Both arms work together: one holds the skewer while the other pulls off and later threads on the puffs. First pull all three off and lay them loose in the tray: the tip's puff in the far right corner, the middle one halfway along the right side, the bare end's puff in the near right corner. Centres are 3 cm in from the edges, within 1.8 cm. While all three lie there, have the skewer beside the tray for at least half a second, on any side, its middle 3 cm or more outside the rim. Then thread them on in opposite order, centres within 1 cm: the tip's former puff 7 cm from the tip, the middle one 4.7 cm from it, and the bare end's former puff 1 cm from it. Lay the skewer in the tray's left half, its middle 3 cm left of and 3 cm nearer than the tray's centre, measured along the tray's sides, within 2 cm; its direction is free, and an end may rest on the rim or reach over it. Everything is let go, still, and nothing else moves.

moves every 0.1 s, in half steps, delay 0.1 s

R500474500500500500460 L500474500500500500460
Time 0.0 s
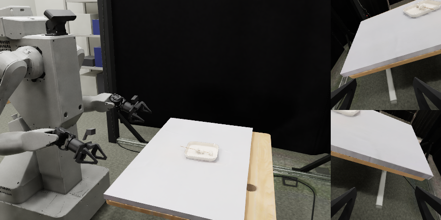C520 R432647498588536470480471406090e280650535 L474642613589534468458530415089e332650679 E500540

R500448500500500500460 L499442498499500498460
R502430499499500498464 L499424496499500496460
R504430499499500498485 L502420493497502497469
R503462501 L500454494497502499485
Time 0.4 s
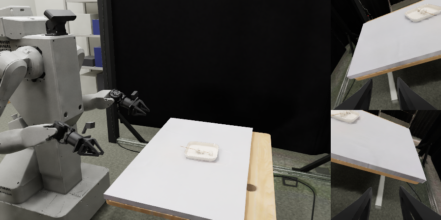C520 R432638498588537469480471407040e282651534 L474634614589535469458531414033e335651679 E500540

R502486499 L501478496
L499492496
R498504501 L497496499
R498506501 L497496499
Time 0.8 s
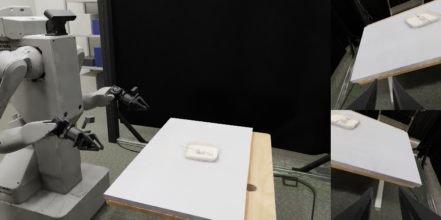C520 R433633499588536469479471407040e284651533 L474629613589533468458530414023e337652678 E500540

R500504500 L497496499
R500504500
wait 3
B504498501
B508495501
B513493500
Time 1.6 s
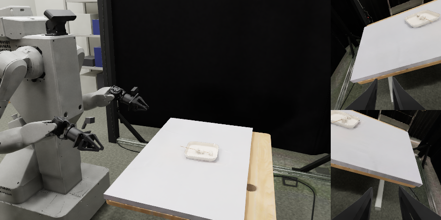C520 R433633498588536470480471406040e284651532 L474629613589534468458530414023e338652678 E500540

B516491500
B517490500
B517489500
B517489500
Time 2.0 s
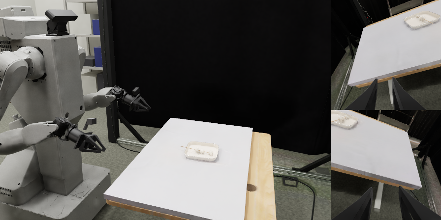C520 R435633496588536470480471406040e287651530 L477629610589534468458530414023e340652676 E500540

B517489500
B517489500
B517490500
B517490500
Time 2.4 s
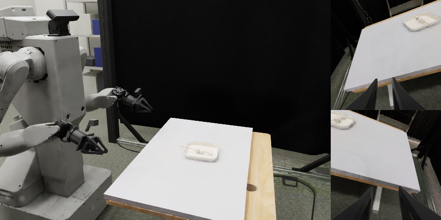C520 R438633492588536470480471406040e290651526 L480629606589534468458530414023e343652672 E500540

B518490500
B518489500
B518489500
B517489500
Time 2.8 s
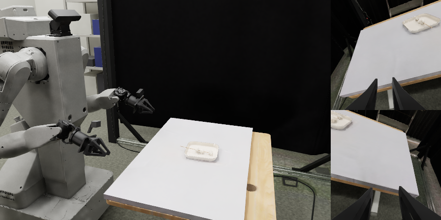C520 R442633488588536470480471406040e293651522 L483629603589534468458530414023e346652668 E500540

B517489500
B517490500
B517490500
B517490500
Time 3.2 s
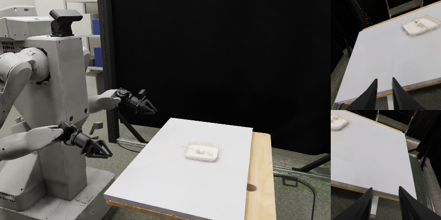C520 R445633484588536470480471406040e296651518 L486629599589534468458530414023e349652664 E500540

B517489500
B517489500
B517489500
B517489500
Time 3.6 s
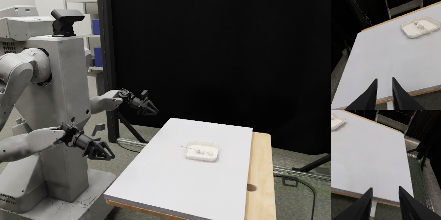C520 R448633480588536470480471406040e300651515 L490629595589534468458530414023e353652661 E500540

B517490500
B517490500
B518490500
B518490500
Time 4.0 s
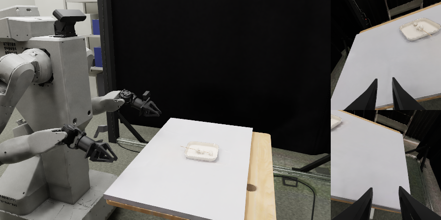C520 R451633477588536470480471406040e303651511 L493629591589534468458530414023e356652657 E500540

B518489500
B517489500
B517489500
B517489500
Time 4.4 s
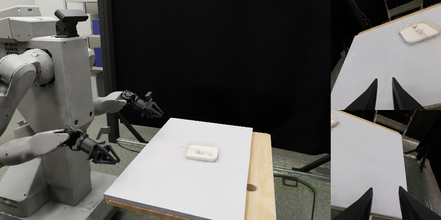C520 R454633473588536470480471406040e306651507 L496629588589534468458530414023e359652653 E500540

B517490500
B517490500
B517490500
B517489500
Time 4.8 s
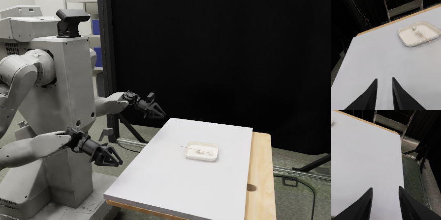C520 R458633469588536470480471406040e309651503 L499629584589534468458530414023e362652649 E500540

B517489500
B517489500
B517489500
B517490500
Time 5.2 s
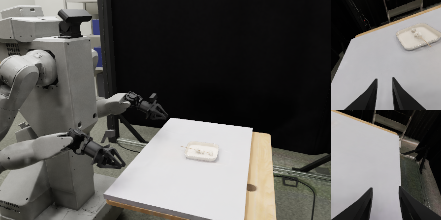C520 R461633465588536470480471406040e312651500 L502629580589534468458530414023e365652645 E500540

B518490500
B518490500
B518490500
B517489500
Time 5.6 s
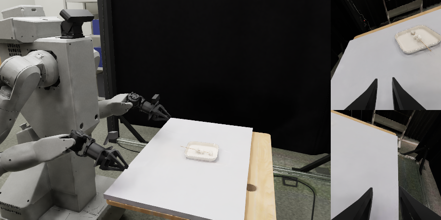C520 R464633462588536470480471406040e315651496 L506629576589534468458530414023e369652642 E500540

B517489500
B517489500
B517489500
B517490500
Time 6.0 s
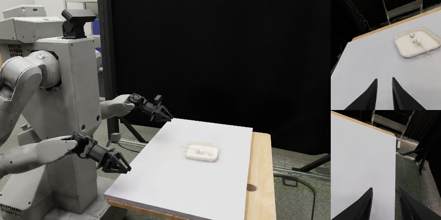C520 R467633458588536470480471406040e319651492 L509629573589534468458530414023e372652638 E500540

B517490500
B517490500
B517489500
B517489500
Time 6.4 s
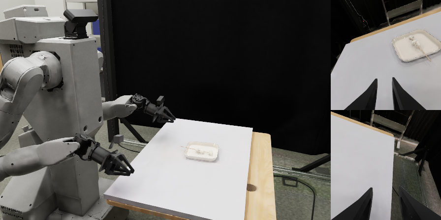C520 R470633454588536470480471406040e322651488 L512629569589534468458530414023e375652634 E500540

B513492500
B509494500
B505497500
hold
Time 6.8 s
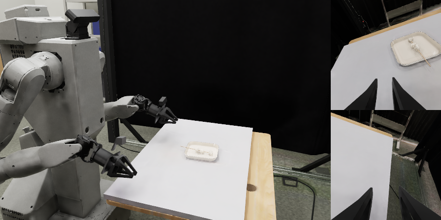C520 R473633451588536470480471406040e324651485 L514629566589534468458530414023e377652631 E500540

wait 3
R500486500e498486501 L500486500e502486499
R500472500e498472501 L500472500e500472500
R500460500e498458501 L500460500e502460499
R498454501e498454501 L500456500e502456499
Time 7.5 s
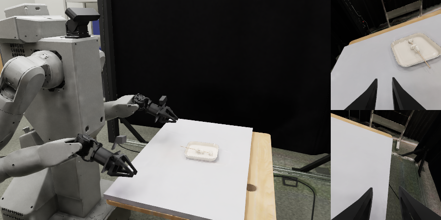C520 R473632451588536470480471406040e324649485 L515627566589533468458530414023e378650631 E500540

R500452500e498454501 L500454500e502454499
R500454500e498452501 L500454500e502454499
R500454500e498452501 L500454500e502454499
R500452500e498452501 L500454500e502454499
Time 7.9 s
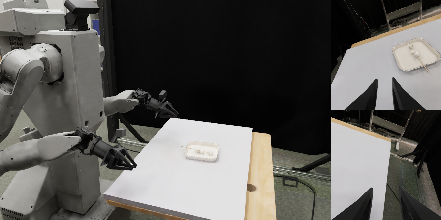C520 R473625451588536470480471406040e324642485 L515620566589533468458530414023e378643631 E500540

R500452500e498452501 L500454500e502454499
R500452500e498452501 L500454500e502454499
R500452500e498452501 L501452502e502454499
R500452500e498452501 L501454502e502454499
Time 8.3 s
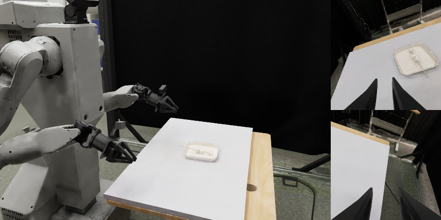C520 R473618451588536470480471406040e324635485 L515613566589533468458530414023e378636631 E500540

R500452500e498452501 L502454499e502454499
R500452500e498452501 L500454500e502454499
R500452500e498454501 L500452500e500454500
R500454500e498454501 L500454500e500454500
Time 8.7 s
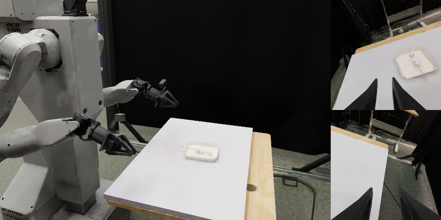C520 R473611451588536470480471406040e324628485 L515606566589533468458530414023e378629631 E500540

R500454500e498454501 L500454500e502454499
R500466500e498466501 L500466500e500466500
R500480500e498478501 L501480502e502480499
R500492500e498490501 L501492502e500490500
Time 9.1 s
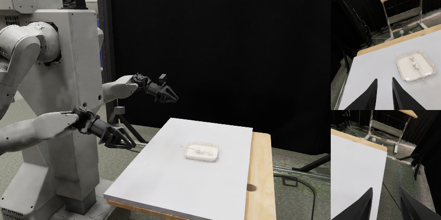C520 R473605451588536470480471407040e324622485 L515600566589533468458530414023e378623631 E500540

R500496500e498492501 L500496500e500494500
Re498494501 L500496500e502494499
R500496500e498494501 L500496500e500494500
hold
L500496500
L500496500
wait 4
L500496500
hold
hold
hold
L500496500
L500496500
L505516490497498503500e504500492
L515564465488494513500e506508470
L520628429480488526500e511518441
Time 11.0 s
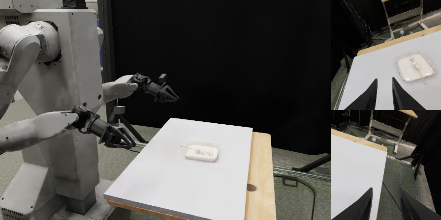C520 R473605451588536470480471406040e324622485 L515602565589534469459528413023e378623630 E500540

L517670398475484537500e515524416
L502674380475482538500e517522409
L490646387482486534500e516518418
L489592421491492522500e512510443
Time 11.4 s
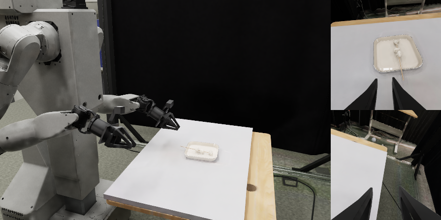C520 R473605451588536470480471406040e324622485 L515635545581551471464505407023e380627618 E500540

L499532466496496508500e507502472
R500496500 L508496497
L505490502
R500496500 L503494501
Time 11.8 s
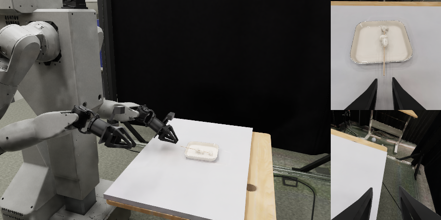C520 R473605451588536470480471406040e324622485 L514644538578555471466500406023e381628612 E500540

L502494499
L502494499
L502494499
L502494499
L500496500
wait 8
L515506495
L526514491
L526512491
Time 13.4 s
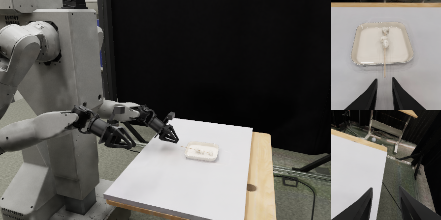C520 R473604451588536470480471406040e324622485 L515644538579555472466500406023e382628611 E500540

L523508492498500501500
L518510491
L518508490
L512506492e518500504
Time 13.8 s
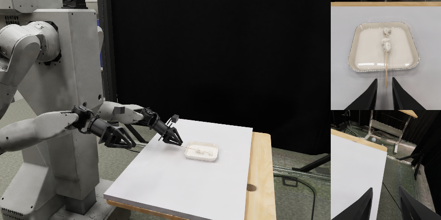C520 R473604451588536470480471406040e324622485 L520647537579555473467501406023e385629610 E500540

L508504493e517498507
L511504496
L512508498
L509506497
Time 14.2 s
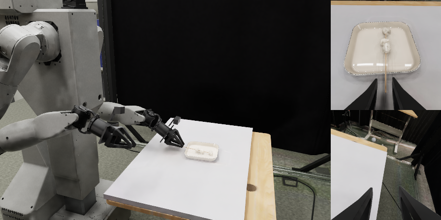C520 R473604451588536470480471406040e324622485 L521649536579555472467500406023e388630610 E500540

L506504498501500502495
L504504499501500502495
L501500497498502501478
L501498497498502501482e508496510
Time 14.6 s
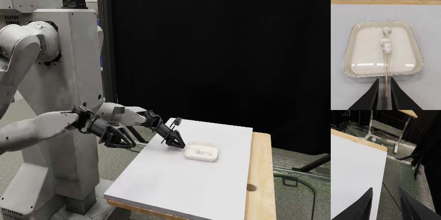C520 R473604451588536470480471406040e324622485 L522650536579555473467500406012e389630610 E500540

L499498498500500500494
hold
hold
R500496500
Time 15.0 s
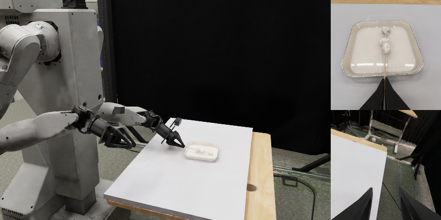C520 R473604451588536470480471406040e324622485 L522650536579555472467500406001e389630611 E500540

hold
hold
hold
hold
hold
hold
R500496500
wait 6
L500474500
L500450500
R509502518501490504500 L501446508500510500499
R516508539500482506500 L505450513497520499499
R526512555500472511500 L506474530499528498499
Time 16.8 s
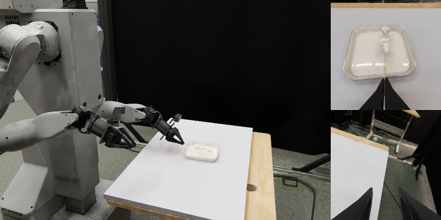C520 R473605453588538473484471406040e325622483 L521644534577556468462499408001e391629613 E500540

R532514561498468513500 L507486542501530497499
R525508540499478509500 L503494531502524499499e543472597
R525506540498478507500 L502496529504524499499e546466598
R528512554500472511500 L499492528501530497499
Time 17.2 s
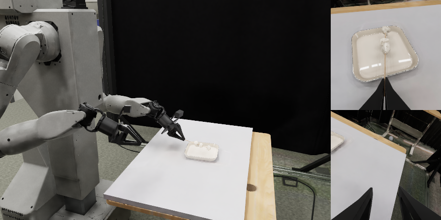C520 R478608464589544490504471405040e328621471 L522643541570556455446499416001e399626630 E500540

R524514549500476511500 L500490523501524497499
R527502535496478508500e541498454 L505492532503524497499
R530508549497474510500 L501494527499530498499
R525510546501478508500 L497496522500526500499
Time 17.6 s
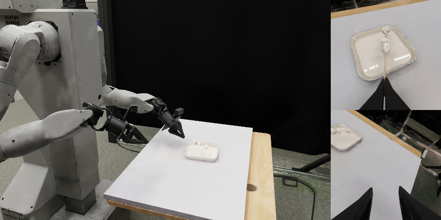C520 R482612475586551506523472407040e334621463 L522642544560555442431499427001e406620645 E500540

R528506537498478507500 L506500534504522499499e544450571
R531510546498474511500 L502492529500528500499e548446570
R524510544500476511500 L499494522500526500499
R531498534498480505500 L510494535505524496499
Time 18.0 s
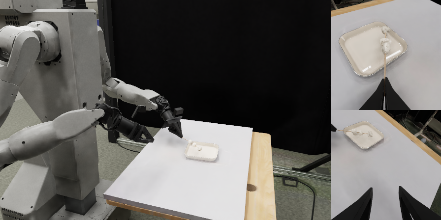C520 R487616487578558522542476413040e344621454 L520643548548555432419498442001e413612658 E500540

R531506546497474510500 L506492530501528497499
R525512546500476511500 L498492520500524500499
R533502533498478507500 L506496530502522499499
R535506545499474509500 L501492527499530498499
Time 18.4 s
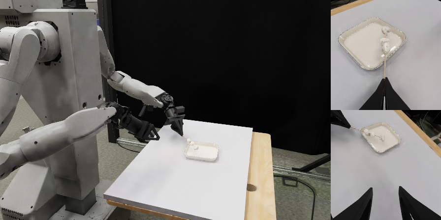C520 R491619496570563534557479421040e355620447 L521643554536555425410499456001e420604667 E500540

R526508544499478509500 L502492523501524497499
R534500537498478505500 L509492531503522497499
R534504549499472509500 L503490527499530498499
R527506546501476508500 L501492521500524500499
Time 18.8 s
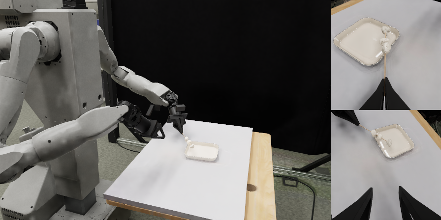C520 R495622506558568545572484432040e368618442 L520643558521555419404498473001e426597671 E500540

R537498540499478504500 L513494529503522497499
R540504552500474506500 L505492526499530498499
R529506551501476508500 L503490520499524498499
R538496546500478506500 L512490528501520497499
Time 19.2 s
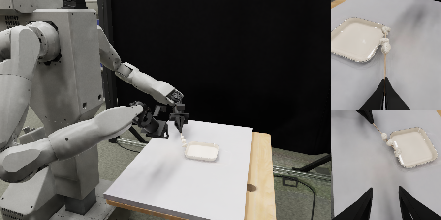C520 R499627516543572554584490446040e382615440 L520643563506555416400498492001e432593674 E500540

R536500553501472508500 L503492527499528498499
R531502546500478506500 L503490520499524498499
R538498546501478504500 L511492526501524497499
R531506557501472508500 L501492527502530499499
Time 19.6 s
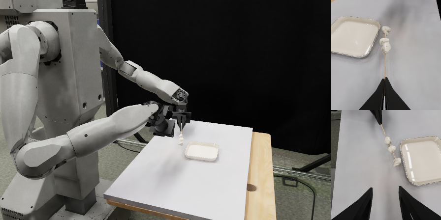C520 R504629525529574560592496460040e396612441 L520643568492554417400498509001e437590674 E500540

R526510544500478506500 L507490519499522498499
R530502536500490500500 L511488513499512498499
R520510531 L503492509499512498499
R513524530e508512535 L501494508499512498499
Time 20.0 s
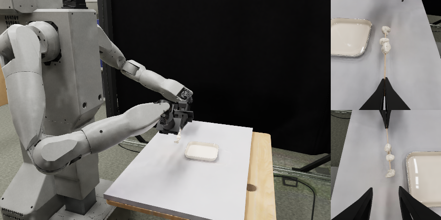C520 R508631533519575563596500472040e406611445 L520643571481555418403499522001e441589673 E500540

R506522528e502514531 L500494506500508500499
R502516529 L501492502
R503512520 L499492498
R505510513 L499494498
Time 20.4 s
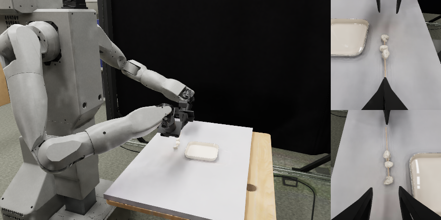C520 R509636537518576563596500472040e407613449 L520643573477555419404499526000e443589672 E500540

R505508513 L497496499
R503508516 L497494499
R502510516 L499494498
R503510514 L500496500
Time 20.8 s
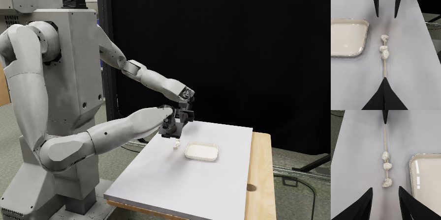C520 R510638538518576563596500472040e407613450 L520642573477555419404499527000e443589672 E500540

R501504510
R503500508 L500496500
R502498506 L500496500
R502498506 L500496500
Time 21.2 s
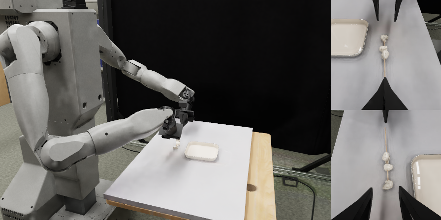C520 R510640539518576563596500472040e407614451 L520642573477555420404499527000e443589672 E500540

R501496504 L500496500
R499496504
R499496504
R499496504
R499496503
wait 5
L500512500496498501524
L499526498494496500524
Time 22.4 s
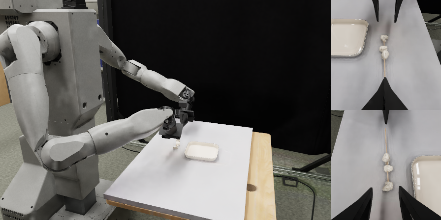C520 R510640540518575563596500472040e407614452 L520642573477554419404499527002e443589672 E500540

L500528500496496501519
L496524495496498501500
L496520495497498503500
L499518496
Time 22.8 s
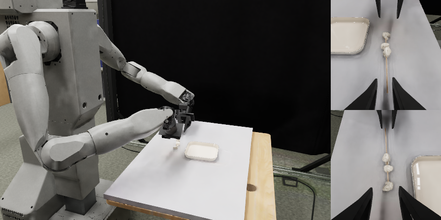C520 R510640540518575563596500472040e407614452 L521646573478552417403500526023e442591671 E500540

L497516497498498501500
L497514492
L497514492
L497516492
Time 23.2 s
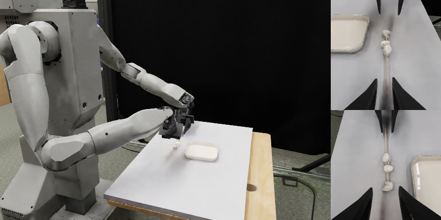C520 R510640540518575563596500472040e407614452 L521649572479551417403500525023e442593669 E500540

L498510494
L499504496
L501498497
L500498500
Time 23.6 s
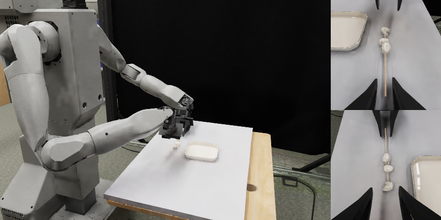C520 R510640540518575563596500472040e407614452 L520652571478551417403500525023e441594669 E500540

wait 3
L499498498500500500488
L497498499500500500488
L497498499500498500482
L498498501500500500489
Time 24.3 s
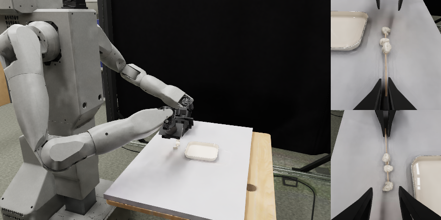C520 R510640540518575563596500472040e407614452 L520652571479551417403500525006e441594669 E500540

hold
hold
L498496501
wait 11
L502496499
hold
L499476504502502499499
L496458508504504501499
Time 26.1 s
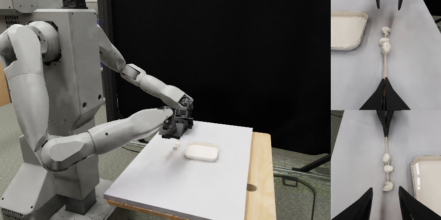C520 R510640540518575563596500472040e407614452 L520652571479551417403500525001e441594669 E500540

L497444510
L504442511
L503466508
L497490503
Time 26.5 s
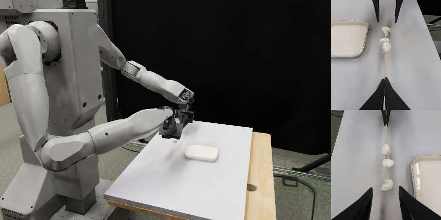C520 R510640540518575563596500472040e407614452 L520642572478553418404501527001e442590672 E500540

L494500500
L496500499
hold
hold
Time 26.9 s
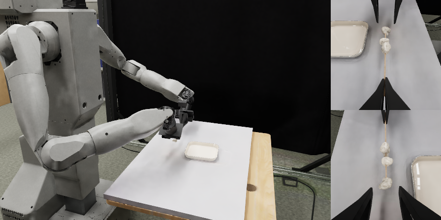C520 R510640540518575563596500472040e407614452 L520642573477553418404500527001e442589673 E500540

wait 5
R503506508
R505516515
R507520519
R502518525
R502508516502498499495
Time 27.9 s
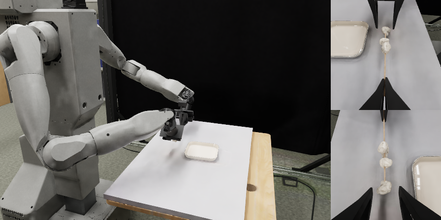C520 R511643541519576563596500472040e408615454 L520642573477553418404500527001e442589673 E500540

R501502510502498499495
R501500504500500500492
R501498502501500502492
R501496502501500502492
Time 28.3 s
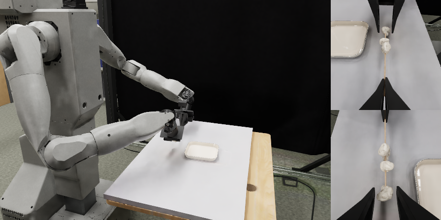C520 R512644543519575563596499473031e408615455 L520642573477553418404500527001e442589673 E500540

R501496502500500500492
R501494502500500500492
R499496503500500500492
R501496502500500500492
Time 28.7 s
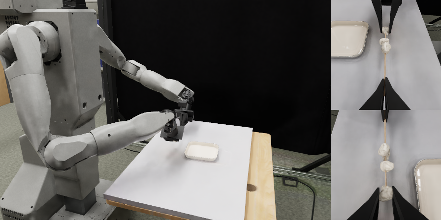C520 R512645543518575563596499473018e408615455 L520642573478553418404500526001e442589673 E500540

R501496502500500500493
R500496500500500500495
R500496500500500500495
R495498479500500500506
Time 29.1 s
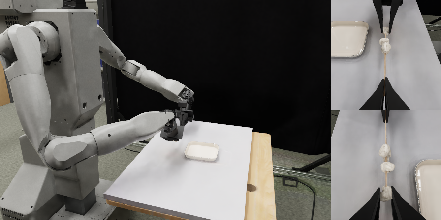C520 R512644543518575563596500473016e408615455 L520642573478553418404500526001e442589673 E500540

R489500457
R508500444
R531502432
R556500442
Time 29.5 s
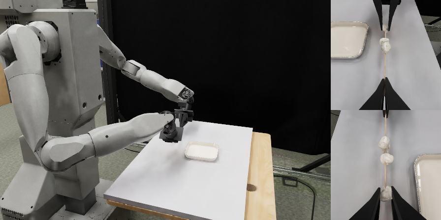C520 R512645538518575564596500473016e407614453 L519642572477552418404499527001e442589673 E500540

R571488456
R573484466
R572480475
R570482475
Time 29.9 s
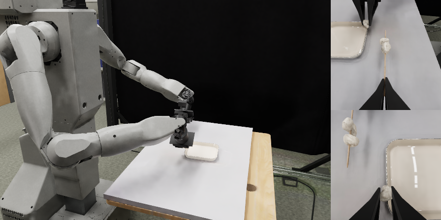C520 R524646528518576563596500472016e414610452 L519642572477552418404500527001e442589673 E500540

R569484473
R570484469
R572484470
R569484473
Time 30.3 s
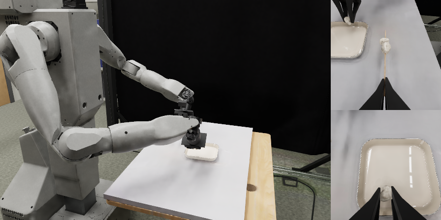C520 R536645523518576563596500473016e424606454 L519642572477552418404500527001e442589673 E500540

R543484485
R532492489
R530504487
R531512487
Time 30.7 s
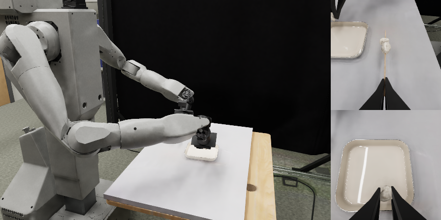C520 R546643520519575563596499473016e431602456 L519642572477552418404500527001e442589673 E500540

R526508489
R518504496
R508506499
R502510499
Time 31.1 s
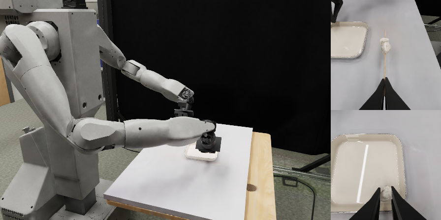C520 R550646518518575563596500472016e434600459 L519642572477552418404500527001e442589673 E500540

R499512498
R499514498
R500512500
R498510501
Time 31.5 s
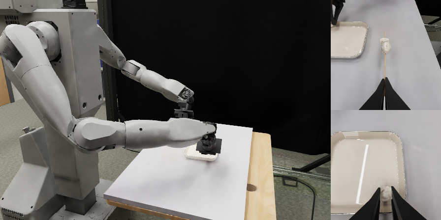C520 R550648518518575563596500473016e434600460 L519642572477552418404500527001e442589673 E500540

R498504501
hold
hold
hold
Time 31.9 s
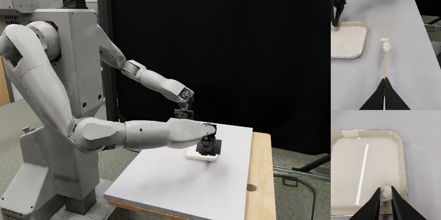C520 R550649518518575563596500473016e434600460 L519642572477552418404500527001e442589673 E500540

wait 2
R503506501
R504514501
R503514501
R501510502
R501502502500498500514
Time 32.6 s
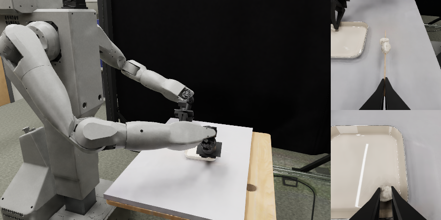C520 R551652518518575563596500473016e435601461 L519642572477552418404500527001e442589673 E500540

R500498500500498500512
R500498500498500501508
hold
hold
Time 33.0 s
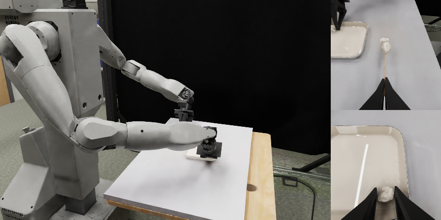C520 R551652518518575564596499473027e435601461 L519642572477552418404500527001e442589673 E500540

hold
R497474491
R495452485
R496438482
R499442473
R481454494502500499511
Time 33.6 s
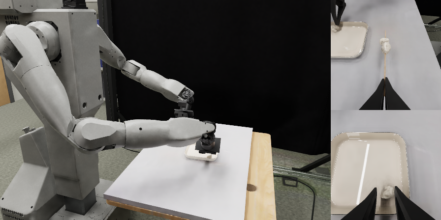C520 R549647518517576563597500474027e434600459 L519642572477552418404500527001e442589673 E500540

R461468520502500499511
R443476543502500499507
R433490549
R433492549
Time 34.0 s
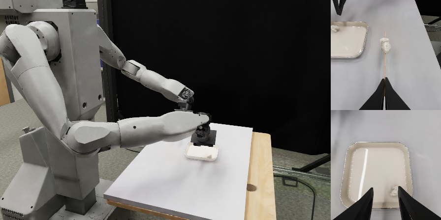C520 R543639522518575563596499473038e430602455 L519642572477552418404500527001e442589673 E500540

R462492524
R465488521
R455484529
R443478541
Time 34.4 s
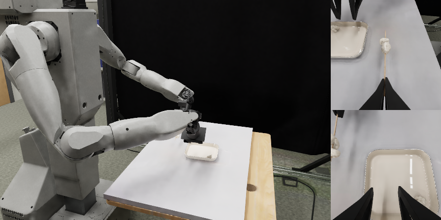C520 R533639529518576563596500473038e424606455 L519642572477552418404500527001e442589673 E500540

R459490527
R459494527
R453488529
R442480540
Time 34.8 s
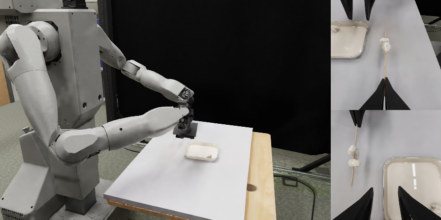C520 R525637536518576563596500473038e419609454 L519642572477552418404500527001e442589673 E500540

R461486529
R469498526
R473500525
R470498530e481516519
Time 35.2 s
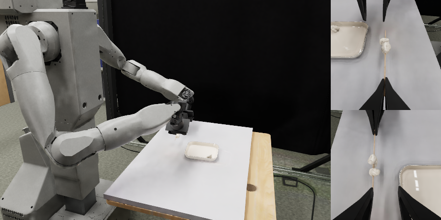C520 R517635542518576563596500473038e415612455 L519642572477552418404500527001e442589673 E500540

R472496529e483514519
R482498521
R495500517
R502504512
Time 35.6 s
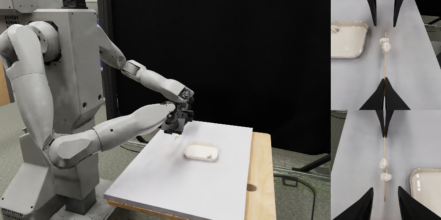C520 R513637546517576563596500473038e412614457 L519642572477552418404500527001e442589673 E500540

R504504511
R503506509
R503508509
R502508512
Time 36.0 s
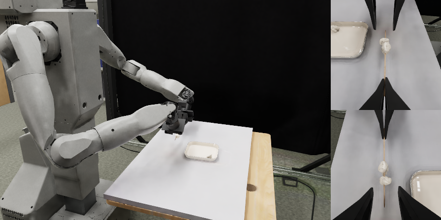C520 R514638548518576563596500473038e412615458 L519642572477552418404500527001e442589673 E500540

R502506512
R501500508
R501496504
R500494500
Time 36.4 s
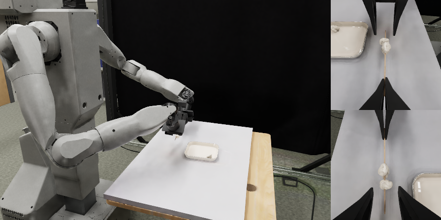C520 R514640549518576563596500473038e412615460 L519642572477552418404500527001e442589673 E500540

R500494500
R501494502e497502510
R502496499e496502508
R498496505
R499494503
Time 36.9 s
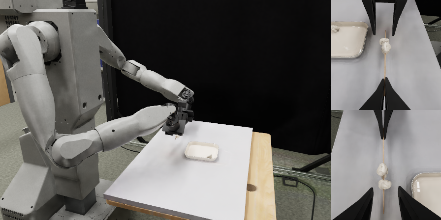C520 R514640549519576563596499473038e412616461 L519642572477552418404500527001e442589673 E500540

R500494500
R500494500
R500496500
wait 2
R501504508
R503512514
R505514515
R503516514
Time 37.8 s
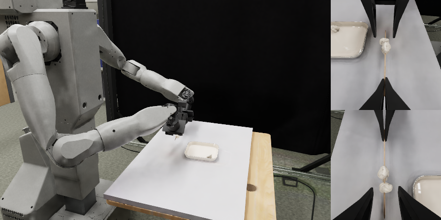C520 R514641551518575563596500473038e412616462 L519642572477552418404500527001e442589673 E500540

R503510509500498500495
R502506506500498500495
R504502499500500500492
R502498499500502500492
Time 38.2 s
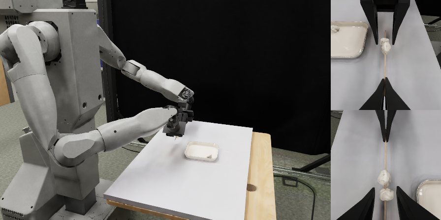C520 R514643553517575564597500474032e412617464 L519642572477552418404500527001e442589673 E500540

R502498499500500500492
R500498500498500501492
R502498499497500499492
R501498497500500500494
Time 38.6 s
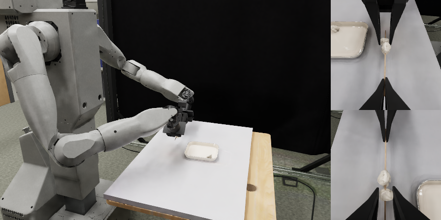C520 R514643553517575564597500474019e412617464 L519642572477553418404500527001e442589673 E500540

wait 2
R500496500
R502496499
R502496499
R500496500
R492498477
R486500454
R481504435
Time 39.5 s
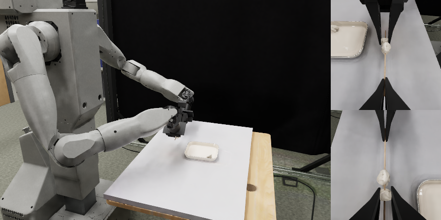C520 R514643552517575564597500474016e412617463 L519642572477552418404499527001e442589673 E500540

R480510418
R492510418e467494461
R506508420e480492467
R539500435 L501498504
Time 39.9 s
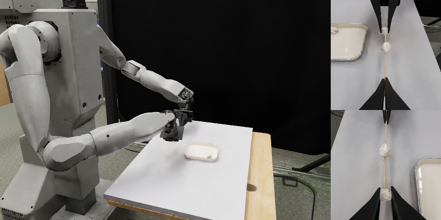C520 R511644539516574565597501475016e407616456 L519642572477552418404500527001e442589672 E500540

R558496454 L500494500
R573486461 L497494499
R577474473 L500494500
R575474473 L500496500
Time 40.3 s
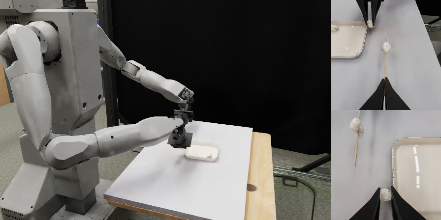C520 R521646529516576563597501474016e412613454 L519643572477553418404499527001e442589672 E500540

R573480472
R548486481 L499496498
R541492483 L499496498
R540498486 L500496500
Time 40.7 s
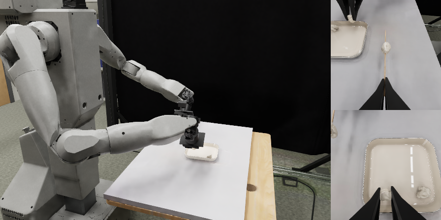C520 R533643524517576563597500474016e421608456 L519643572477553418404500527001e442589673 E500540

R539504484
R534498488 L500496500
R521494495 L499496498
R511500500
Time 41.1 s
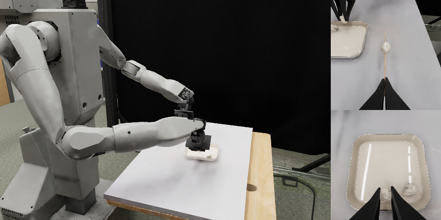C520 R539645521517576563596501474016e425606457 L519643572477553418404500527001e442589673 E500540

R503508503
R503514501
R501512502
R501512502
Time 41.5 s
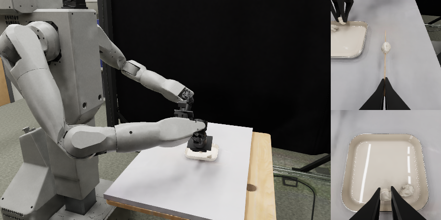C520 R540646520517575564597500474016e426606458 L519643572477553418404500527001e442589673 E500540

R499512503
R499512503
R499508503
hold
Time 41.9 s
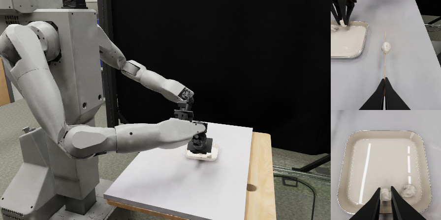C520 R540649520517575564597501474016e426606459 L519643572477553418404500527001e442589673 E500540

hold
hold
R501498504
hold
hold
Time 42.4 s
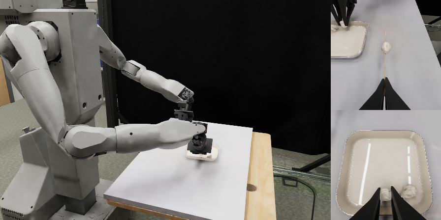C520 R541649521517575564597500474016e426606459 L519643572477553418404500527001e442589673 E500540

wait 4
R499496498
R499496498
R499504498
R499510498
R499512498
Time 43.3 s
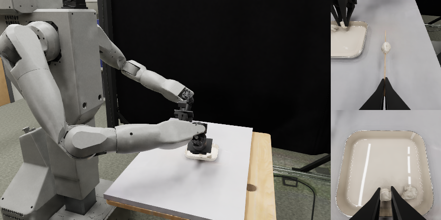C520 R541650521517575564597500474016e426607459 L519643572477553418404500527001e442589673 E500540

R499510503
R501502504500502500512
R501496504499502498512
R500494500500500500508
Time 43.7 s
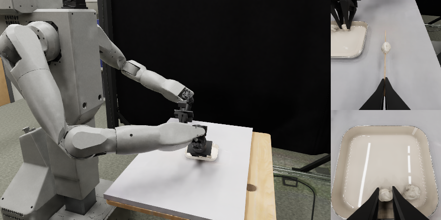C520 R541652521517575564596500474023e426607460 L519643572477553418404500527001e442589673 E500540

R498496501
R501494497
R500494500
R500494500
R497474492
R497450484
R496440482
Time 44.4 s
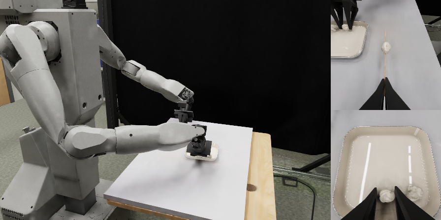C520 R539651522516575564597501474027e426607459 L519643572477553418404500527001e442589673 E500540

R501440472
R488458496497502499511
R471474525499502498511
R458482549500500500507
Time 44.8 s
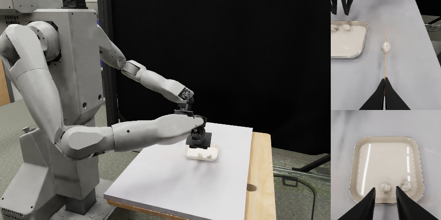C520 R539640519518575563596500473034e425606455 L519643572477553418404500527001e442589673 E500540

R447492559
R451494553
R457486551
R457484551
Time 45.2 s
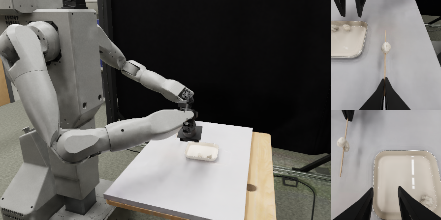C520 R529638530517575564597501474038e420609456 L519643572477553418404500527001e442589673 E500540

R457484551
R454486555
R454486555
R456484556
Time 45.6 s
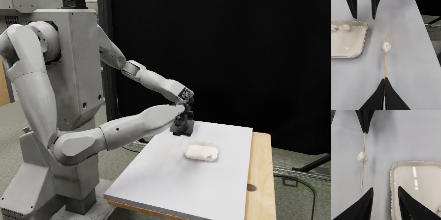C520 R521635540517576563596500473038e416612458 L519643572477553418404500527001e442589673 E500540

R466492552
R476500545
R483504536e487514530
R487504528e487512528
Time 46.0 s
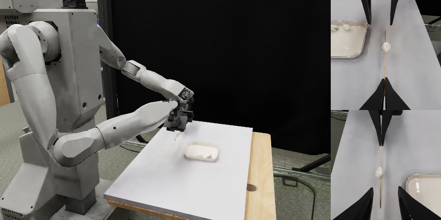C520 R515635549517576563596500474038e414615461 L519643572477553418404499527001e442589673 E500540

R488500521
R495504515
R501508510
R503510509
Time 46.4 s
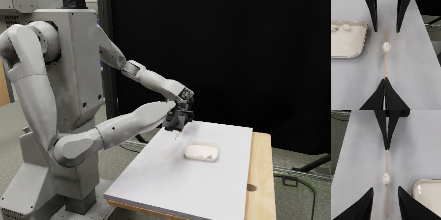C520 R513636553517575563596500474038e412617465 L519643572477553418404499527001e442589673 E500540

R505510509
R503512509
R502512512
R501508510e494506519
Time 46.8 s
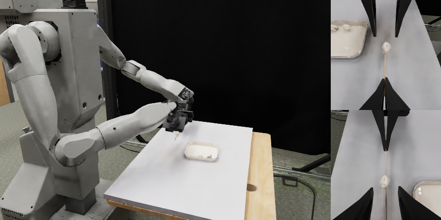C520 R514638554517575563596500473038e412617466 L519643572477553418404499527001e442589673 E500540

R500502506e493504517
R498500505
hold
hold
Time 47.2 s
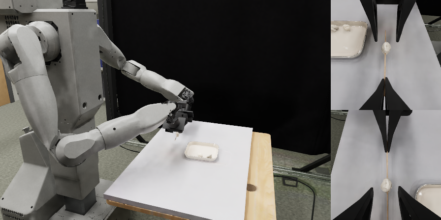C520 R514639555517575563596500473038e412618469 L519643572477553418404499527001e442589673 E500540

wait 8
R500496500
R502506506
R503516509
R503520514
R503516514
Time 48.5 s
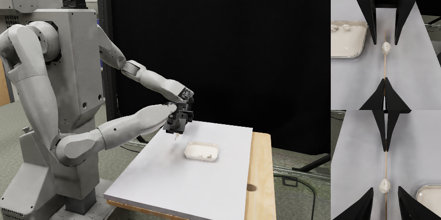C520 R515641556517575563596500473038e412619470 L519643572477553418404499527001e442589673 E500540

R502508512500500500495
R501502508499500498495
R501498504499500498492
R501498502500500500492
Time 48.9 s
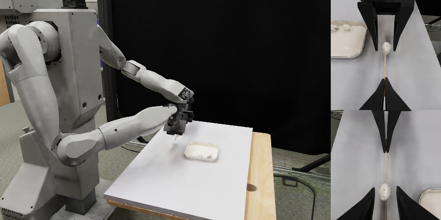C520 R515643557517575563596500473032e412619471 L519643572477553418404499527001e442589673 E500540

R499496503500500500492
R499496503500500500492
R501496502500500500492
R501496502500500500492
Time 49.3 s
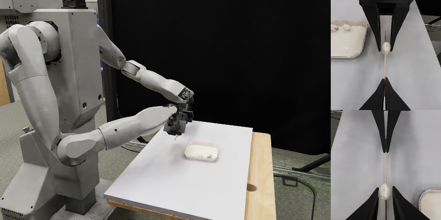C520 R515644557517575563596500473019e412619472 L519643572477553418404499527001e442589673 E500540

R501494502500500500493e496500508
R500496500500500500494
R499498503502500499495
R500496500500500500495
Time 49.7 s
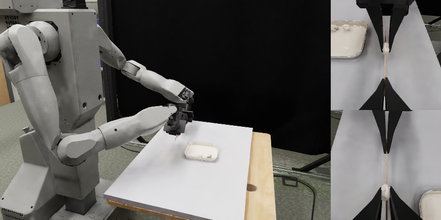C520 R515644558517576563596500474011e412619472 L519643572477553418404499527001e442589673 E500540

R499496498500500500495
R499496498500500500506
R493500475
R488502453
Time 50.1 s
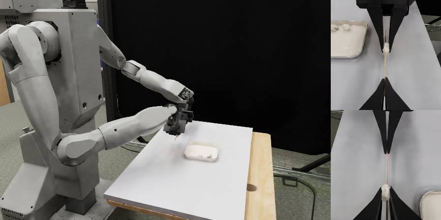C520 R515644558518575563596500474011e411620472 L519643572477553418404499527001e442589673 E500540

R483504434
R480510418
R480512414 L501500504
R479514412 L502500506
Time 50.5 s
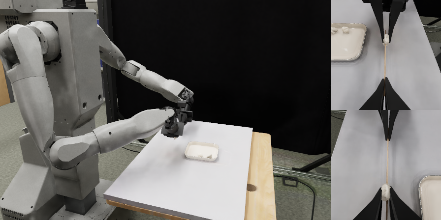C520 R512643549517574565597499475011e407620466 L518642571476552418404499527001e442589672 E500540

R502508416 L504498505
R524504419 L504498505
R553498433 L501498504
R570482446 L497494499
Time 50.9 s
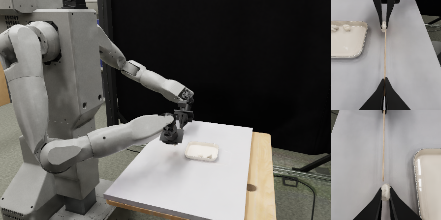C520 R512646535517575564597501474011e404618459 L519643572477553418404500526001e442589672 E500540

R573476459 L496494495
R548476481 L497496497
R538488489 L497496497
R535498485 L497496497
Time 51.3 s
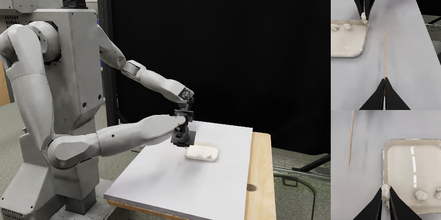C520 R524643527518576563596499473011e412614457 L520643573477553418404500526001e442589673 E500540

R536504483 L499496498
R533500484 L499496498
R523492492 L500496500
R511498500 L500496500
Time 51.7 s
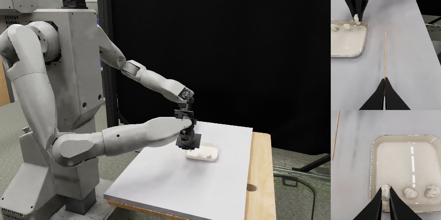C520 R529645524518576563596500473011e416613458 L520643573477553418404500526001e442589673 E500540

R503506503
R501512502
R500512500
R500512500 L500496500
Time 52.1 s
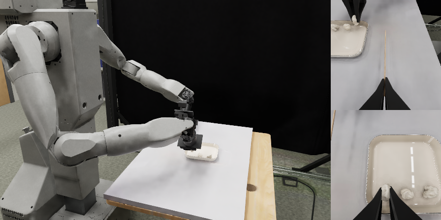C520 R531646524517576563596500474011e417612459 L520643573477553418404500526001e442589673 E500540

R501514502 L500496500
R501510502
R499504503
hold
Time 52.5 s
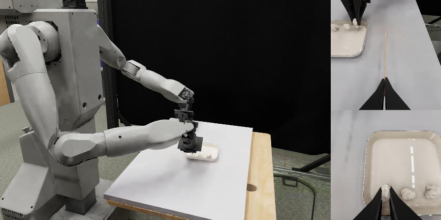C520 R531649523518576563596500473011e417613460 L520643573477553418404500526001e442589673 E500540

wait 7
R501496502
R501496502
hold
R500496500
R500496500
hold
R501502497
R501508497
R500510500
R498510501
R498506501500498500514
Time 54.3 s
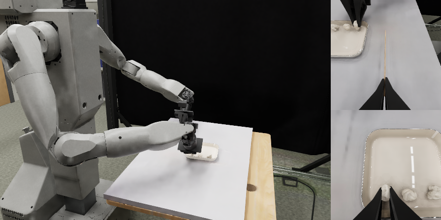C520 R531651524518575563596500474011e417613460 L520643573477553418404500526001e442589673 E500540

R500500500500498500514
R500498500500500500510
R500496500
hold
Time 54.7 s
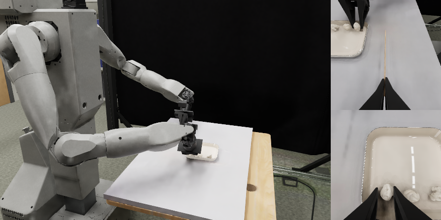C520 R531652524517575563597499474023e417613460 L520643573477553418404500526001e442589673 E500540

R502496499
hold
R497474492
R497452484
R495440480
R499442473
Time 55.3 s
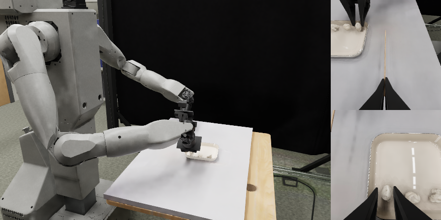C520 R529648525516575564597500475024e417613459 L520643573477553418404500526001e442589673 E500540

R522462467498502501510
R540482469500500500510
R559490464500500500506
R563488469
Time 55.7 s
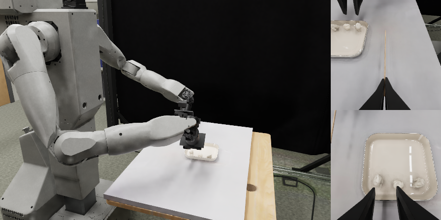C520 R534643518517576563597500474033e420610457 L520643573477553418404500526001e442589673 E500540

R559484475
R538482487
R528488490
R528496488
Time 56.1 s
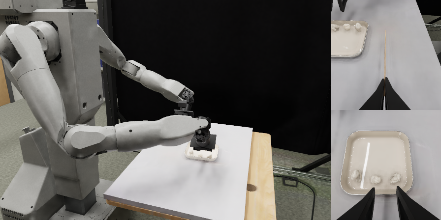C520 R543641513517576563597500474033e428605458 L520643573477553418404500526001e442589673 E500540

R528500488
R524494489
R518490496
R511494502
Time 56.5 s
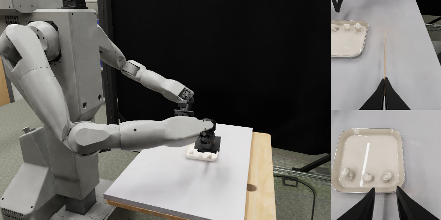C520 R548642511517576563597500474033e431603460 L520643573477553418404500526001e442589673 E500540

R506504504
R504508505
R502510506
R502506506
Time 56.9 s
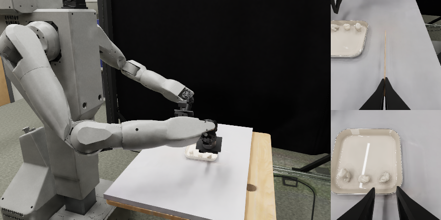C520 R549643512517575564597500474033e432602461 L520643573477553418404500526001e442589673 E500540

R502502506
R501498504
hold
hold
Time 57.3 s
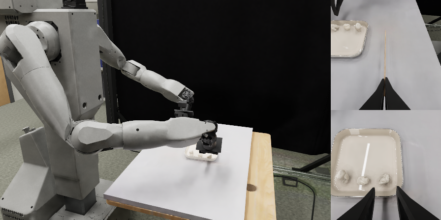C520 R549644513517575564597500474033e433603462 L520643573477553418404500526001e442589673 E500540

R502496499
R502496499
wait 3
R500496500
R500496500
hold
hold
R500508513
R502518523
R501526527
R501526527
R500528519
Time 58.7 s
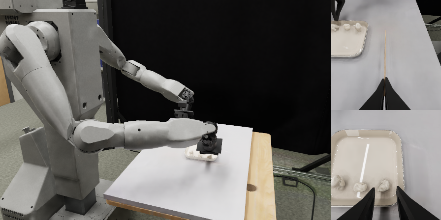C520 R550647516517575564597500474033e434603464 L520643573477553418404500526001e442589673 E500540

R500528513
R498520507
R499510503
R498502501500500500495
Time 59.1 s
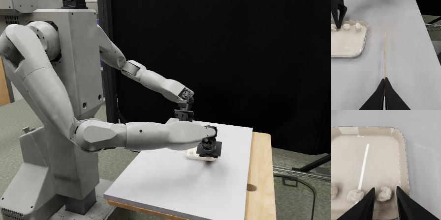C520 R550652519517575564597500475033e434603467 L520643573477553418404500526001e442589673 E500540

R499500498498502501495
R499500498498502501492
R497500499500500500492
R497500499500500500492
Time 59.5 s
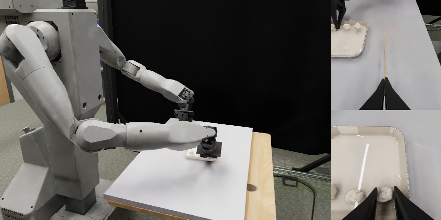C520 R550652518517575564597500474024e434603467 L520643573477553418404500526001e442589673 E500540

R497500499500500500492
R499498498500500500492
R499498496500500500494
R499496498500500500495
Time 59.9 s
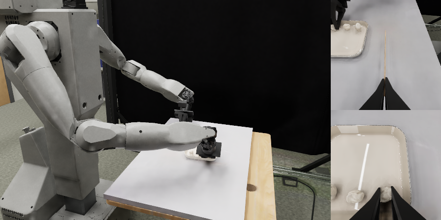C520 R550653519517575564597500474016e434604467 L520643573477553418404500526001e442589673 E500540

R499498498500500500495
R499474496500500500506
R498452494
R499440492
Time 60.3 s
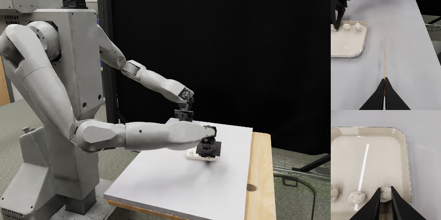C520 R550651520517575564597500475016e434604467 L520643573477553418404500526001e442589673 E500540

R501442485
R480462490
R458480502
R436494512
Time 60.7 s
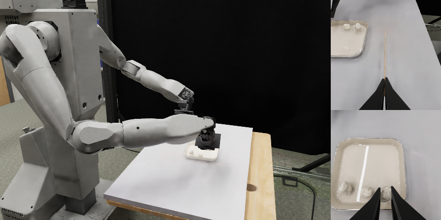C520 R548641519518575564597498474016e431604463 L520643573477553418404500526001e442589673 E500540

R420510513
R425512510
R429506508
R430500512
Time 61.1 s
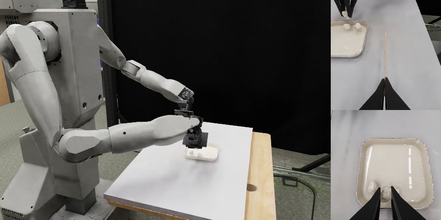C520 R534643522517575564597500475016e420610459 L520643573477553418404500526001e442589673 E500540

R434496513
R432502511 L499496496
R427508511 L497498492
R429510510 L497498492
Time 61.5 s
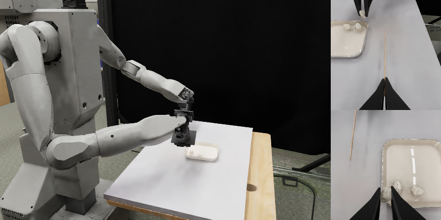C520 R522642525518575564597499474016e411614455 L519642572477553418404500527001e442589673 E500540

R440508511 L499496492
R455504512 L499496492
R464502511 L499498492
R471500508 L499498492
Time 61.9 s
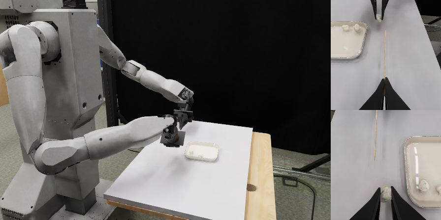C520 R511644527517575564597500474016e402617454 L519642572477553418404499527001e442589672 E500540

R478500504 L500498494
R492500507 L500498494
R500498511 L500500494
R505494513 L500498494
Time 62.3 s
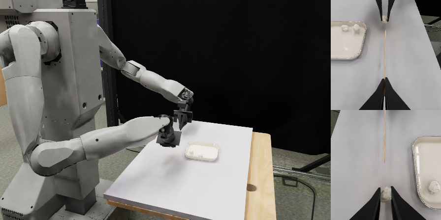C520 R508645529517575564597500474016e399618454 L518643571477553418404499527001e442590672 E500540

R505494515 L499498492
R507492519 L502496493
R504492518 L502496493
R505492509 L502496495
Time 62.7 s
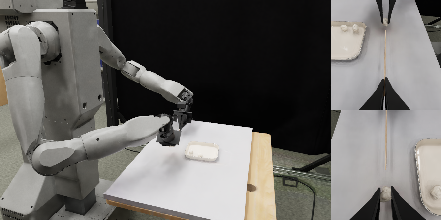C520 R507645532517575564597500475016e399619455 L518643570477553418404499527001e442590672 E500540

R505494502e501500510 L502496495
R506494498e501500508 L503496497
R503494503 L503496497
R499496504 L501496497
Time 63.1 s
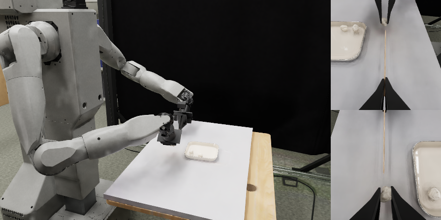C520 R509644532518575563597499474016e400619456 L518643570477553418404499527001e442590672 E500540

L501496497
R500496500
R500496500
R498496501
R498496501
hold
R500496500
R500496500
R500496500
R502496499 L499492498
R500496500 L498488494
R500496500 L498488488
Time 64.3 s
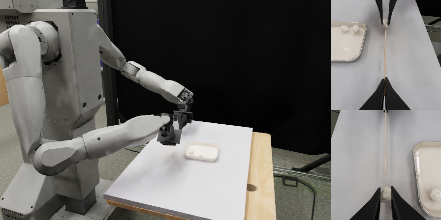C520 R508644532517575564597499474016e400619456 L518643569477553418404499526001e442590672 E500540

R502496499 L498492488
L498494488
R501496502 L495496487
R500496500 L495498487
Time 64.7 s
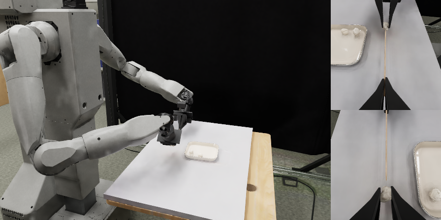C520 R508644532517575564597499474016e400619456 L518642567477553418404499526001e442591671 E500540

R500496500 L498496488
L498496488
L498496488
L495498487
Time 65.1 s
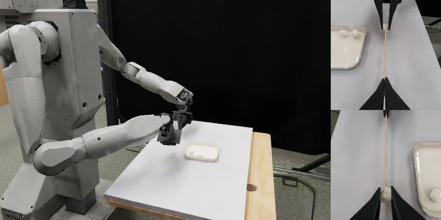C520 R508644532517575564597499474016e400619456 L517642565477553418404499526001e442592670 E500540

L495498487
L495496487
R500496500 L497496486
L495498487
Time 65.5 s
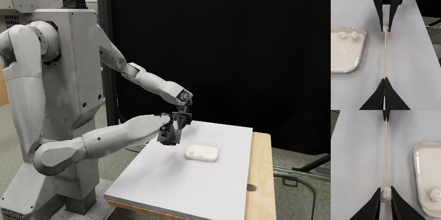C520 R508644532518575564597499474015e400619456 L517642563477553418403499526001e442593669 E500540

L495498485
L497498491
L499496496
L497496499
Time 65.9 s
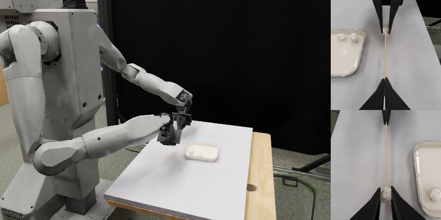C520 R508644532518575563597499474015e400619456 L516643561477553418404499526001e442593668 E500540

L497496499
L497496499
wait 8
R505496520
R511494538
R514490550
R514488550 L500496500
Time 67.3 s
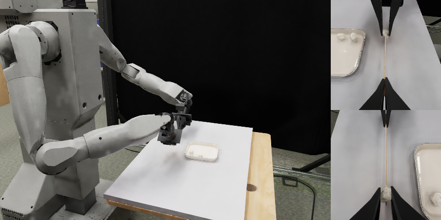C520 R509645535517576563596500474015e401619458 L516643561477553419404499526001e442594668 E500540

R510488541 L500494500
R509490531 L500496500
R507492525
R507492521
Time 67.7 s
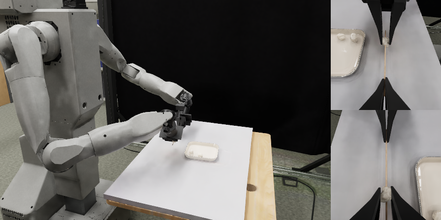C520 R511644542517575564597500474015e404620463 L516643561477553418404499526001e442594668 E500540

R507492519
R507492519
R507494519e504502524
R507494519e502502525
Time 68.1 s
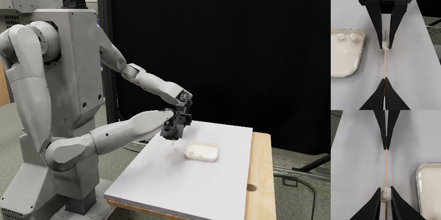C520 R512643545517575564597500474015e405620465 L516643561477553418404499526001e442594668 E500540

R503494516
R501494508
R499496503
hold
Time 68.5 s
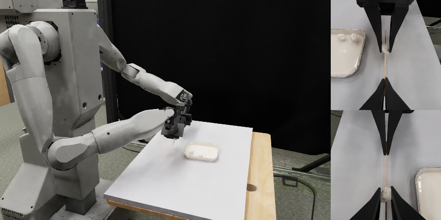C520 R512643547517575564597500474015e406620467 L516643560477553418403499526001e442594668 E500540

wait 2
L502496499
L503496501
L500496500
hold
L500496500
L503496501
L500496500
hold
R500496500500502500519
R500496500500502500519
R500498500500500500513
hold
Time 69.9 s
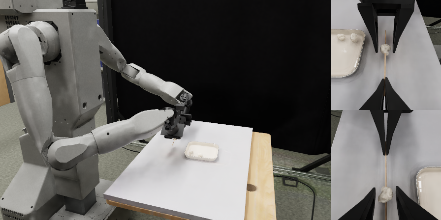C520 R512643547517575564596500473032e406621467 L516643560477553418404499526001e442594668 E500540

R502496499 L502496499
R502494499
R500496500
R495478487
R493460475
R493448468
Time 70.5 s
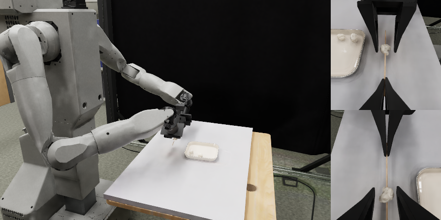C520 R511641547517575564597500474033e406620467 L516643560477553418404499526001e442594668 E500540

R496454459
R519476451
R537496449
R554508443 L500496500
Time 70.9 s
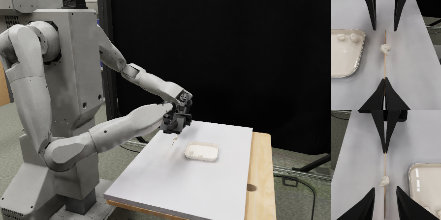C520 R512635540517575564597500474033e407619462 L516643560477553418404499526001e442594668 E500540

R557508440
R556506442e533480497
R537500461e522486501
R537502461
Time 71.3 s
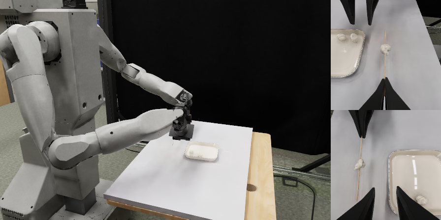C520 R523637529518575564596500473033e412615460 L516643560477553418404499526001e442594668 E500540

R540504464
R552504454
R540498463
R534494469
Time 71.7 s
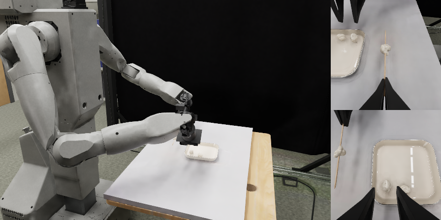C520 R530639521518576563596500473033e417613460 L516643560477553418404499526001e442594668 E500540

R530498477
R528502477
R524500479
R520496484
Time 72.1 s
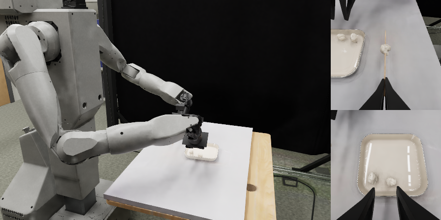C520 R536640516518576563596500473033e420611459 L516643560477553418404499526001e442594668 E500540

R513494489
R508498497
R504504505
R505508507
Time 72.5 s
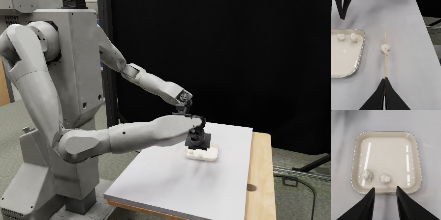C520 R538641514518576563596500473033e422609460 L516643560477553418404499526001e442594668 E500540

R504510505
R506510504
R503506503
hold
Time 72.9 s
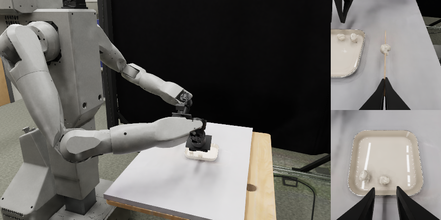C520 R539643515517575563596500473033e423610461 L516643560477553418404499526001e442594668 E500540

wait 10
R500496500
hold
R501510508
R500524519
R500532523501498502500
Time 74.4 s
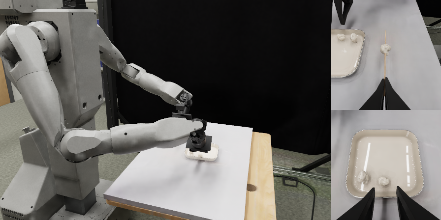C520 R539644516518575563596499473033e423610462 L516643560477553418404499526001e442594668 E500540

R500530523
R500530517
R500526511
R498518507
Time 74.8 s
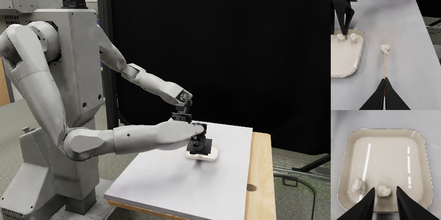C520 R540650520517575564597500474033e424610465 L516643560477553418404499526001e442594668 E500540

R499512503
R497504499498500501495
R499502498498500501495
R499500498498500501492
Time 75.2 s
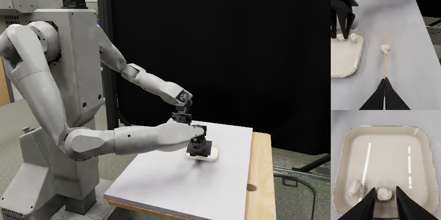C520 R540652521517575564597500475030e424611466 L516643560477553418404499526001e442594668 E500540

R499500498498500501492
R497500499500500500492
R497500499500500500493
hold
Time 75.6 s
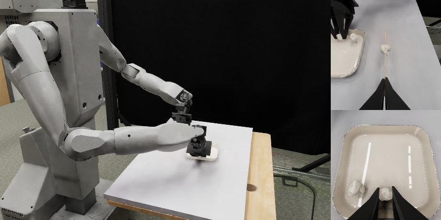C520 R540652521517575564597500475018e424611466 L516643560477553418404499526001e442594668 E500540

hold
hold
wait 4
R499474496
R497452492
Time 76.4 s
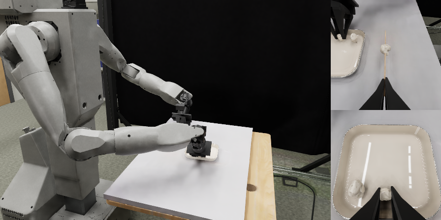C520 R540652521517575564597500475016e424611466 L516643560477553418404499526001e442594668 E500540

R499440492
R501442485
R479462484
R456478488
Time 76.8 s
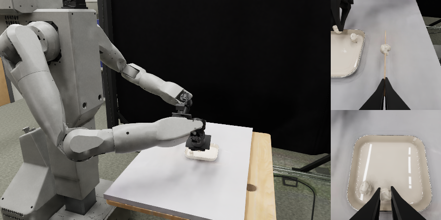C520 R538644521516575564597500475016e423611463 L516643560477553418404499526001e442594668 E500540

R433494490
R418510489
R421512488
R424510489
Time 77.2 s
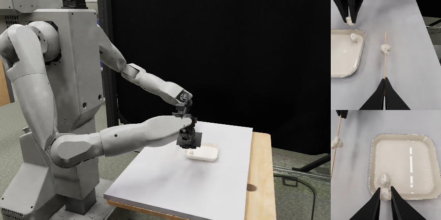C520 R527642519517575564597499475016e413614458 L516643560477553418404499526001e442594668 E500540

R426508490
R431508490
R438510492 L499496496
R447510495 L499496496
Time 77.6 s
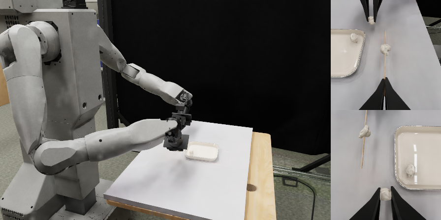C520 R514644518517575564597499476016e402617454 L516643560477553418404499526001e442594668 E500540

R459504498 L498498494
R468500499 L498498494
R478498497 L498498494
R489498504 L498496494
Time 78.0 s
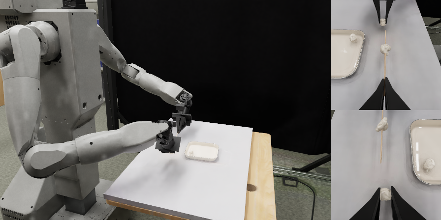C520 R506646518516575564597500476016e394619452 L516643560477553418404499526001e442594668 E500540

R499496509 L501496496
R503492514 L501496496
R505492515 L501498496
R504492518 L501498496
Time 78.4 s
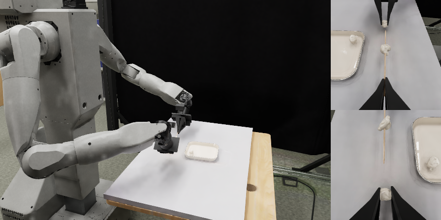C520 R505647518516575564597500475016e393619452 L515642559477553418404499527001e443594668 E500540

R504490518 L501498496
R503492509 L501496497
R504492505
R504492501
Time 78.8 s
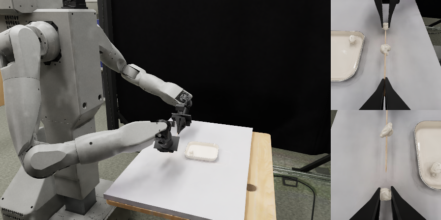C520 R505647521516575564597501475016e394620453 L515643559477553418404499527001e443594667 E500540

R503492501
R503492501
R503492503
R503494501
R503494501
R503494501
R502496499
hold
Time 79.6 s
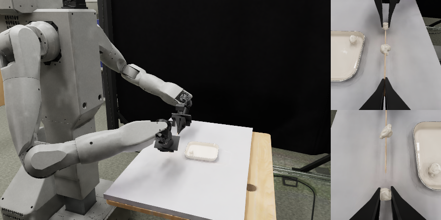C520 R505646521516575564597500475016e394620453 L515643559477553418404499526001e443594667 E500540

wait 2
L496500495
L493502492
L492502488
L493500486
L495500485
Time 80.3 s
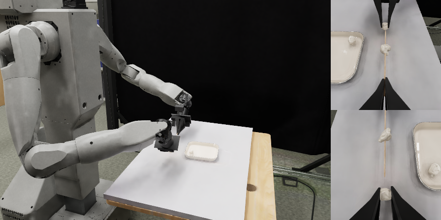C520 R505646521516575564597500475016e394619453 L515643557477553418404499526001e442595667 E500540

L497496484
R500496500 L497496486
L495496487
R500496500 L495498487
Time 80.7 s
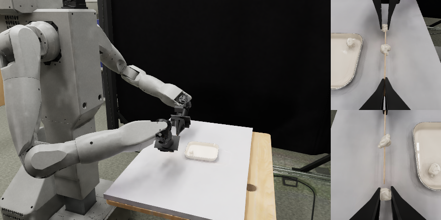C520 R505646521516575564597500475016e394619453 L514644555477553418404499526001e443596666 E500540

L495498487
L497498486
L497496486
L497496486
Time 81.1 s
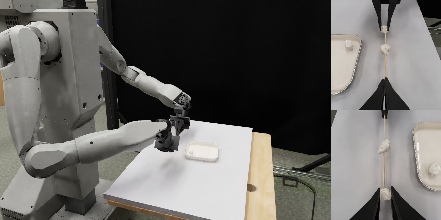C520 R505646521516575564597500475016e394619453 L513644553477553418404499526001e443597665 E500540

L495496485
L495498485
L495498487
L496498489
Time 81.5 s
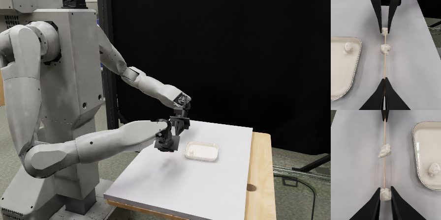C520 R506646521517575564597500475016e394619453 L513644551477553418403499526001e443598664 E500540

L497496492
L499496496
hold
R500496500
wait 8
R503496516
R506494528
R508492533
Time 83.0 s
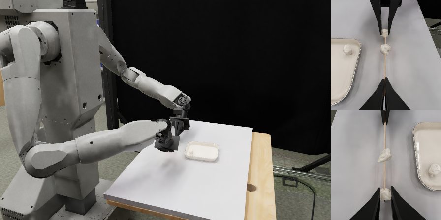C520 R506646522517575563597500474016e395620454 L513644549477553418404499526001e443598663 E500540

R506492528
R506492523
R507494519
R505494520
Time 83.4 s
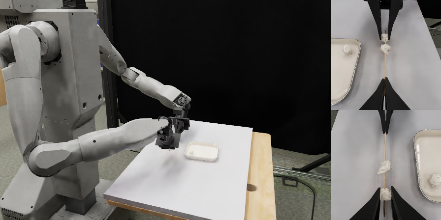C520 R507646526517575564597500475016e396620456 L512644549477553418404499526001e443598663 E500540

R505494520
R507494519
R505494520
R504494511
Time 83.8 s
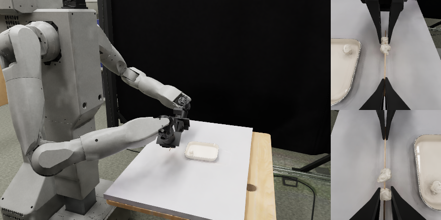C520 R508645529516575564597500475016e398620458 L512644549477553418404499526001e443598663 E500540

R502494506
R501496504
R501496502
R501496502
R501496502
R501496502
R501496502
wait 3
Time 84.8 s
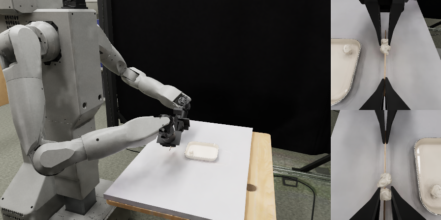C520 R508645531517575564597500475016e398620459 L512644549477553418404499526001e443598663 E500540

R500496500500502500518
R500496500500502500518
R500498500500500500511
hold
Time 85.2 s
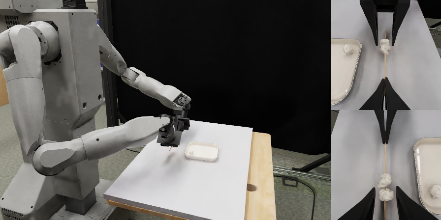C520 R508645531517575564597500474032e398620459 L513644549477553418403499526001e443598663 E500540

hold
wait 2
R495478487
R493460473
R491450467
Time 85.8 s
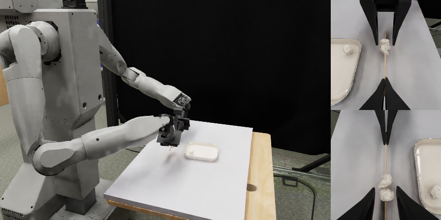C520 R507644531516575564597500475033e398620458 L513644549477553418403499526001e443598663 E500540

R495454457
R522474465
R544494474
R565504475
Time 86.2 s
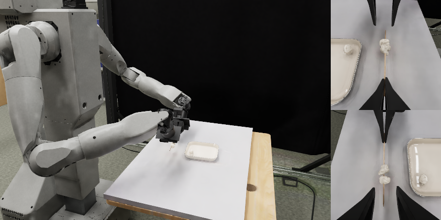C520 R509637524517575563597500474033e399618454 L513644549477553418403499526001e443598663 E500540

R569500480
R564496484
R543494489
R533496492
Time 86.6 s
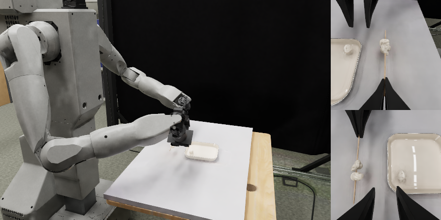C520 R520639519517576563597500474033e408615455 L513644549477553418403499526001e443598663 E500540

R531500491
R532502493
R528498494
R520494497
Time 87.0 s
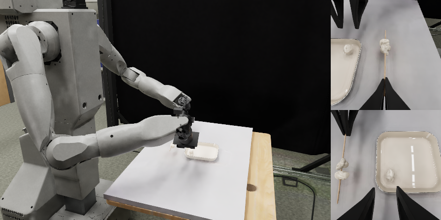C520 R526640518517576563596500474033e412614457 L513644549477553418404499526001e443598663 E500540

R511500502
R506506506
R503510508
R503510508
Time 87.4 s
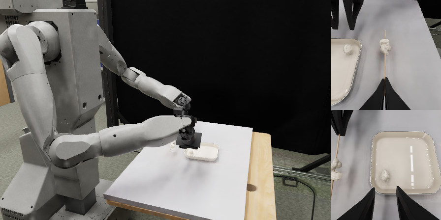C520 R528641517517575563597500474033e415613458 L513644549477553418404499526001e443598663 E500540

R503510508
R501504504
R501500504
hold
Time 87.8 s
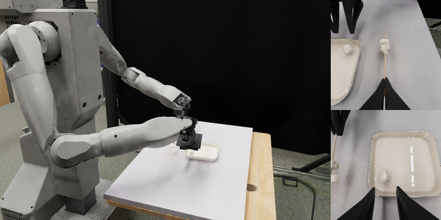C520 R529643518517575564597500474033e415613459 L513644549477553418404499526001e443598663 E500540

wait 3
R501510515
R501522527
R501530534
R499534534
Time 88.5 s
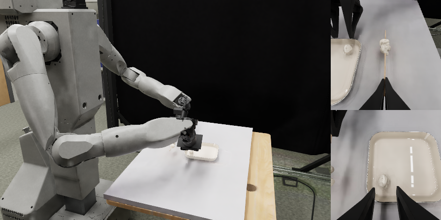C520 R530645521517575564597500474033e415614460 L513644549477553418404499526001e443598663 E500540

R500532523
R501530515
R500518506
R501510502
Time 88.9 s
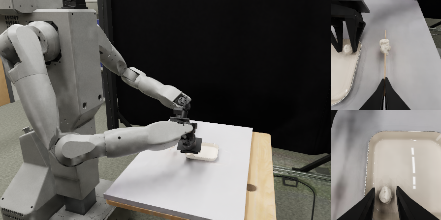C520 R530651525517575564597500474033e416615464 L513644549477553418404499526001e443598663 E500540

R500502500500500500495
R500500500500500500495
R499500498498500501492
R499498498498500501492
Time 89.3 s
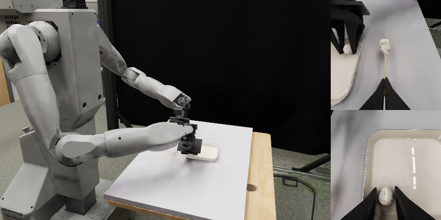C520 R530652526517575564597500474027e416615465 L513644549477553418404499526001e443598663 E500540

R500498500500500500492
R500496500500500500492
R500496500500500500492
R500496500500500500494
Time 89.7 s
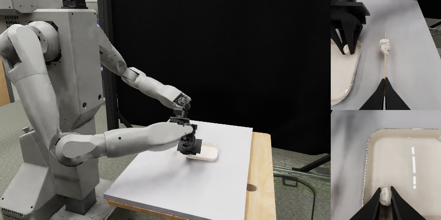C520 R530653526517575564597500475014e416615465 L513644549477553418404499526001e443598663 E500540

R500496500500500500495
R500496500500500500495
R500496500500500500495
R500496500500500500506
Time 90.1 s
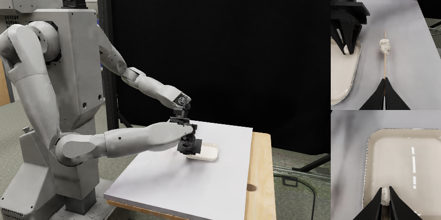C520 R530653526517575564597500475011e416615465 L513644549477553418404499526001e443598663 E500540

hold
R499474496
R498452494
R497442492
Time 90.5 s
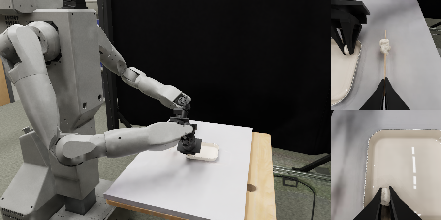C520 R530651526516575564597501475011e416615464 L513644549477553418404499526001e443598663 E500540

R501442485
R484468472
R463490467
R443508459
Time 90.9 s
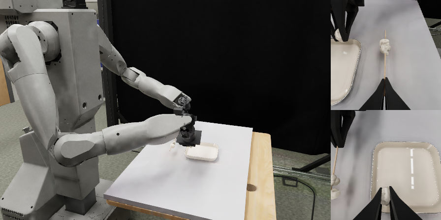C520 R529641525518575564597498475011e415614461 L513644549477553418404499526001e443598663 E500540

R426522454
R434520458
R434516458
R437510459
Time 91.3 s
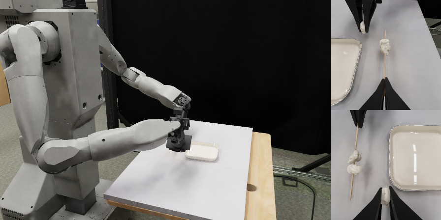C520 R517645517517575564597499475011e404617454 L513644549477553418403499526001e443598663 E500540

R440506462
R445510464 L499498498
R450510473 L499498496
R457506481 L499498496
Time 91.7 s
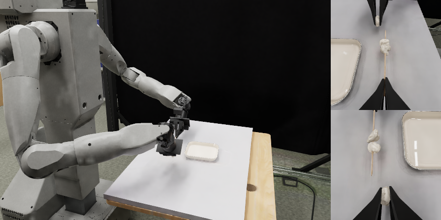C520 R507646510517575563597500474011e394617449 L513644549477553418404499526001e443598663 E500540

R467504484 L499498496
R476502485 L501496496
R487498498 L501496496
R496496508 L501496496
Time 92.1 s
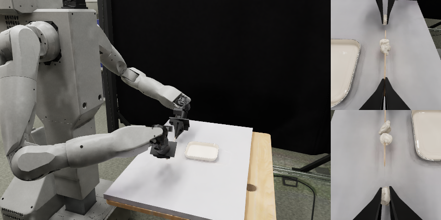C520 R502647508517575563597500474011e388618446 L512644549477553418404499526001e443599663 E500540

R501496515 L501496496
R503496516 L501496496
R502496518 L501496496
R503494516 L501496496
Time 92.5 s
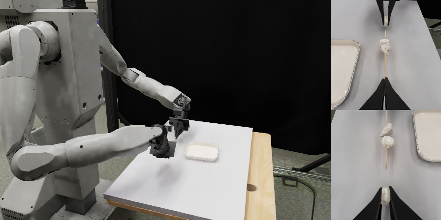C520 R501647510516575564597500475011e388618447 L512644548477553418404499527001e443599662 E500540

R503496508
R501496502
R502496499
R502496499
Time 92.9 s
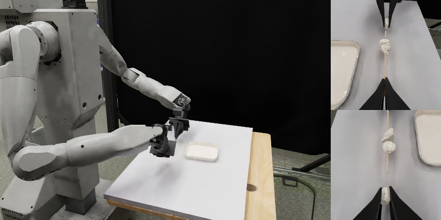C520 R501647511516575564597501475011e389618448 L512644547477553418404499526001e443599662 E500540

R502496499
R500496500
R500496500
R500496500
R500496500
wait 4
L497496497
L493492492
L492494488
L492496488
L493500487
L495498485
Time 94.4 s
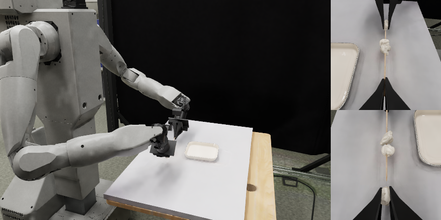C520 R501647511517575564597500474011e389618447 L511644546477553418404499526001e443600662 E500540

L497496484
L497496486
L495496487
L495498487
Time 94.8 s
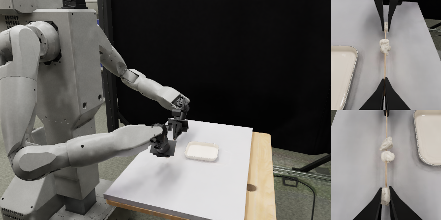C520 R501647511517575564597500474011e389618447 L510644543477553418404499526001e443601660 E500540

L495498485
L497498484
L497496486
R501496502 L497496484
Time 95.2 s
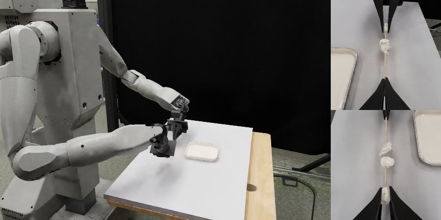C520 R501647511517576563597500474011e389618447 L510644541477553418404499526001e443602659 E500540

R501496502 L493498486
R501496502 L492498484
R501496502 L494498489
R500496500 L496498495
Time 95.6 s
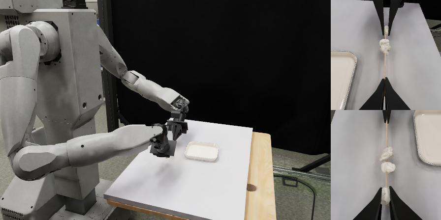C520 R502647511517576563597500474011e389618447 L509644539477553418403499526001e444603658 E500540

R500496500 L497498497
hold
hold
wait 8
R500496500500502500523
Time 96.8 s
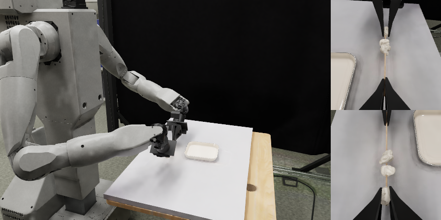C520 R501647511517575563597500474011e389618447 L509644538477553418403499526001e444603657 E500540

R500496500500502500523
R498498501500500500515 L501496502
L501496502
L501496502
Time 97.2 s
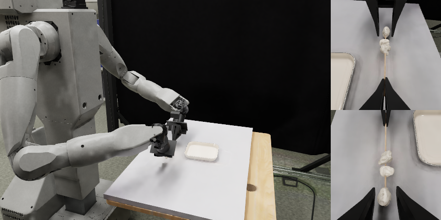C520 R502647511517575563597500474032e389618447 L509644538477553418404499526001e444603657 E500540

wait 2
R497474484
R491452467
R490440459
R493446450 L500496500
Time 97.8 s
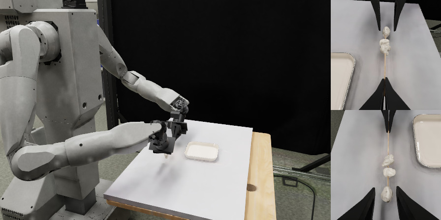C520 R500641510516575565597500475032e388617446 L509644538477553418404499526001e444603657 E500540

R495468468
R496488489 L502496499
hold
hold
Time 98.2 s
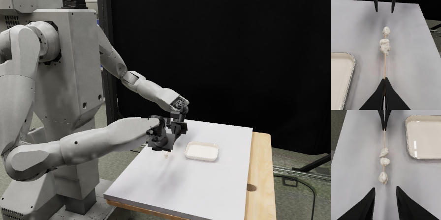C520 R500636503518575563597499474032e388615441 L509644538477553418404499526001e444603657 E500540

L500496500
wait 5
R500496500
R500496500
R500496500
L505496502499490498499
L510496505499480498499
L513496508498468501499
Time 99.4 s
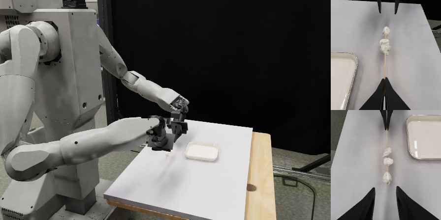C520 R500636504517575563597499474032e387615441 L511643538481553417403501522001e443603658 E500540

L506506511499464503499
L502510512499462503499
L501506510499462503499
L505502507499460503499
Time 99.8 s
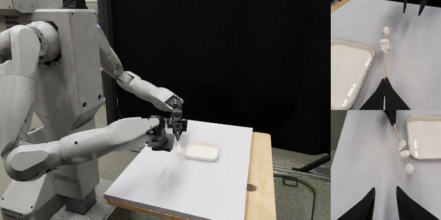C520 R500636504517575563597499474032e387615441 L515644540504552415400502496001e434604661 E500540

L506500504499460503499
L504502505497462503499
L504504505497462503499
L506502506496460501499
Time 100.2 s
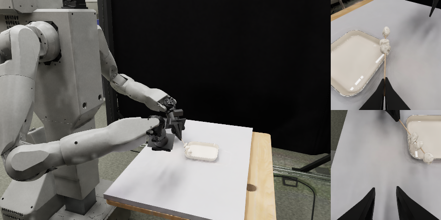C520 R500636504517575563597499474032e387615441 L519643542528552419405502468001e424609660 E500540

L506500504496460501499
L503500503497460503499
L505502502497460503499
L507498502496462501499
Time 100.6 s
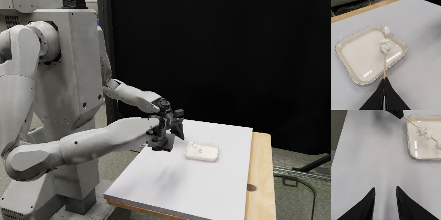C520 R500636504517575563597499474032e387615441 L522644545550551430418502442001e412615653 E500540

L508498504496462501499
L507502502496462501499
L505504502496462501499
L499514498496478501499
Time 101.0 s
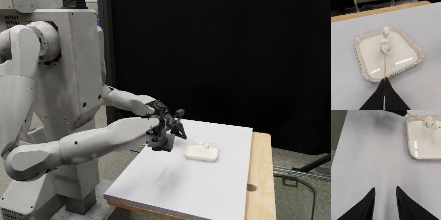C520 R500636504517575563597499474032e387615441 L525644546567550445437501423001e402621642 E500540

L497520497496494501499
L501520504
L506520511
L504514505
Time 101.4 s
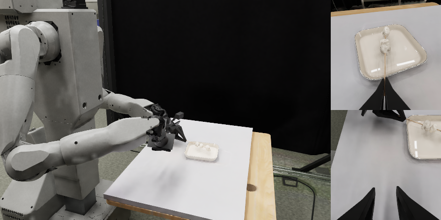C520 R500636504517575563597499474032e387615441 L525648545570549448441498419001e398624637 E500540

L501508504
L501508504
L501510502
L501514502
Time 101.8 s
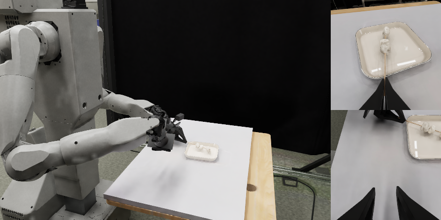C520 R500636504517575564597500474032e387615441 L526650546570549449442499419001e398624637 E500540

L498510501
hold
hold
hold
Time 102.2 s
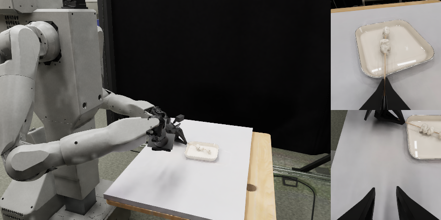C520 R500636504517575564597500474032e387615441 L526651546571549449442499419001e398624637 E500540

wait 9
L500496500500498500521
L501496502500498500521
L500496500500500500516
L501494502
L500496500
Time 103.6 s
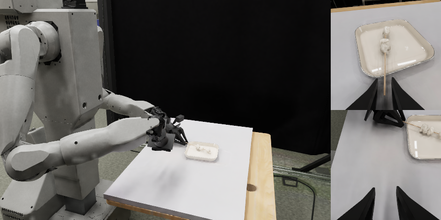C520 R500636504517575564597500474032e387615441 L526651546571549449442499419021e398623637 E500540

L500496500
L500494500
L487484511
L473472520
L454454531
L448442540
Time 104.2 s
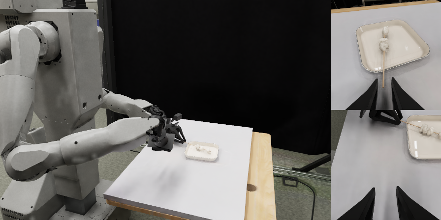C520 R500636504517575564597500474032e387615441 L522649548571549449442499419021e395622639 E500540

L454446531
L465458521
L482478510
L493490505
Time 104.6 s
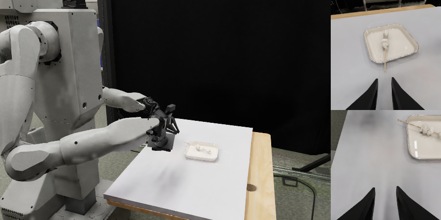C520 R500636504517575564597500474032e387615441 L515640554571549449442499419021e388619645 E500540

L499496503
L501496502
L501496502
L501494502
L501496502
L500496500
L500496500
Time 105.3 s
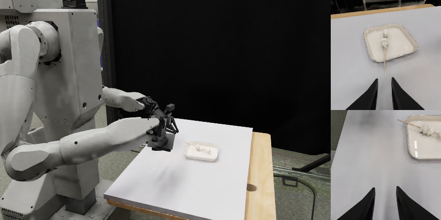C520 R500636504517575564597500474032e387615441 L514640554570549449442499419021e388618646 E500540

L500496500
L500496500
L500496500
L500496500
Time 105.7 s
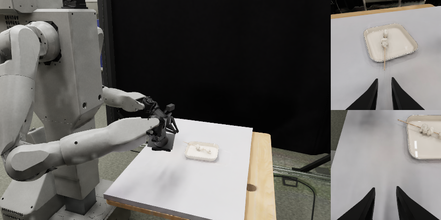C520 R500636504517575564597500474032e387615441 L514640554570549449442499419021e388618646 E500540

hold
L500496500
L502496499
hold
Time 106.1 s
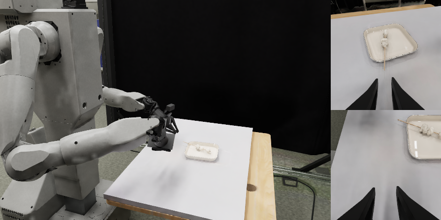C520 R500636504517575564597500474032e387615441 L514639554570549449442499419021e388618646 E500540

hold
hold
hold
hold
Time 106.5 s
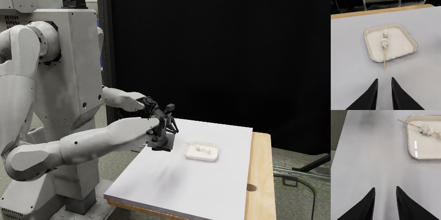C520 R500636504517575564597500474032e387615441 L514639554570549449442499419021e388618646 E500540

done
